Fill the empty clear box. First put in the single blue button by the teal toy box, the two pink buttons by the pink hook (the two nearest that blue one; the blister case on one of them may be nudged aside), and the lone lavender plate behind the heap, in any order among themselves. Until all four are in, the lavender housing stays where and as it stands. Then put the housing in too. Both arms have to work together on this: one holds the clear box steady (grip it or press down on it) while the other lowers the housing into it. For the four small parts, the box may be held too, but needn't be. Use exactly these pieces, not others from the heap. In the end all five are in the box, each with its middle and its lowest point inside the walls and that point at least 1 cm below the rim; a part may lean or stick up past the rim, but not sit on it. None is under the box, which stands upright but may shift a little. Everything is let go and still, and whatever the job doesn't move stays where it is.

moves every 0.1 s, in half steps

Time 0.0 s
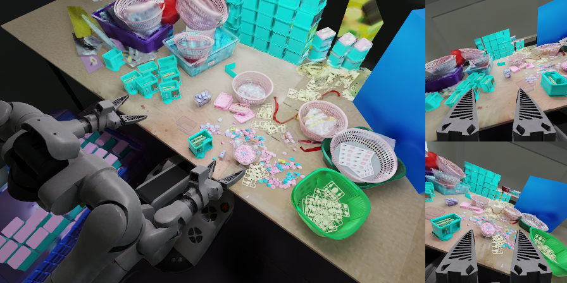C556 R513715365556537574582468453119e398679250 L412715442558538572568527432119e283652364

R501506515489488502460 L514510503497512504483
R504512527479478504460 L525518507495524505483
R509506537475472503460 L529526508492528507492e500498502
R509500543477472501460 L529526508492528507500e502512502
R511498543478472499460 L526522514494526507500
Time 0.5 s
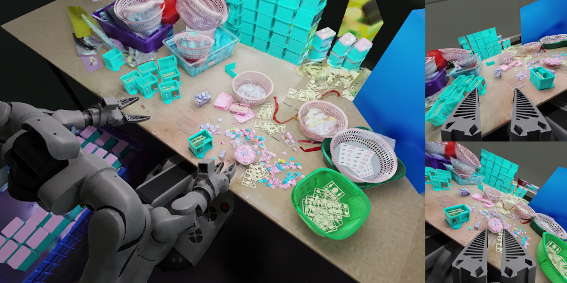C556 R513720371539554575591466478034e424699252 L418719443570544557551526418100e284652366

R511500543476472499484 L528522514494528507500
R512504541474472497500 L531524510492530507500
R514504540475472495500e699512546 L531524510492528507500e513518546
R512506539474472497500e682488548 L532522511494528507500e516520550
R508508540474472497500 L534518515495528505500
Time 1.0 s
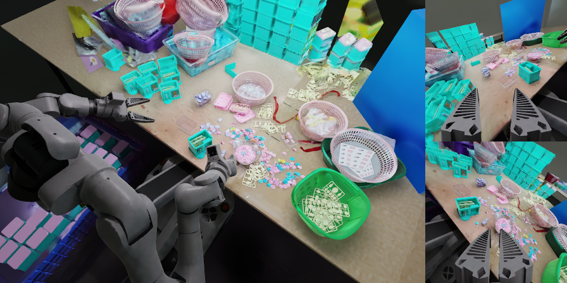C556 R512724380520571568593465509025e471706262 L426726445578552534527522406100e287653378

R508508539474474497500 L534518515495528505500
R507510536474474497500 L534516513495530505500
R506508538475474495500e611452564 L534516513495530505500
R508508539475474493500 L534518513495530505500
R505510536475476493500 L536516514497530505500
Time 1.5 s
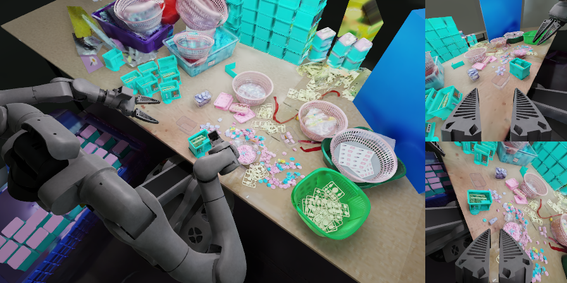C556 R509731388504585552587471541025e500695277 L433732447581557510501516401100e295650397

R505506536475476493500 L536514516497530505500
R501504535477476493500 L532510515497526505500
R506496540479476492500 L529506516499524506500
R496500540479474494500 L526504514499520504500e552480556
R493498543479474492500 L523502515500518502500e545490546
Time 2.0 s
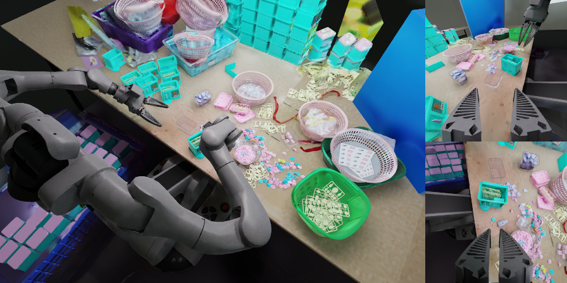C556 R503740393496596528573484566025e516679295 L438740446578562489479509403100e308645414

R490500547481474492500 L529482527502516498500
R486504548481472494500 L530472533504514499500
R483518543481472494500 L533468536505514497500e513554517
R483526543481472494500 L535472536505514497500e510582510
R486536530482476496500 L537488520498514498500
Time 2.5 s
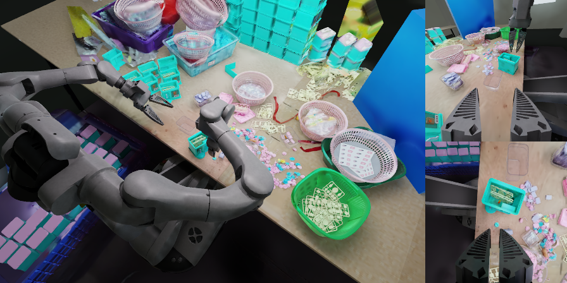C556 R498749400496600507556496583025e521668316 L442741449574564477465507407100e315654420

R491536523488482498500 L532494515498514500500
R494532511492488498500 L529488518498512498500
R493518505494494499500e503474523 L527496518498516500500e546544526
R497504504e509466514 L528504514498518502500
R507488514 L534496513498516500500
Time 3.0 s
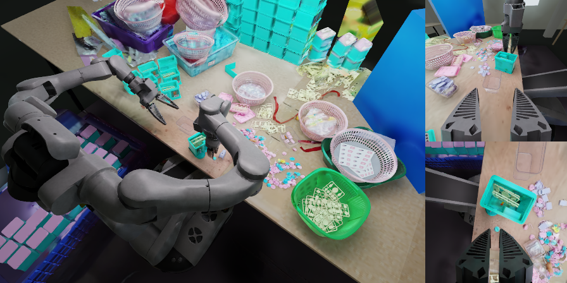C556 R497754401497600501550501587025e520664323 L447743450568565465452503412100e325665426

R505492507 L524490511498510498500
L518492510498508498500
Re507472504 L513504507500508502500e532486525
Re509466504 L515502507500508502500e534480525
R508490510 L512490519502506498500
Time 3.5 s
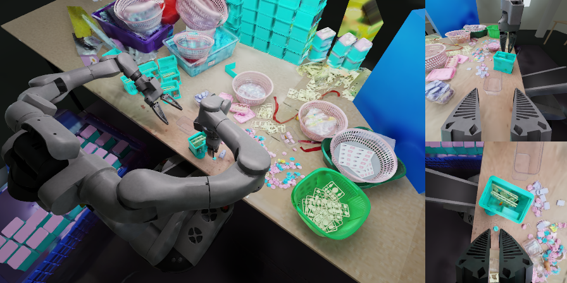C556 R497754402497600501550500587025e521660324 L450744451564565459446501416100e334665432

L514492513500508498500
R496502497 L511502504498508502500
R496502497e507468504 L513500505498508500500e532484521
Re507468504 L507498504e519480516
R508492510 L507486516
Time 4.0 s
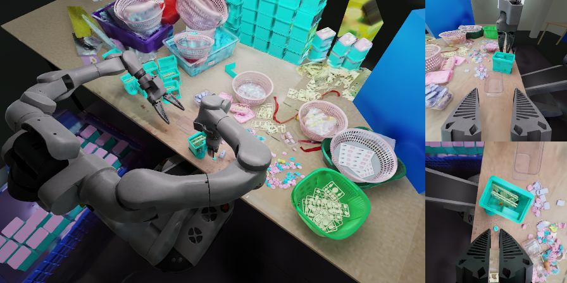C556 R497754402497600501549500587025e522657325 L452745452562564454441500420100e340664435

L502492509
R499504496
R497504495
R498502498
hold
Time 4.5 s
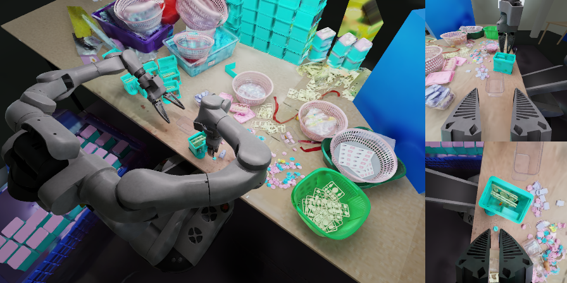C556 R497754402497600501550500587025e522656325 L452745452562564454441500419100e340663435

hold
hold
hold
R500514500 L502504498
R502526502 L505508497
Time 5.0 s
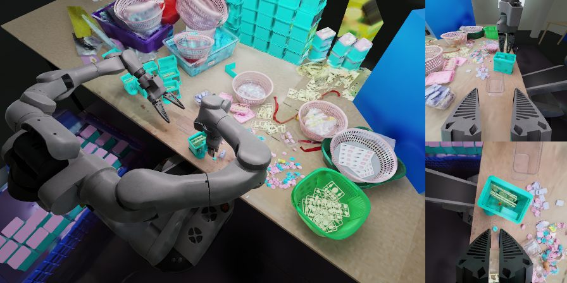C556 R498755402497600502550500587025e522656325 L452745452562564455441500419100e340663435

R498534500 L507510495
R498536498 L507512495e507486508
R500528498 L507514495e509484508
R500520498e500496500 L509502506
R500512500e502490502 L510506502
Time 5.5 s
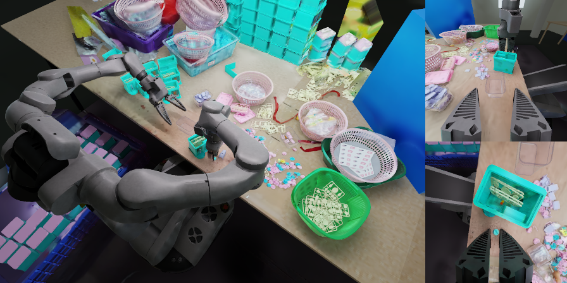C556 R497762401497600501550501587025e521659325 L454748451562564455441500419101e342662436

R501502504 L509512496
R501500504 L509514494
R500504500 L508516493e507490506
L508516493e509488508
R498504498 L509502504
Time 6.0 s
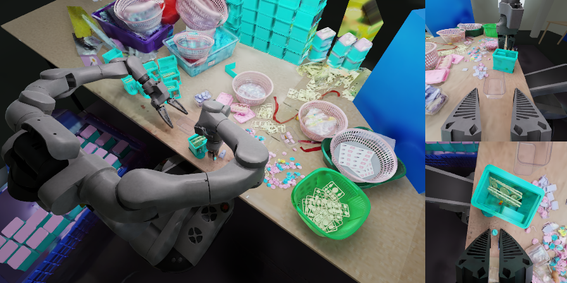C556 R498762402497600502550500587025e521658326 L455751450562564454441500419101e344662437

R498504498 L510504502
R498506498 L507512495
R498504498 L505508495
R498504498 L503508496
R498504498 L503512495e507490506
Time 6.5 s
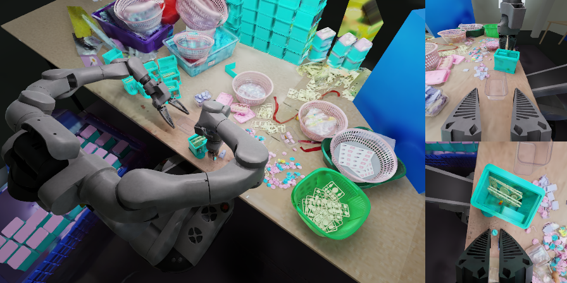C556 R498762402497600502550500587025e521658326 L457753449562564454441500419101e345662437

R498504498 L503512495e507488506
R498504498 L507498506
R500504500 L507500504
Re502492500 L505506497
Re502490500 L505504497
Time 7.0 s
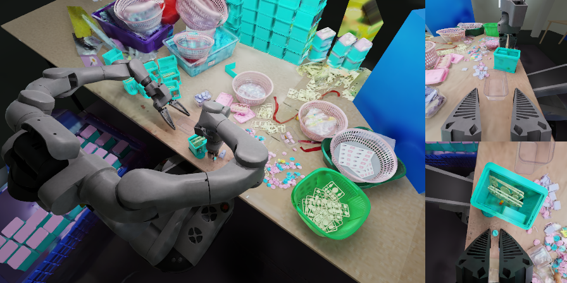C556 R497763402497600501550500587025e521658326 L458754449562564455441500419101e347661438

R500502500
Le501490504
Le499490504
L501492506
L500498502
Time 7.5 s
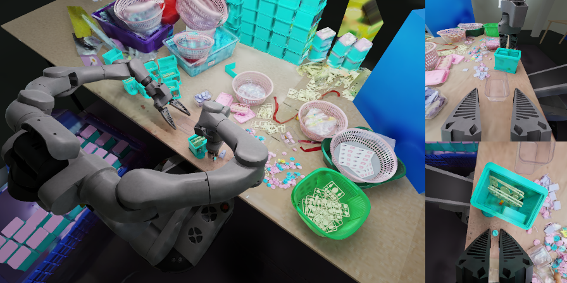C556 R497763402497600501550500587025e521658326 L458754449562564455441501419101e347661439

L497506495
L499504496
hold
hold
hold
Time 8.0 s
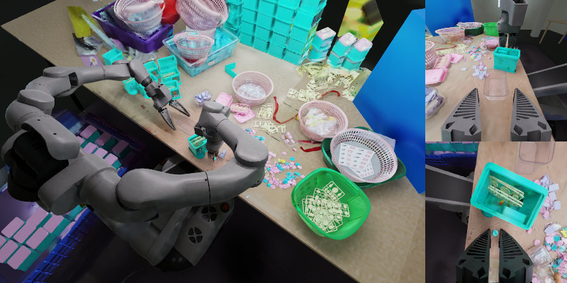C556 R497763402497600501550500587025e521658326 L458755449562564455441500419101e347661439

R500504500
R500504500
R500504500
R500504500
R500504500
R500504500
R500504500
R500504500
R500504500
R500504500
R500504500
R500504500
R500504500
R500504500
R500504500
R500504500
R500504500502500500495 L500500500502498502495
R500504500502500500495 L500500500502498502495
R498504500500500500491 L498502502500500502491
R500502500500500500491 L498502502500500500491
R500500498500500500492 L500500498500500500491
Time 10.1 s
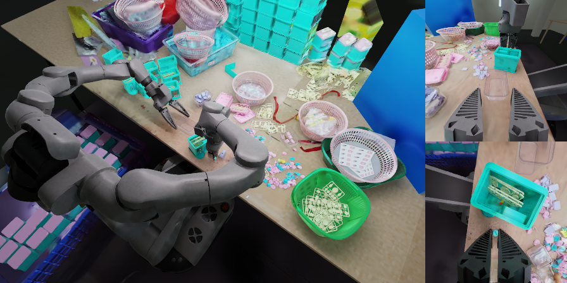C556 R497763402497600502550500587016e521658326 L458754449562564455441500419086e347660439

R500500498500500500493 L500500498500500500491
R500500500500500500495 L498502500500500500491
R500500500500500500495 L498502500500500500491
R500500498500500500506 L500500500500500500491
R500500498 L500500502500500500491
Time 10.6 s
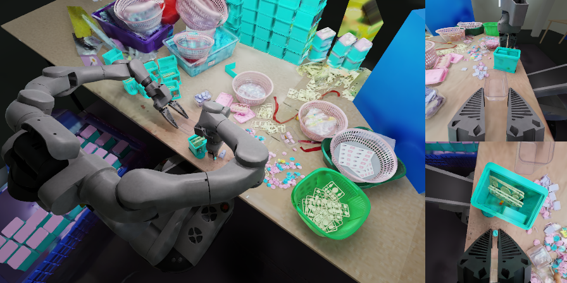C556 R497763402497600502549500587016e521658326 L458755449562564455441500419069e347660439

R500500500 L500500502500500500491
L500500500500500500495
L500500500500500500495
L500500500500500500495
L500500500500500500506
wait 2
R500478500500502500500
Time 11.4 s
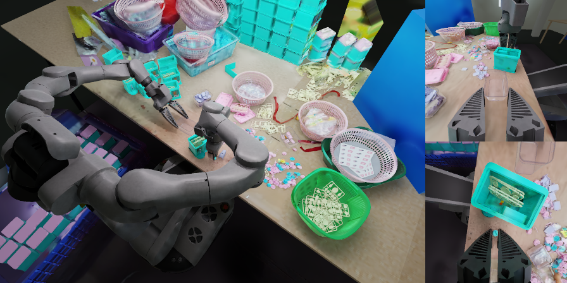C556 R497763402497600502549500587016e522657325 L458755449562564455441500419068e347660439

R500454500502504500500
R502428502508518502500
R505416505512530502500
R508418502512534502500
R507424497510534502500
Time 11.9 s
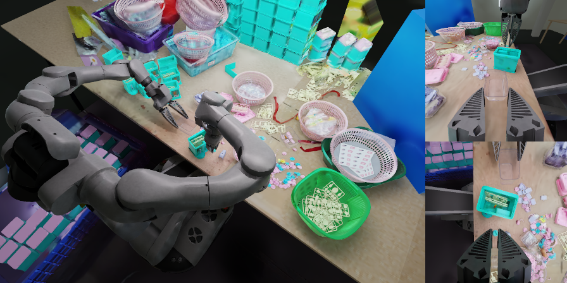C556 R497745403496599510565495575016e524653322 L458755449562564455441500419068e347660439

R506432501509532504500
R505438507509530504500
R514440532512530501500
R522440552513532499500e502430519
R522454570515534499500e495460532
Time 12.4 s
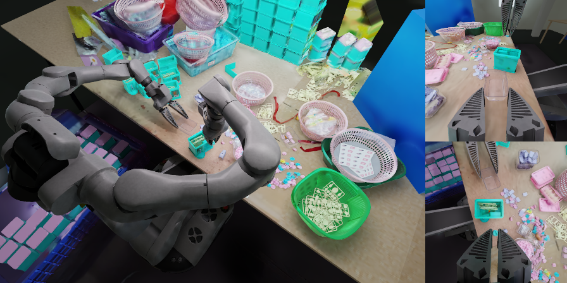C556 R497733407496598518584494554016e525644323 L458755449562564455441500419068e347660439

R519468586516534499500
R507486553508520500500
R497506542506518501500
R490510559509526504500e490494529
R492508549507520504500e494480519
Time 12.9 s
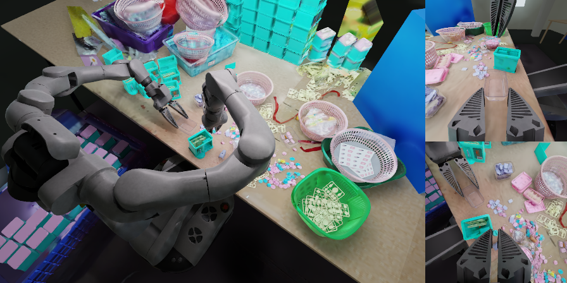C556 R497733421499596527594492534016e522644330 L458755449562564455441500419068e347660439

R487498554510520500500
R470500563512528501500
R474506544508520502500
R464508535508520502500e490496518
R451512541509526504500e489500522
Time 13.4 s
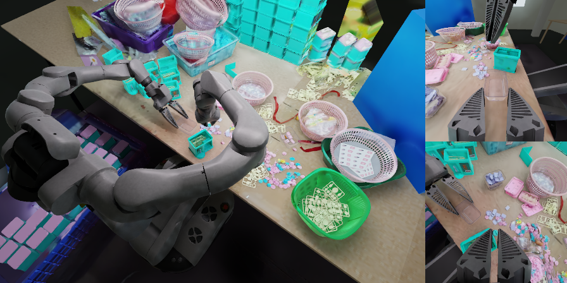C556 R491735432504594533599491513016e520644335 L458755449562564455441500419068e347660439

R461500539510518502500
R457504532510520502500
R441512528510526502500
R449512520505518503500e487492524
R447514520507520504500e484488527
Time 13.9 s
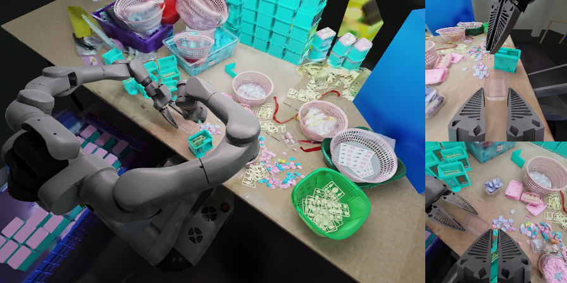C556 R480737439509592539599493493016e517646340 L458755449562564455441500419068e347660439

R441502537512526502500
R448504526508518502500
R449522518507520504500
R446532523511528504500e469486542
R454526515507518504500
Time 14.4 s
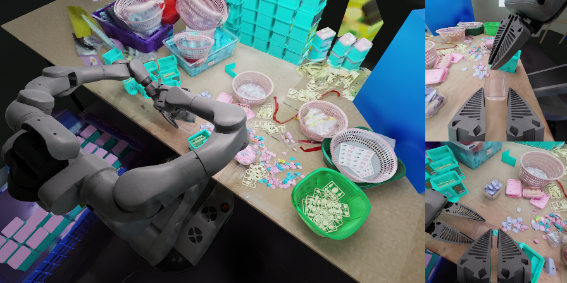C556 R469743444516589542596496471016e511646348 L458755449562564455441500419068e347660439

R467516522510514502500
R476530515508518502500e476504526
R478540506506518501500e474504527
R481522510506512501500
R488518508504504503500
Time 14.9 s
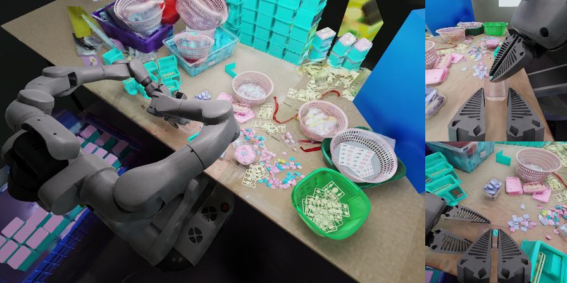C556 R465749447521587545591500459016e506646353 L458755449562564455441500419068e347660439

R494522501e489486512
R496520501e487474516
R496506509
R496504509
R497508504502502500500e487476516
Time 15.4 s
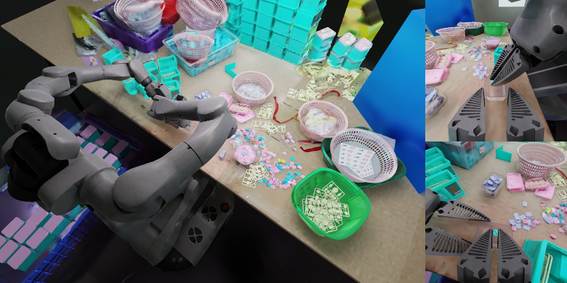C556 R465755446521587545591500458016e504644355 L458755449562564455441500419068e347660439

R498510502e484468519
R496500509
R494502507
R497504504e490484510
R496502501e490484510
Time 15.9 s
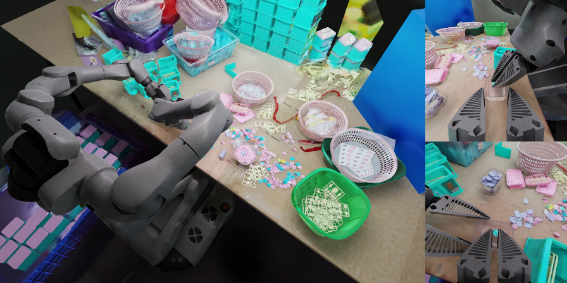C556 R464757446521587545591500458016e502640358 L458755449562564455441500419068e347660439

R496492507
R497494505
R497496504
R496498501
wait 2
R498498502500500500514
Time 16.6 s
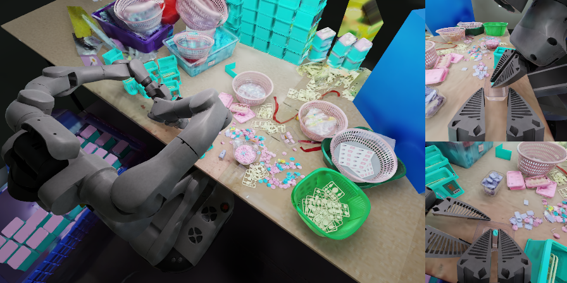C556 R464756447521587545591500458018e502638358 L458755449562564455441500419068e347660439

R500496500500500500510
R500458500498498500506e498452502
R500422500496496499500e503426496
R525402509490486500500
R550406506481478502500
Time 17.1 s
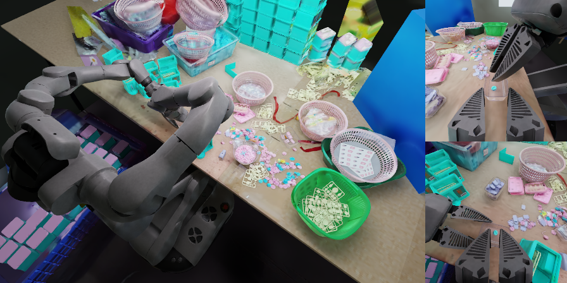C556 R465743446517590541593499464025e502628357 L458755449562564455441500419068e347660439

R576444508484478501500
R582484509485482501500
R585508504484484501500
R582514501484484501500e511530496
R579520494484484501500e506540501
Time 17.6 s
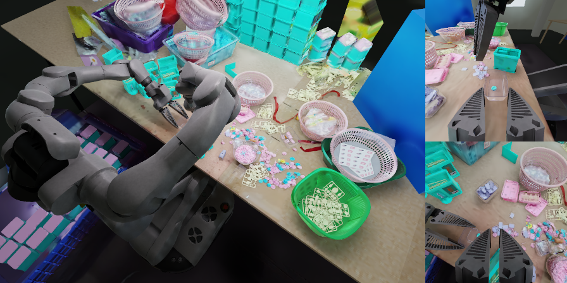C556 R484740448509595530598496481025e506624354 L458755449562564455441500419068e347660439

R573528491483484503500
R546518493490490500500
R543520480490490500500
R555524471485486501500
R569526463484484501500
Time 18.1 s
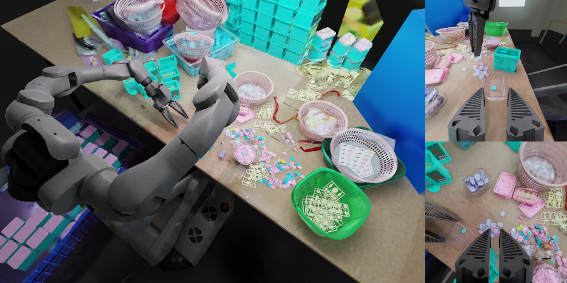C556 R498744445505598521600497494025e505630355 L458755449562564455441500419068e347660439

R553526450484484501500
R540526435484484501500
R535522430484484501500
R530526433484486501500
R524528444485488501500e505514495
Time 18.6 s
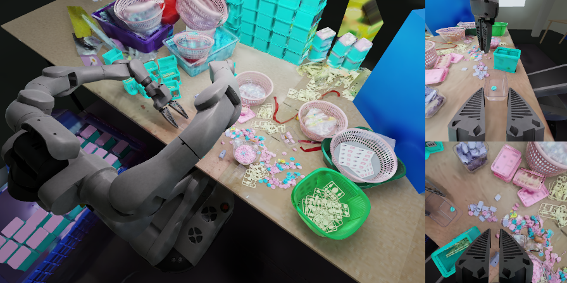C556 R506750431501600509600498509025e506632354 L458755449562564455441500419068e347660439

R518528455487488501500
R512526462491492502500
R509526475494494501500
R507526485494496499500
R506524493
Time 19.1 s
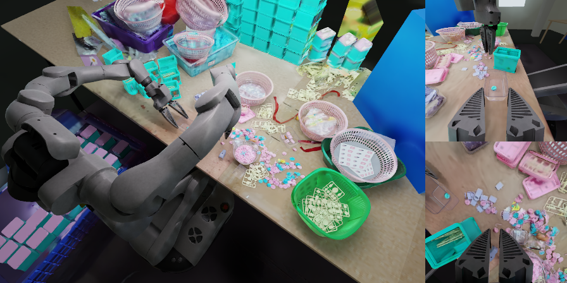C556 R508755425500600503599500515025e506635355 L458755449562564455441500419068e347660439

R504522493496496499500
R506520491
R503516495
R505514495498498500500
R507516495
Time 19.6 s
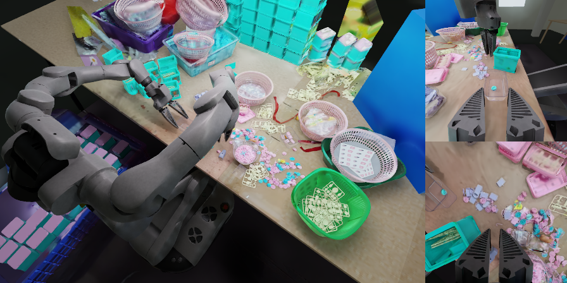C556 R508758424499600501599501517025e505637356 L458755449562564455441500419068e347660439

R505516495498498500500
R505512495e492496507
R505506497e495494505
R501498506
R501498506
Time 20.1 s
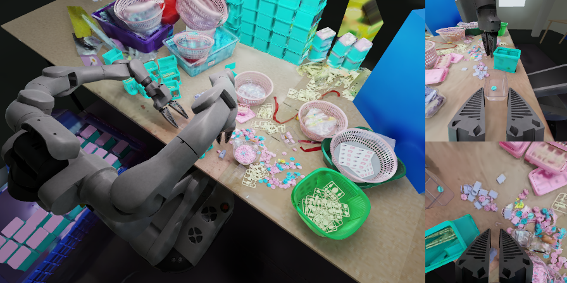C556 R509760423499600500599501517025e504637356 L458755449562564455441500419068e347660439

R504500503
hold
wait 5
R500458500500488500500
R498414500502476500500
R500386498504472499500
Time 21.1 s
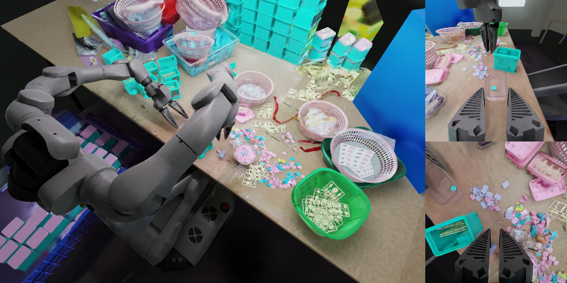C556 R507750423499600500596501528025e505630354 L458755449562564455441500419068e347660439

R502384490502472498500
R489426467502474500500
R476470448504476501500e536458444
R482492451502484500500e535480452
R488520471502488500500
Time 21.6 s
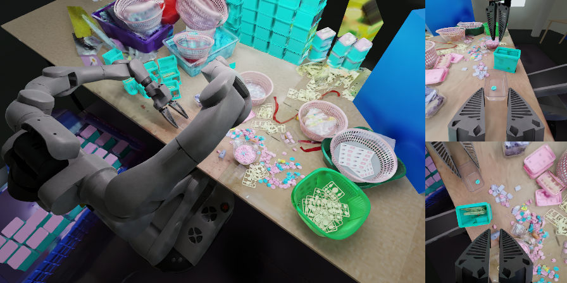C556 R503739415498600502588500547025e511616345 L458755449562564455441500419068e347660439

R499542484500488498500
R497548487500488500500
R499542487500490500500
R500534492500492500500
R502530492
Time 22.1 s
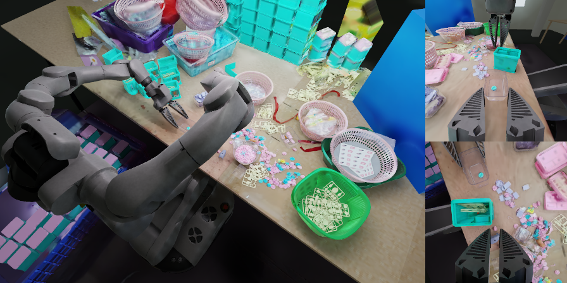C556 R502748414499600503583499555025e513620344 L458755449562564455441500419068e347660439

R501526494498498502500e507524497
R503522495500498500500e507522497
R501516494500498500500
R501514494
R501514496
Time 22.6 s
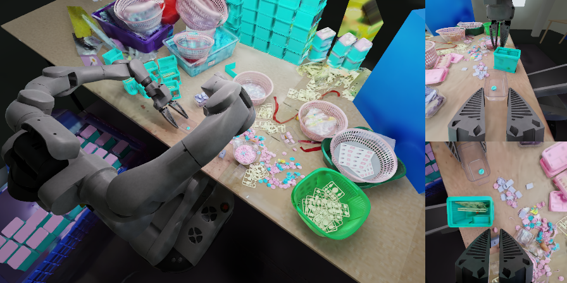C556 R502752413498600503582500557025e513624344 L458755449562564455441500419068e347660439

R503514496498498500500
R505514497
R503510495
R503506495
R503502496
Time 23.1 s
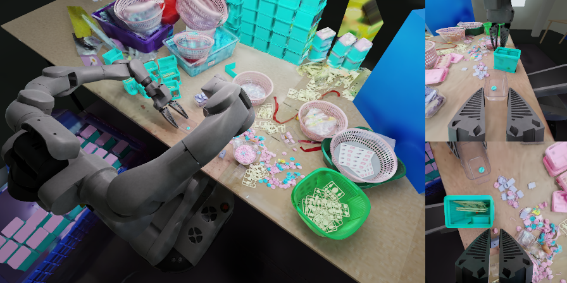C556 R502754413498600503582500558025e513625345 L458755449562564455441500419068e347660439

R503502496
R503502496
R503502496
R503502496
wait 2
R500514498
R503526496
R502522498
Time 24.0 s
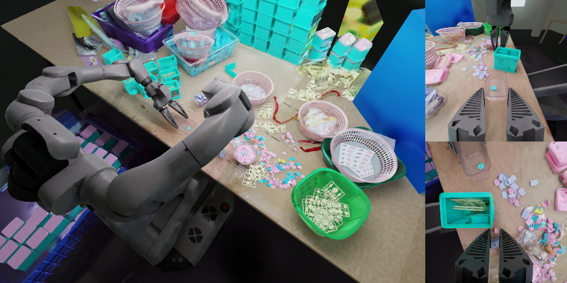C556 R502757412498600502582500557025e513626345 L458755449562564455441500419068e347660439

R500518500
R500518502
R502518500
R502514500
R502512502
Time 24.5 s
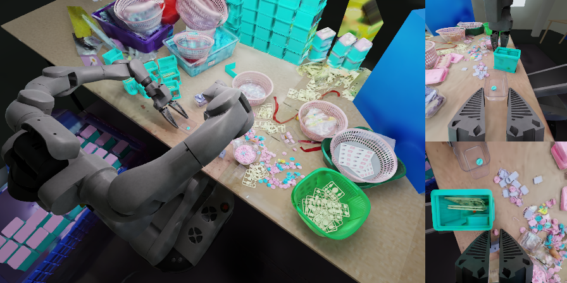C556 R502761412498600502582500557025e513629345 L458755449562564455441500419068e347660439

R502512502
R502508502
R502506500
R502506502
R502504502
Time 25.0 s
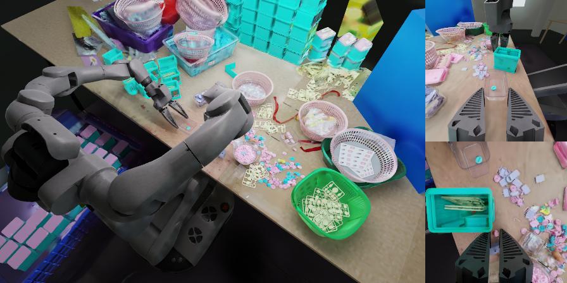C556 R502762412498600502582500557025e513630346 L458755449562564455441500419068e347660439

R502504502
Re505508495
hold
R500502500
hold
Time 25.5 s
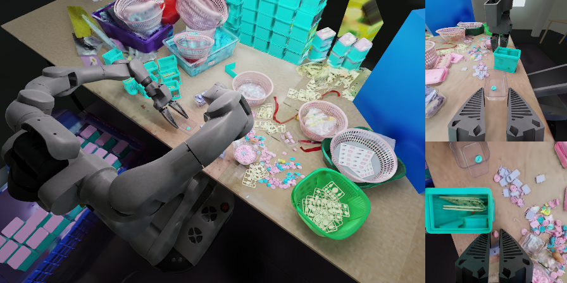C556 R502763413499600502582500558025e513631346 L458755449562564455441500419068e347660439

R500502500
R500504500
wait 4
R500502500502500502495
R500502500502500502495
R500502500500500500491
R498502498500500500491
R498502498500500500492
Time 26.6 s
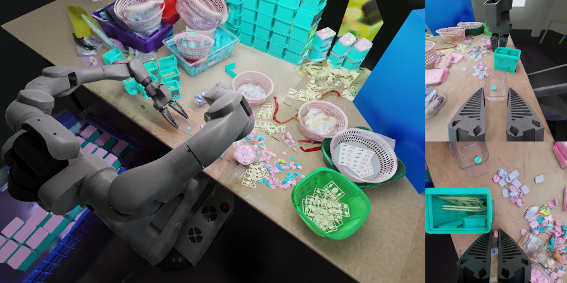C556 R503763413498600503582500558016e514632345 L458755449562564455441500419068e347660439

R500500498500500500493
R500500498500500500495
R500500498500500500495
R500500498500500500506
hold
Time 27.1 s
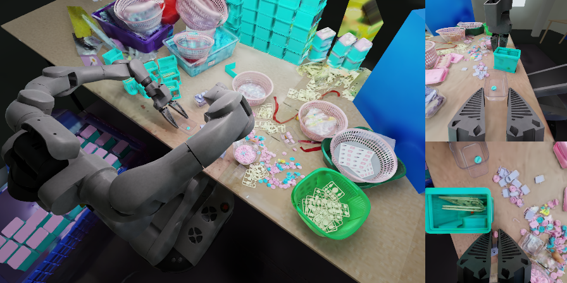C556 R503763413498600503582500558016e514631345 L458755449562564455441500419068e347660439

hold
hold
R498476498
R498452498
R502422500504512501500
R501404504510522502500
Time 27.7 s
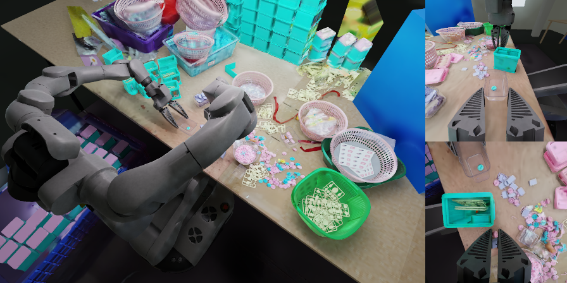C556 R502753412498600504584500554016e515626343 L458755449562564455441500419068e347660439

R505392507512526502500e525462448
R505386507512528502500e523466448
R500402529512530502500
R494418556512528501500
R483458570510524500500
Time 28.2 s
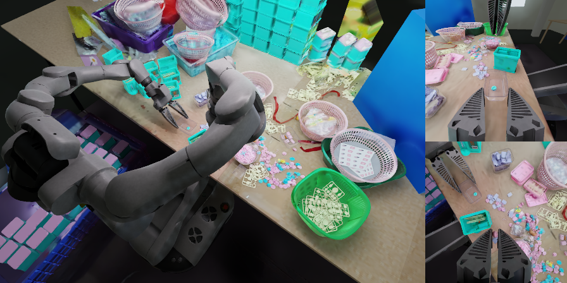C556 R501731420498599515595497531016e517619337 L458755449562564455441500419068e347660439

R477492569508518502500
R470510565508516502500
R455514558508518502500
R442516551508518502500
R439516547508516502500
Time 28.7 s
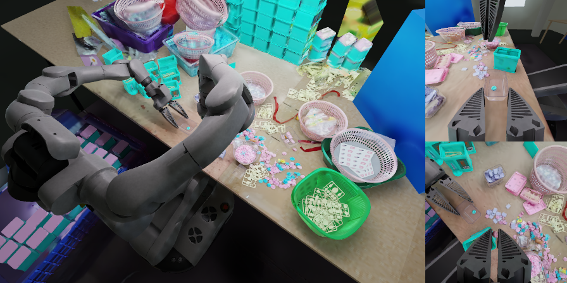C556 R491733434500598522599497514016e512622346 L458755449562564455441500419068e347660439

R435514539510516502500
R429514534510516502500
R426514530507516504500
R429520528507516504500e488534520
R429526526508518502500e490542520
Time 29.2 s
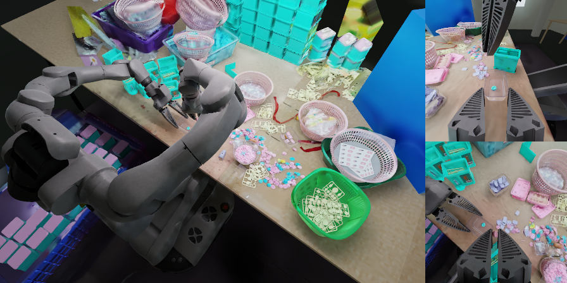C556 R476737442503596529600497498016e509626351 L458755449562564455441500419068e347660439

R429534518507518504500
R442544512507514504500
R459548510505514503500
R470544506504512503500
R477536501504508503500
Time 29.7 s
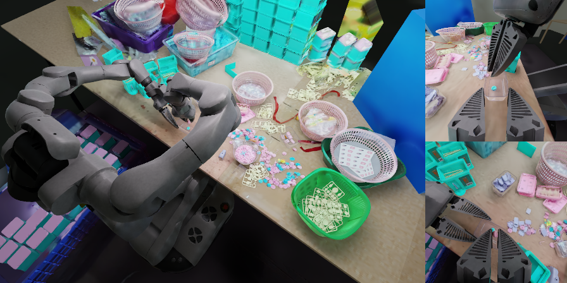C556 R466747446506594533599499485016e506635354 L458755449562564455441500419068e347660439

R486532499
R494528499
R496522499e492500507
R496516501e492494507
R495506505
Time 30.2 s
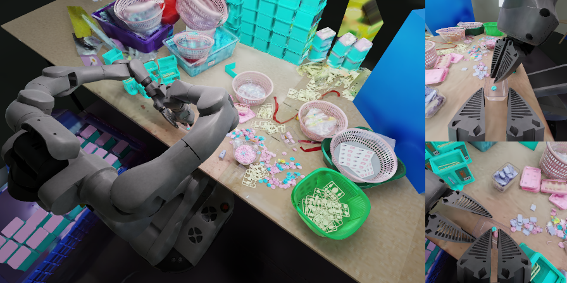C556 R465753445506594533599500484016e505637355 L458755449562564455441500419068e347660439

R495506505
R495510503
R496512501
R498512502
R498506502
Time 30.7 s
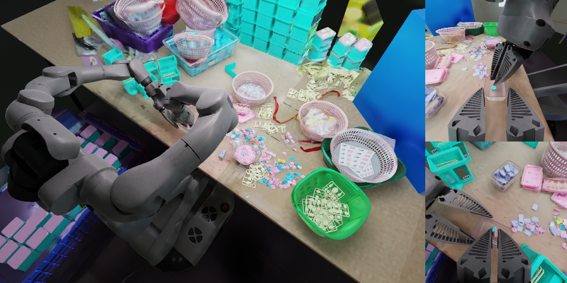C556 R465755445506594533599500484016e505638355 L458755449562564455441500419068e347660439

R498502502
Re497492504
R498500502e495492503
R495496505
R495498503
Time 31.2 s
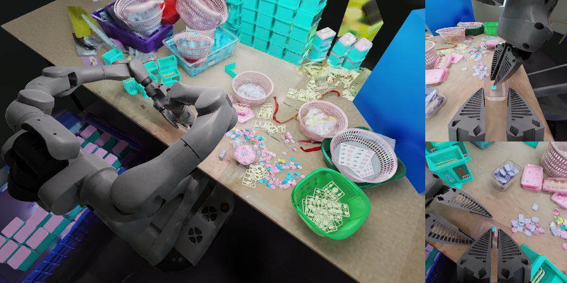C556 R465756445506594534599500484016e505637356 L458755449562564455441500419068e347660439

R496498501
hold
hold
hold
hold
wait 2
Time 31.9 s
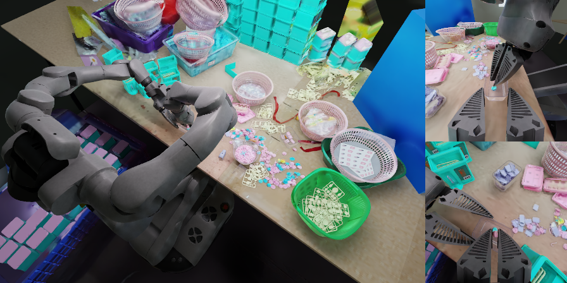C556 R465755446505594534599500484016e504637356 L458755449562564455441500419068e347660439

R500500498500502500514
R502498498500502500510
R506464499498498498506
R508430500498494498500
R519428506498478498500
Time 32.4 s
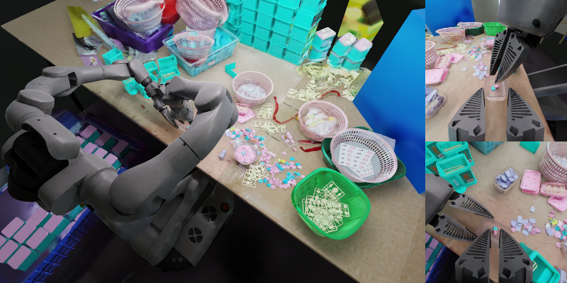C556 R464748445504594533599500488025e505632355 L458755449562564455441500419068e347660439

R530444504497466495500
R546464504495462493500
R553476503493462492500
R559492500493464492500
R557500500493462492500e504512499
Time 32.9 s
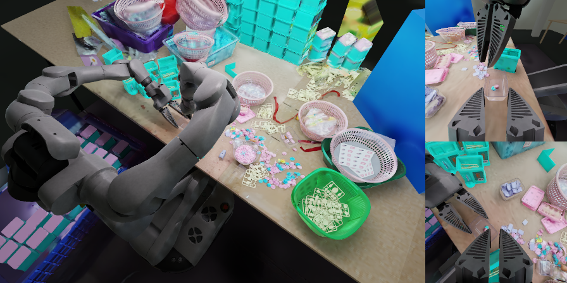C556 R475741447498595530597495523025e505626354 L458755449562564455441500419068e347660439

R556508497493462494500e504516499
R552512495493464496500
R555514493493464494500
R553512493493464494500
R548508496495462495500
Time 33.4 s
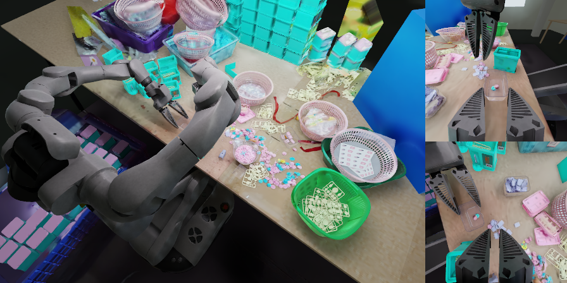C556 R488744445493597522583493555025e506627354 L458755449562564455441500419068e347660439

R548506494495462495500
R547506489495462495500
R546506487497462493500
R542506484497462495500e515510485
R541506480495462495500e517514485
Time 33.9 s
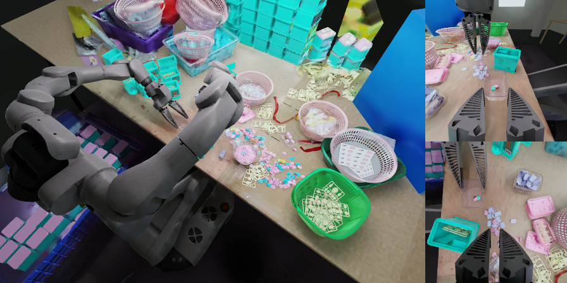C556 R499745441492599515559493580025e508627352 L458755449562564455441500419068e347660439

R540512474495464497500
R540512467495462497500
R540512465495462495500
R538510467495462495500
R536510467495462495500
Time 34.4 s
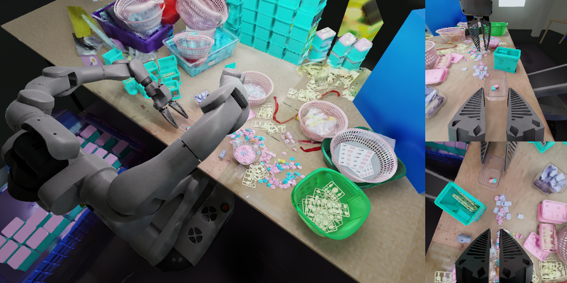C556 R508748433493600507528495596025e511629349 L458755449562564455441500419068e347660439

R538512467495462495500
R533518468495464497500
R526520473496470497500
R521520478496476497500
R513512488498488498500e505518495
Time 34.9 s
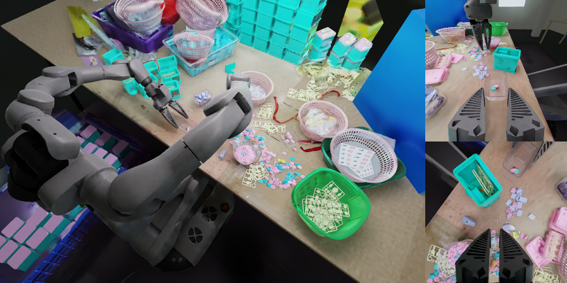C556 R515751427495600502501498600025e512631347 L458755449562564455441500419068e347660439

R508514493498492500500
R506518493498492500500
R506520493498492500500
R503516496500494500500
R503514496500494498500
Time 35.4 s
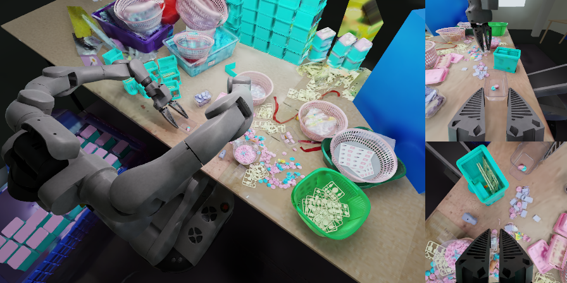C556 R516754425496600501496499600025e512635347 L458755449562564455441500419068e347660439

R505514497498494498500
R503514495498494500500
R503514495498494500500
R503510496
R503506496
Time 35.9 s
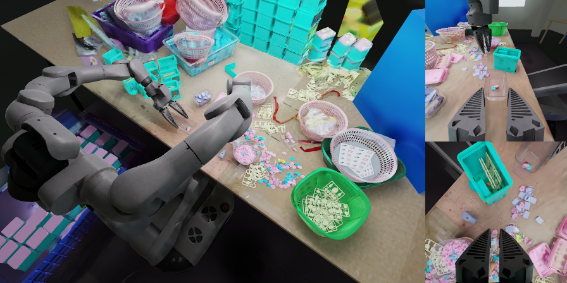C556 R516756425496600500492500600025e512637348 L458755449562564455441500419068e347660439

R503504496
R503504496
R505504497
R505504497
R502504498
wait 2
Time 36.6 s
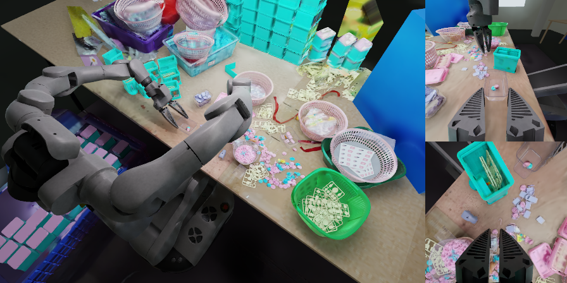C556 R517757425496600500492500600025e512637348 L458755449562564455441500419068e347660439

R500510498
R501518496
R500520498
R500516502
R500514502
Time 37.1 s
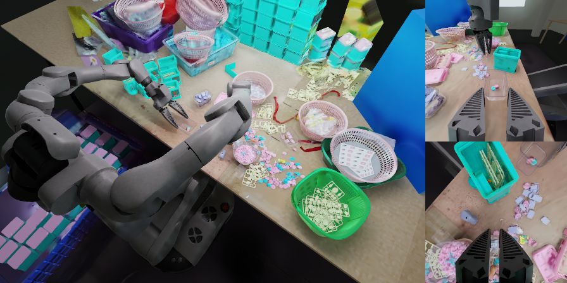C556 R517760424496600499491501600025e512639348 L458755449562564455441500419068e347660439

R500512502
R500508502
R499506504
R499506504
R499506504
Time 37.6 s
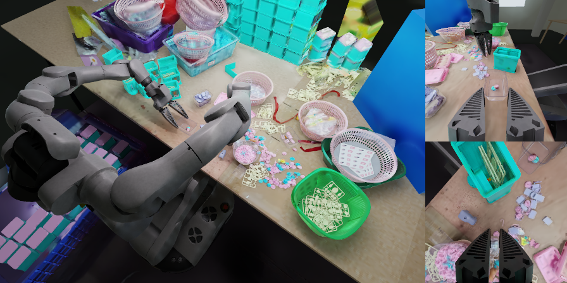C556 R517762424496600499491501600025e511641348 L458755449562564455441500419068e347660439

R499504504
hold
R499502504
R499502504
R500502502
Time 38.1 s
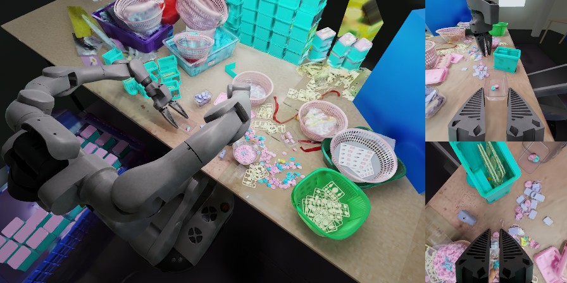C556 R517763424496600499491500600025e511641348 L458755449562564455441500419068e347660439

R500502502
R500504500
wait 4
R500502500502500500495
R500502500502500500495
R498502498500500500491
R500502500500500500491
R500500500500500500492
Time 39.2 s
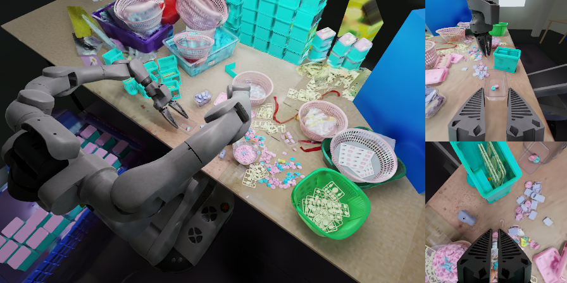C556 R517763424496600500491500600016e512641348 L458755449562564455441500419068e347660439

R500500500500500500493
R500500500500500500495
R502500500500500500495
R502500500500500500506
hold
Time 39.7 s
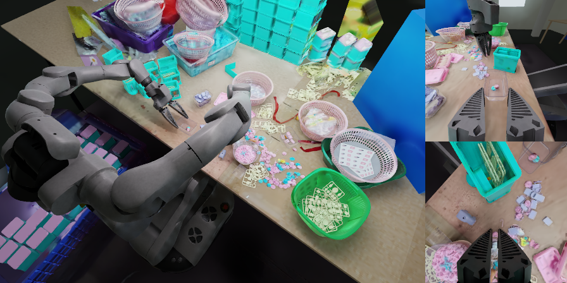C556 R517763424496600500491500600016e512641348 L458755449562564455441500419068e347660439

hold
hold
R494494499
R488488499
R487468505502506500500
R491448512502510500500
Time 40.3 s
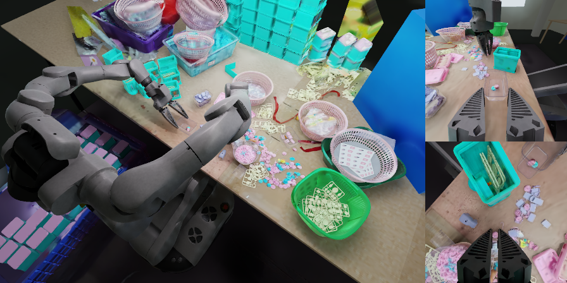C556 R515760424496600499492500600016e512638348 L458755449562564455441500419068e347660439

R487448522506522501500
R480458528509534504500
R477468530511540506500
R475472534511540506500
R473476533509540506500
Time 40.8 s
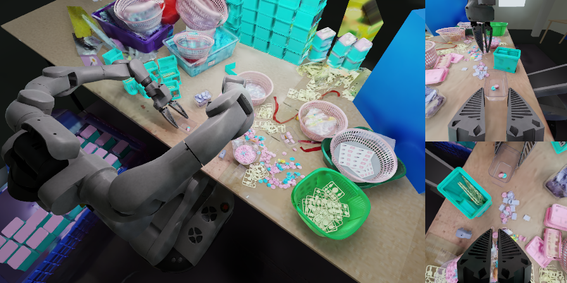C556 R508752431493599509522493597016e513631346 L458755449562564455441500419068e347660439

R473478533509540506500e505500495
R473482533509540504500e505504495
R472490525509540506500
R471490522507540506500
R471486522507540506500
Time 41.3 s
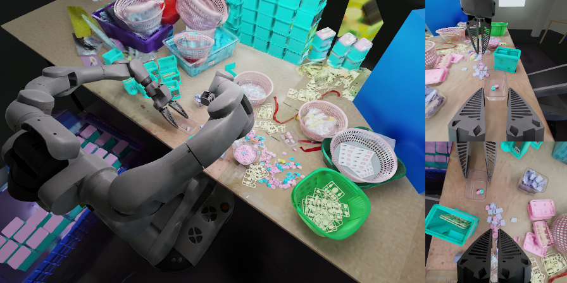C556 R501747440493598520554487583016e513631346 L458755449562564455441500419068e347660439

R467486522509540506500
R464488517509538506500
R465490511507538506500
R463490511507538508500e500534502
R462492506507540508500e500542502
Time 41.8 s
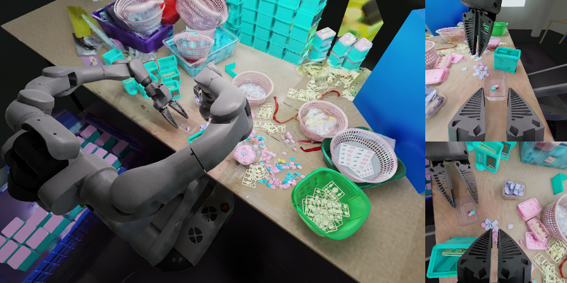C556 R491742447496595531580484558016e513635347 L458755449562564455441500419068e347660439

R464498498505540507500
R462498496505538505500
R460494498507538506500
R458494495507538508500
R458492495507538508500
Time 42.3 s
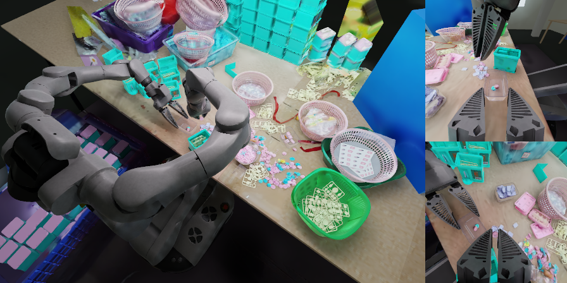C556 R481740447503593538596486526016e512643348 L458755449562564455441500419068e347660439

R455490499509538506500
R453488498509538506500
R451490500509538508500
R451494500509538508500
R447506497509536508500
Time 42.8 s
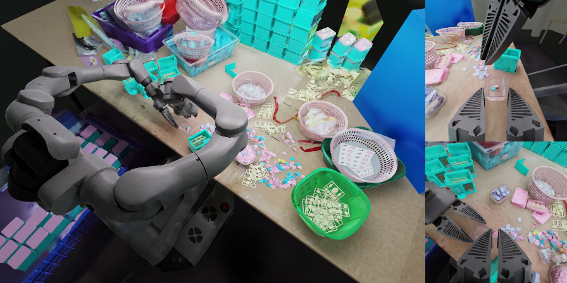C556 R470738447513590542599490491016e510648349 L458755449562564455441500419068e347660439

R447514497511536508500e484460525
R462526498511538506500e477444534
R472514515513538505500
R480526510511536504500
R487536501509534504500e464492533
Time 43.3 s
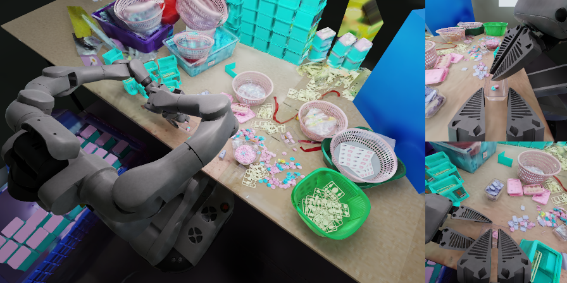C556 R464747447522587543591498458016e505643355 L458755449562564455441500419068e347660439

R492522500505522503500e472486525
R491514504504508503500
R499516504
R502522500e485484511
R500518500e482474517
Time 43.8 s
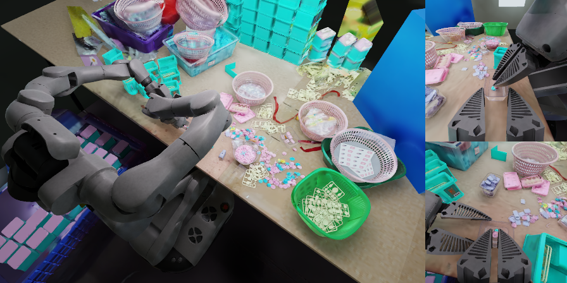C556 R463753446524587543588500452016e501641359 L458755449562564455441500419068e347660439

R499506506502502498500
R499506504
R500510500e485482511
R502512498e485478511
R501504506
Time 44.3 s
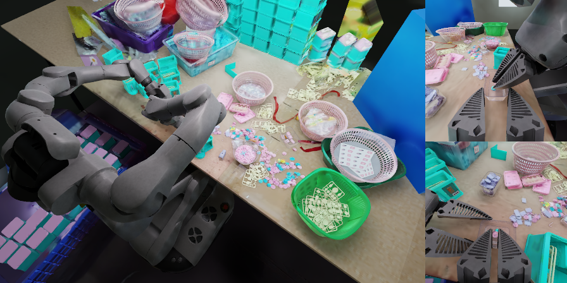C556 R462755447524587544587500451016e498637361 L458755449562564455441500419068e347660439

R502504502
hold
hold
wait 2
R500500498500502502515
R500498498500502502515
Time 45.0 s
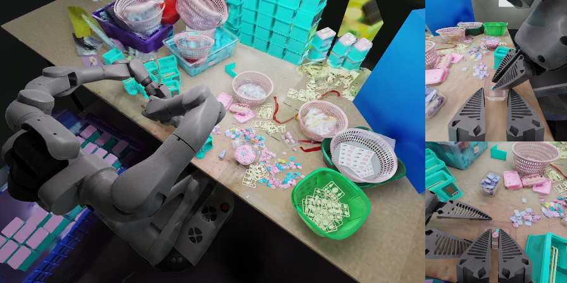C556 R462755447525587544587500451024e498636361 L458755449562564455441500419068e347660439

R502462500500500500510
R505428503e508446493
R536422516496502501500
R564432526493504503500
R577464532495504505500
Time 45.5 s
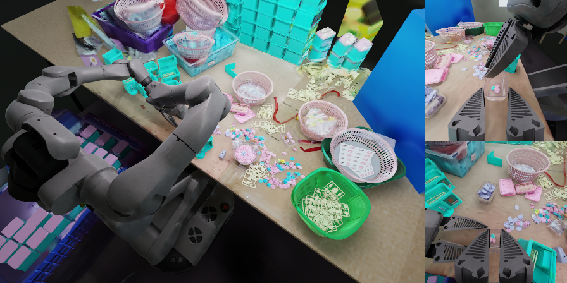C556 R470743449523589540586500450029e501629358 L458755449562564455441500419068e347660439

R573492530495502503500
R567508522495502503500
R563514519495502503500e517530489
R567518520493502505500e514538491
R563518519493504505500
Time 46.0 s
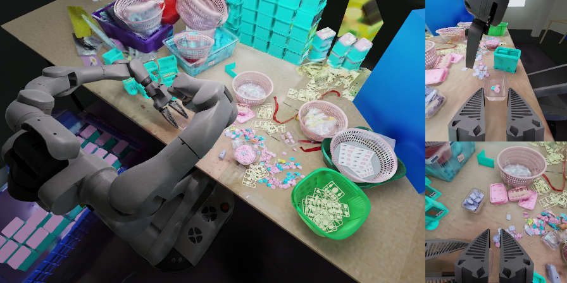C556 R487745455522591535585500448029e504633356 L458755449562564455441500419068e347660439

R563518521495502503500
R563518523495502503500
R559520519493502503500
R550526515493500503500e490550508
R541530511e488554508
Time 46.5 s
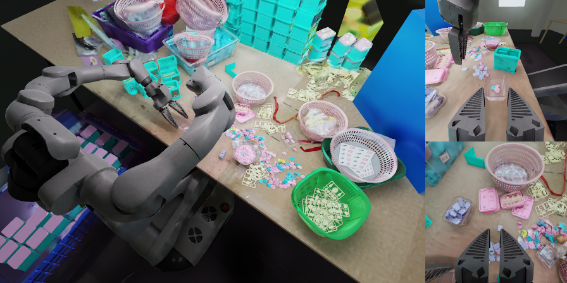C556 R501749461520593532585500447029e502640358 L458755449562564455441500419068e347660439

R532532505495502503500
R523524505
R509520506
R504522503498500502500
R502520500
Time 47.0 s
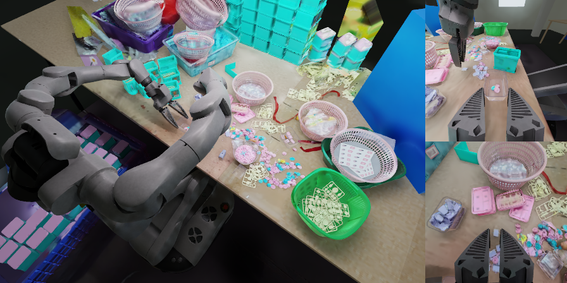C556 R506755462519594530584501445029e499648359 L458755449562564455441500419068e347660439

R500518498
R500514498
R502512498e494522501
R504512499e492524500
R505516495
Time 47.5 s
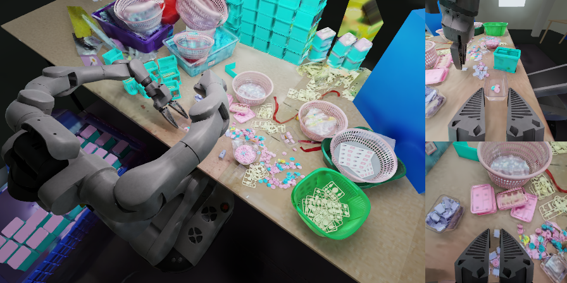C556 R506758463519594529584500446029e497652360 L458755449562564455441500419068e347660439

R505512495
R500504500
hold
hold
hold
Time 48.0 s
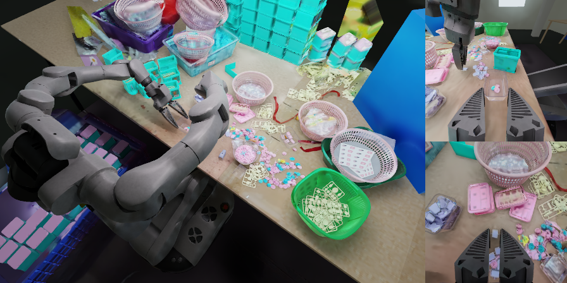C556 R507759462519594529584500445029e497653360 L458755449562564455441500419068e347660439

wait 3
R500506500
R500510500498500502500
R500512500
R498510500
R500508500
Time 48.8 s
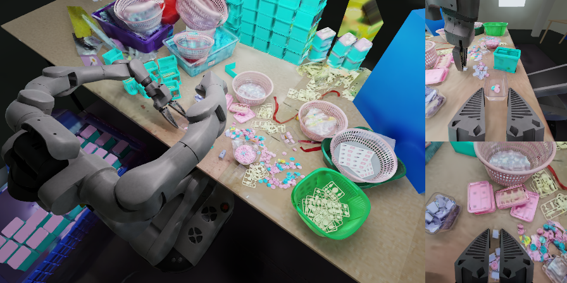C556 R507761463518594528584500445029e495655361 L458755449562564455441500419068e347660439

R502506498
R502506498
R502506498
R503504496
R503504496
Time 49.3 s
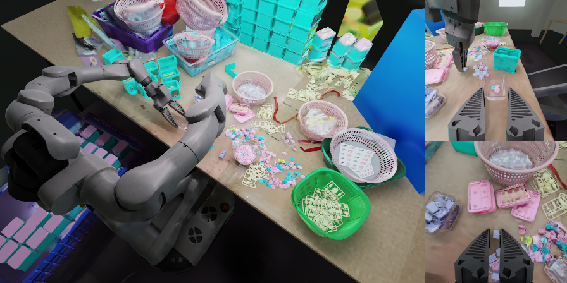C556 R506762463518594528584501446029e494655361 L458755449562564455441500419068e347660439

R503504496
R507504497
R504504499
R502504500
hold
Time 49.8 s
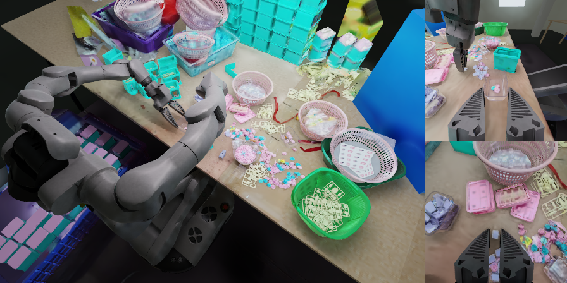C556 R507762463518594528584500445029e494656361 L458755449562564455441500419068e347660439

hold
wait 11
R500502498500498500495
R500502498500498500495
R498502498500500500491
R498502500500500500491
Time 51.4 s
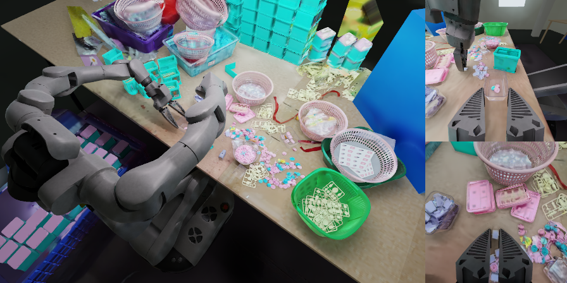C556 R507762463518594529584500446019e494656361 L458755449562564455441500419068e347660439

R500502500500500500491
R500502498500500500493
R498502498500500500494
R498502498500500500495
R498500500500500500495
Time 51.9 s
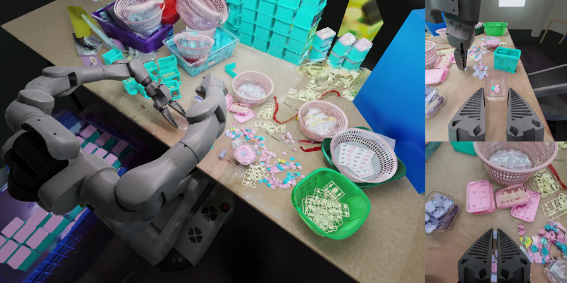C556 R507762463518594529584500446011e495656361 L458755449562564455441500419068e347660439

R498500500500500500495
R498502500500500500506
R498502498
hold
hold
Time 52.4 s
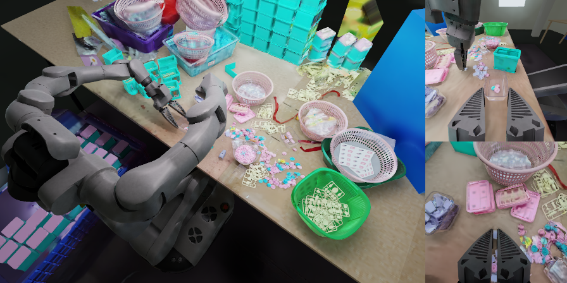C556 R507762463518594529584500446011e495655360 L458755449562564455441500419068e347660439

hold
hold
R496476499
R495450497
R475426493505500497500
R453418488509498496500
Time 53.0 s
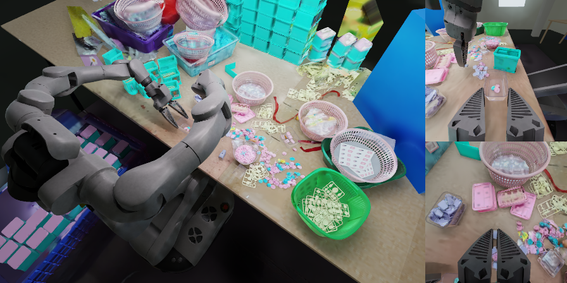C556 R502754460519594529585499447011e500649358 L458755449562564455441500419068e347660439

R440436483509498498500
R441456481507500497500
R435468480507500497500
R457478489507500497500
R459480489
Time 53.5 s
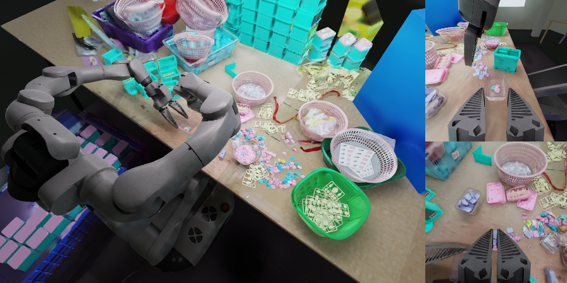C556 R488747455521592534585500448011e506641354 L458755449562564455441500419068e347660439

R448476485505500497500e500466502
R432474482507498497500e497458505
R457478489505498497500
R458484487505498497500
R445490480505498495500
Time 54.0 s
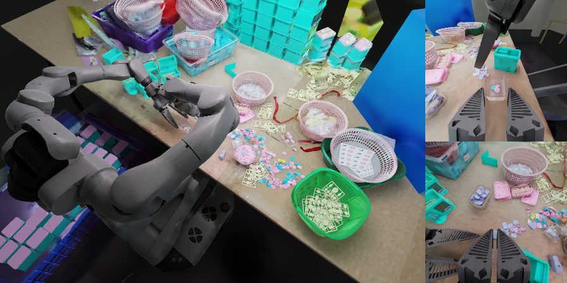C556 R476743451522590538586500449011e505636355 L458755449562564455441500419068e347660439

R430490475507498495500e480470518
R456490487e480464516
R470512496505498497500
R474532497
R468540489504498499500
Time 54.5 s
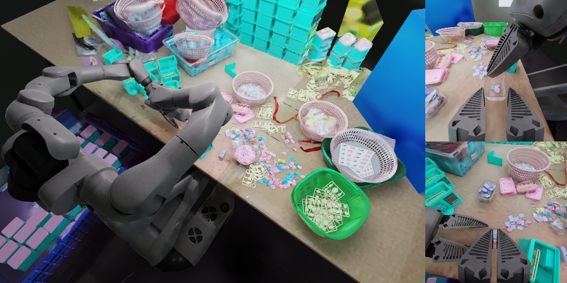C556 R466746448524588542586500450011e501634359 L458755449562564455441500419068e347660439

R475532493e481502514
R485528495e481496514
R493518503
R497516504
R498516502
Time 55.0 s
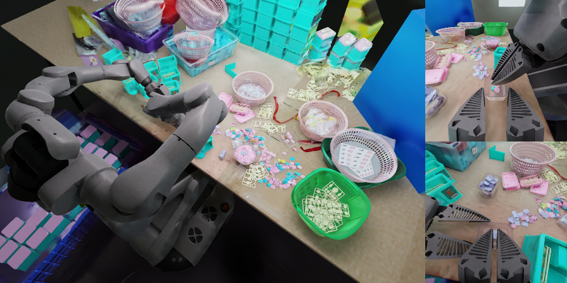C556 R464753446524587542587500450011e498635361 L458755449562564455441500419068e347660439

R498514502
R500512502
R500510502e491496506
R499510504e491494506
R499506504
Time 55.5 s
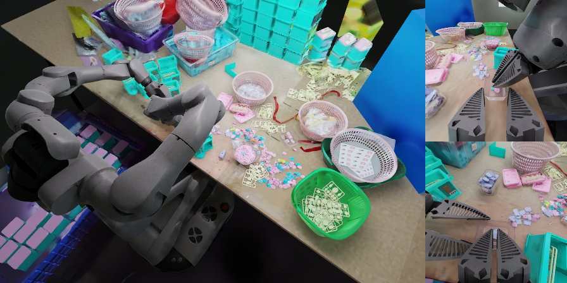C556 R463756446524587542587500450011e497636362 L458755449562564455441500419068e347660439

R501502504
R500502502
hold
hold
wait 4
R500498500500500498515
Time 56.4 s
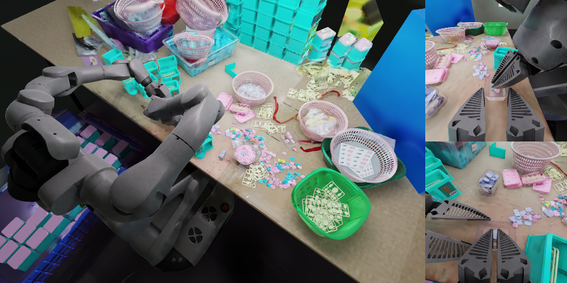C556 R463756447524587543587500450013e497636362 L458755449562564455441500419068e347660439

R500496500500500498515
R502462498500500500511
R502426498
R506398501493500503500
R513390497489498506500
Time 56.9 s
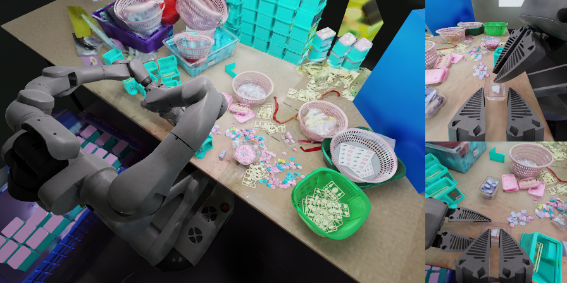C556 R463743445522589539587500450025e499628359 L458755449562564455441500419068e347660439

R536414485489498506500e541454460
R557444473491500506500e549472453
R554466466491502506500
R552480466491502504500
R557496461491500504500
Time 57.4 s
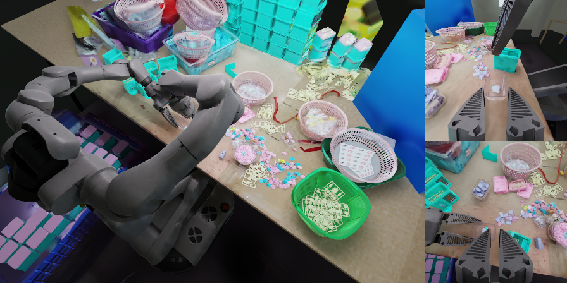C556 R475734438518593531587500450025e508621350 L458755449562564455441500419068e347660439

R558504459491500506500
R558502459491500506500
R562502460491500506500
R559502461493500505500
R560502459493500505500
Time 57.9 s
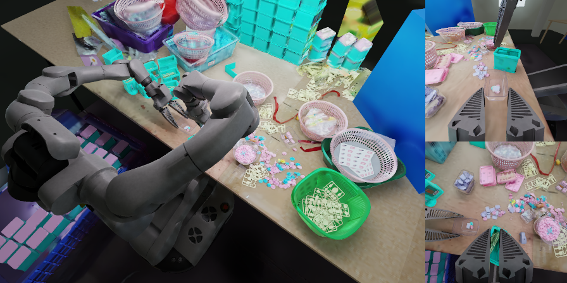C556 R488736427513597522587500450025e516620340 L458755449562564455441500419068e347660439

R560504457491500504500
R558502459491500504500
R554502456491500504500
R555504450491500506500
R551504451492500507500
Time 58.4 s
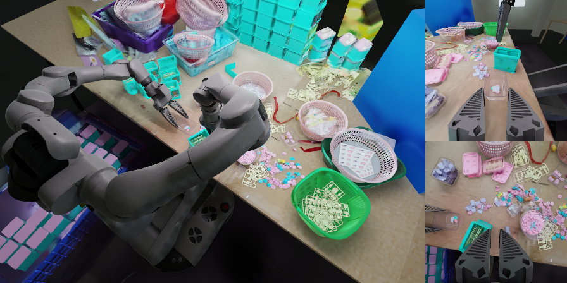C556 R501738414508599514587500450025e520620332 L458755449562564455441500419068e347660439

R540508453493500505500
R527512457493500503500
R520512461493498503500
R514508470
R510512484498500502500
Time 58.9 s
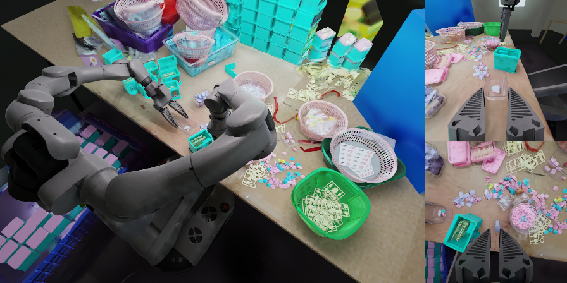C556 R506741405505600508587500450025e522622326 L458755449562564455441500419068e347660439

R506516491
R505520495498498502500
R503518495e496502509
R503514496e496498509
R502508500
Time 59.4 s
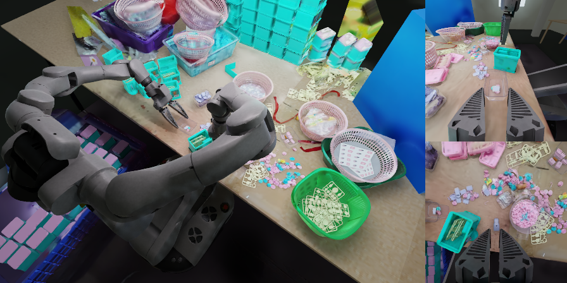C556 R506746403503600507587501450025e522623327 L458755449562564455441500419068e347660439

R505506503498500498500
R504510501
R503510496
R501506496
hold
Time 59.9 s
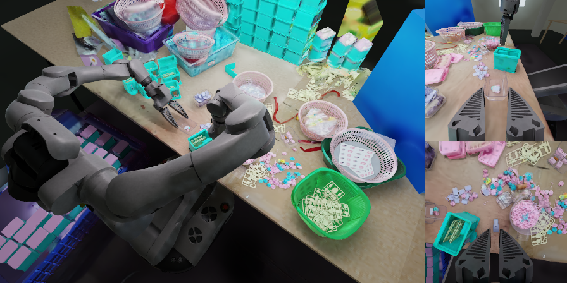C556 R507747404503600506587500450025e522624328 L458755449562564455441500419068e347660439

hold
hold
R505514503500500500512
R509526508500500500512
R507534508500500500507
R503534505
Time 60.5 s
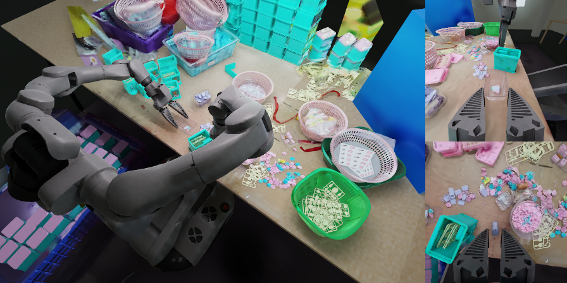C556 R508752405504600506587500450036e522627329 L458755449562564455441500419068e347660439

R501530504
R502520502
R502516502e502522500
R502516502e502522498
R500514500
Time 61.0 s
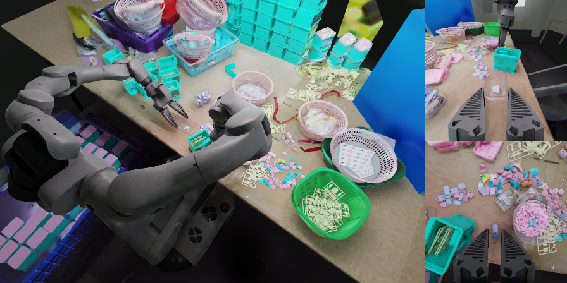C556 R508757405504600506587500450036e522631330 L458755449562564455441500419068e347660439

R500512500
R502508502
R501508504
R499508506
R499504504
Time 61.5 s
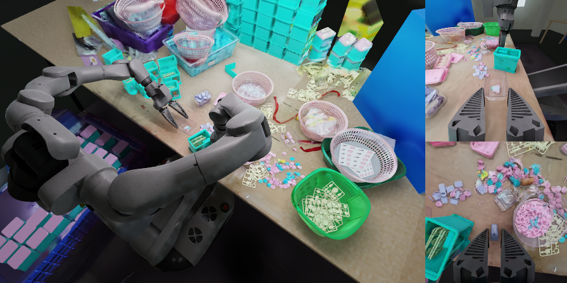C556 R509760404504600506587500450036e522633331 L458755449562564455441500419068e347660439

R499500504
R499498504
R499498504
R499498504
R499498504
hold
R500500502500498500495
R500500502500498500495
R498500500500500500491
R498500500500500500491
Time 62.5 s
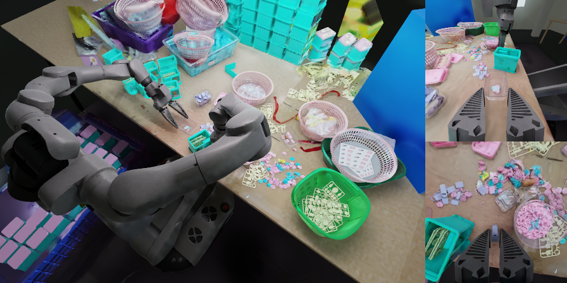C556 R509760405504600506587500450025e522633331 L458755449562564455441500419068e347660439

R500500500500500500491
R500500500500500500491
R500500500500500500491
R500500500500500500492
R500500500500500500495
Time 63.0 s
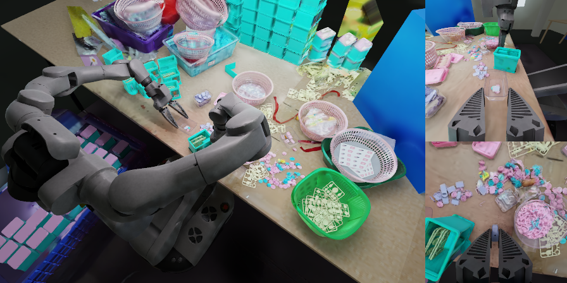C556 R509760405504600506587500450021e522633331 L458755449562564455441500419068e347660439

R500500500500500500495
R500500500500500500506
hold
hold
hold
R500474498
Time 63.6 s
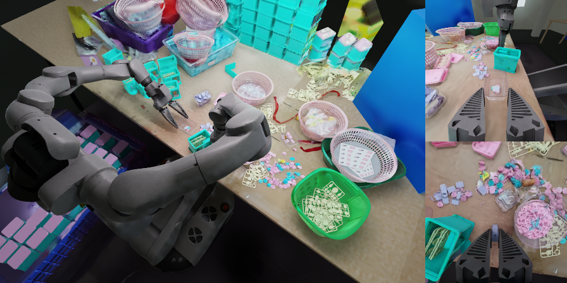C556 R508759405504600506587500451021e522632331 L458755449562564455441500419068e347660439

R500446498
R500420508506488501500
R501410516510476502500
R497422542514468501500
R493438564516464501500e497498505
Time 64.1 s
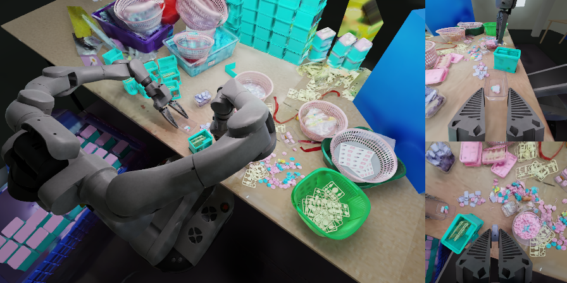C556 R507741412501599514594504467021e522625328 L458755449562564455441500419068e347660439

R492468570514466501500e493518523
R491496562510468502500
R489506545506476501500
R484504548506478501500
R481504561510472502500
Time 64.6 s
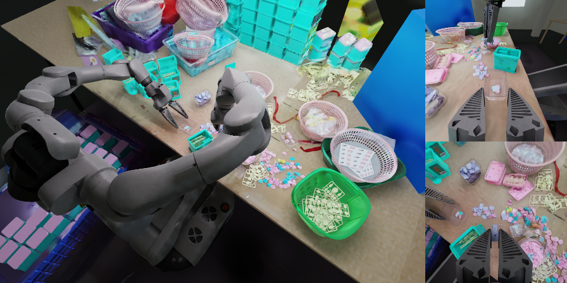C556 R505738428496597524600506493021e520629334 L458755449562564455441500419068e347660439

R482504549508476502500
R471506543508476502500
R460504553510472502500
R464502546508476502500e489524522
R454502535510476502500e493522513
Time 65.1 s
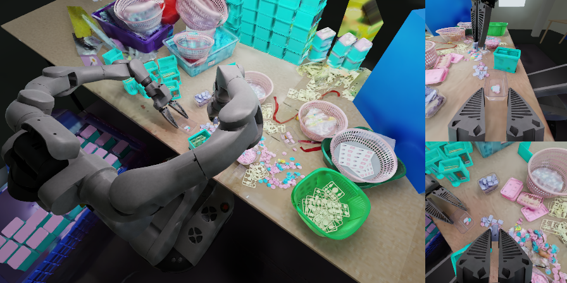C556 R498738441489595531599506516021e517633340 L458755449562564455441500419068e347660439

R441508527510472502500
R446504521508476502500
R439500516510476502500
R428500512512472502500
R439500508510476502500
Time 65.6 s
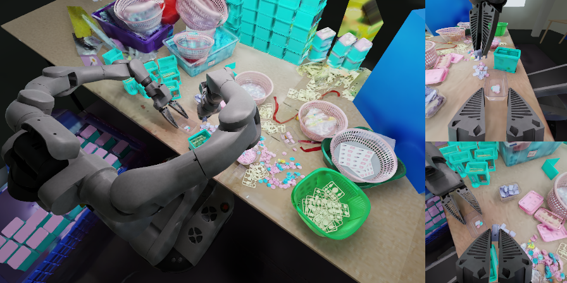C556 R484739445480592535592505538021e517635341 L458755449562564455441500419068e347660439

R442502504510476502500e503518496
R432502502510472502500e503522495
R440506496507478504500
R446516497508478502500
R449522500510476502500
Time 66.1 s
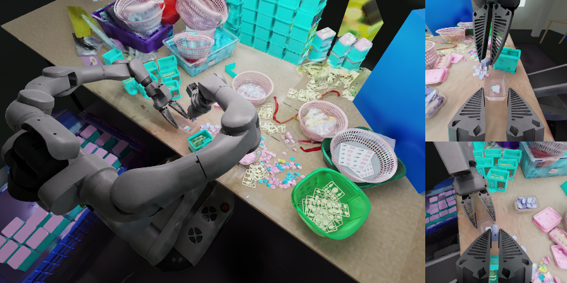C556 R470740447472588538582501557021e517638340 L458755449562564455441500419068e347660439

R452526496508478502500
R466520497504484501500
R478524495502492502500
R491528496
R497528495
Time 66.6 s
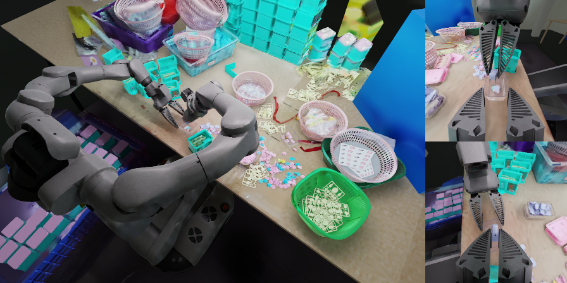C556 R464745446467586538577501564021e517642341 L458755449562564455441500419068e347660439

R498522498
R498520498
R498518498
R500516498
R500516498
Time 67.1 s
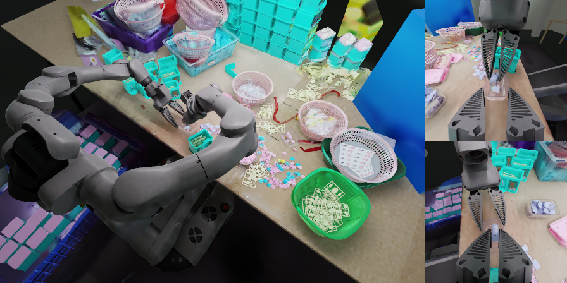C556 R463748446467586538577501564021e517644341 L458755449562564455441500419068e347660439

R500516498e498518500
R500512500e498516500
R500508498
R505504497
hold
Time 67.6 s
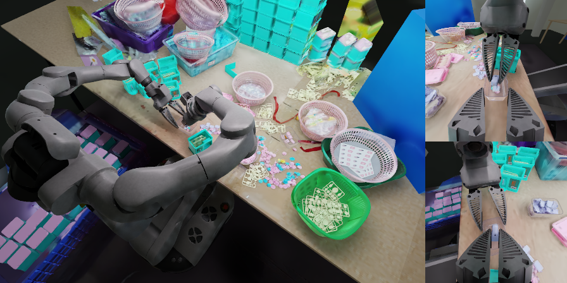C556 R462750446467586538577501564021e516646341 L458755449562564455441500419068e347660439

hold
hold
R502500500500498498514
R502500500500498498507
R498474498
R498446498
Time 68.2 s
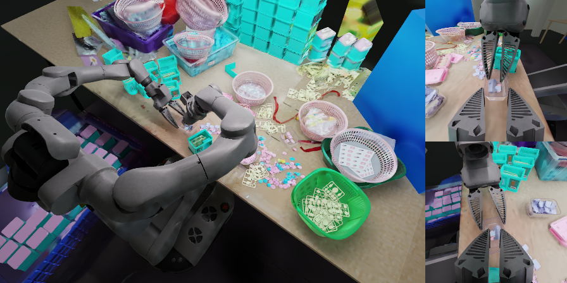C556 R463747446468587538576500565028e517644341 L458755449562564455441500419068e347660439

R500408502
R502386502
R501424504e505474495
R504472503e503500496
R502506492
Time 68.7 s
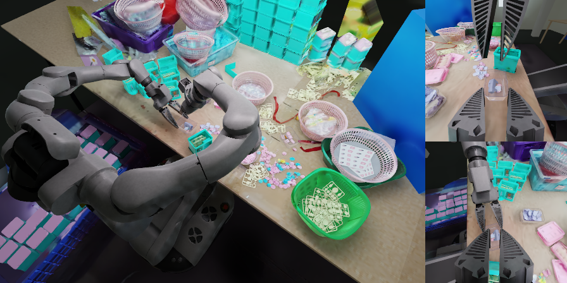C556 R463731447468586539576500565028e518637340 L458755449562564455441500419068e347660439

R499504494
hold
hold
R512488484 L500500500500500500535
R523474470 L500498500500500500535
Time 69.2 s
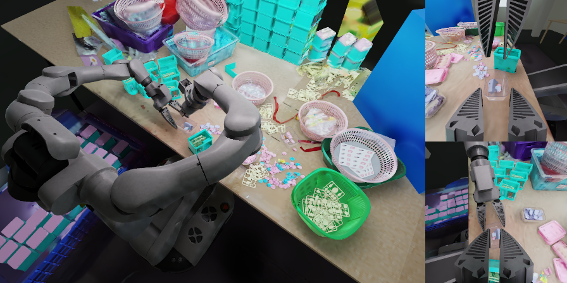C556 R463730444467587538576500565028e519636338 L458755449562564455441500419090e346660439

R534464466 L483476511500500500521
R533466468 L469460522
R523476478 L475464523
R517484485 L485464515
R513488486 L490460508
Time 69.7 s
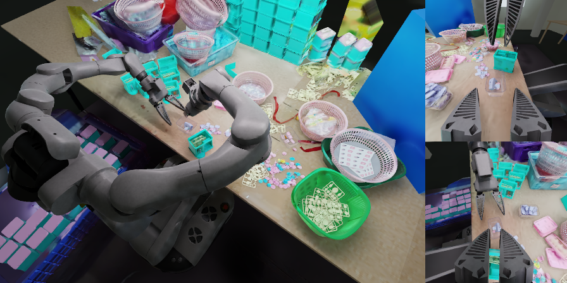C556 R469724438467586538576500565028e522633331 L453748452562565455441500419100e343656438

R513488488 L492460511
R510490490 L492468509e493472505
R510492492 L494474507e497474505
R508494493 L499472512
R507496495 L503476507
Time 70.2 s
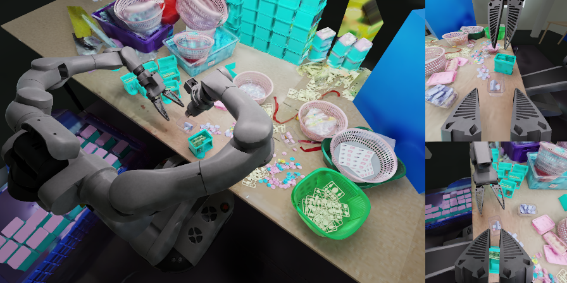C556 R470722436467586538576500565028e523632328 L451741453562565455441500419100e341651439

R505496495 L500484502
R505496495 L498486502
R505496497e503508495 L498486502
R505496497e503508496 L497486504
R501498496 L499486504
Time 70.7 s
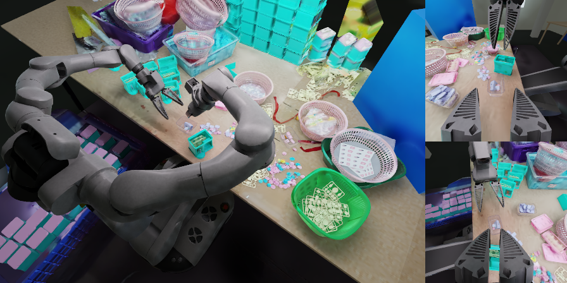C556 R471721435468587538576500565028e523632327 L450739454562565455441500419100e340650439

L500490502e502486502
L500494500e502488502
L505488505
L505490503
L504494501
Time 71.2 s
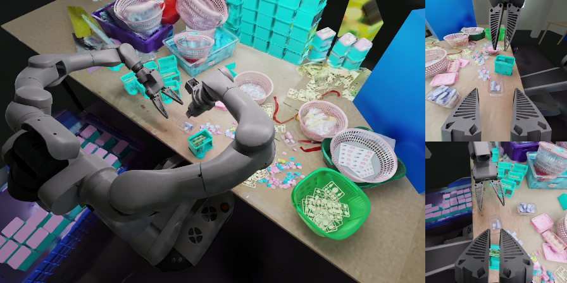C556 R472721435468587538576500565028e524632327 L450738454562565455441500419100e340649439

hold
hold
hold
hold
hold
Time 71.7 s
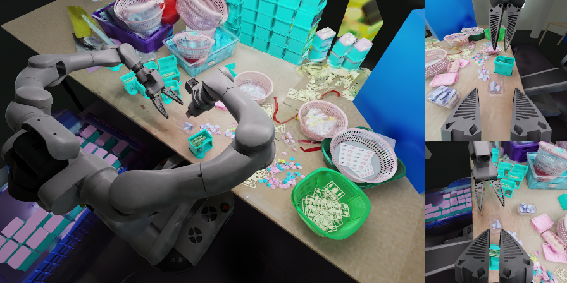C556 R471721435468587538576500565028e524632327 L451738454562564455441500419100e340649439

hold
hold
hold
hold
hold
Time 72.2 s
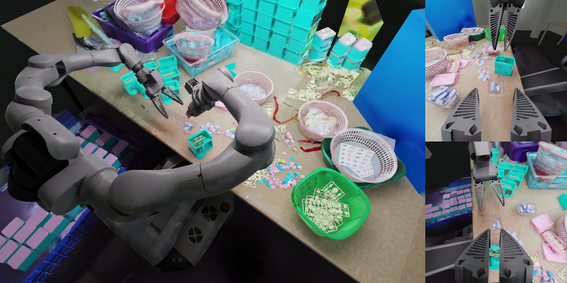C556 R471721435468587538576500565028e524632327 L451738454562564455441500419100e340648439

hold
hold
hold
hold
hold
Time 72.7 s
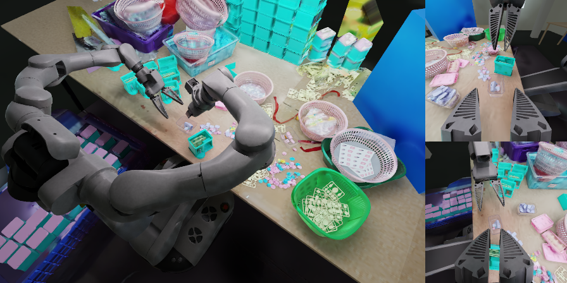C556 R471721435468587538576500565028e524632327 L451738454562564455441500419100e340648439

done
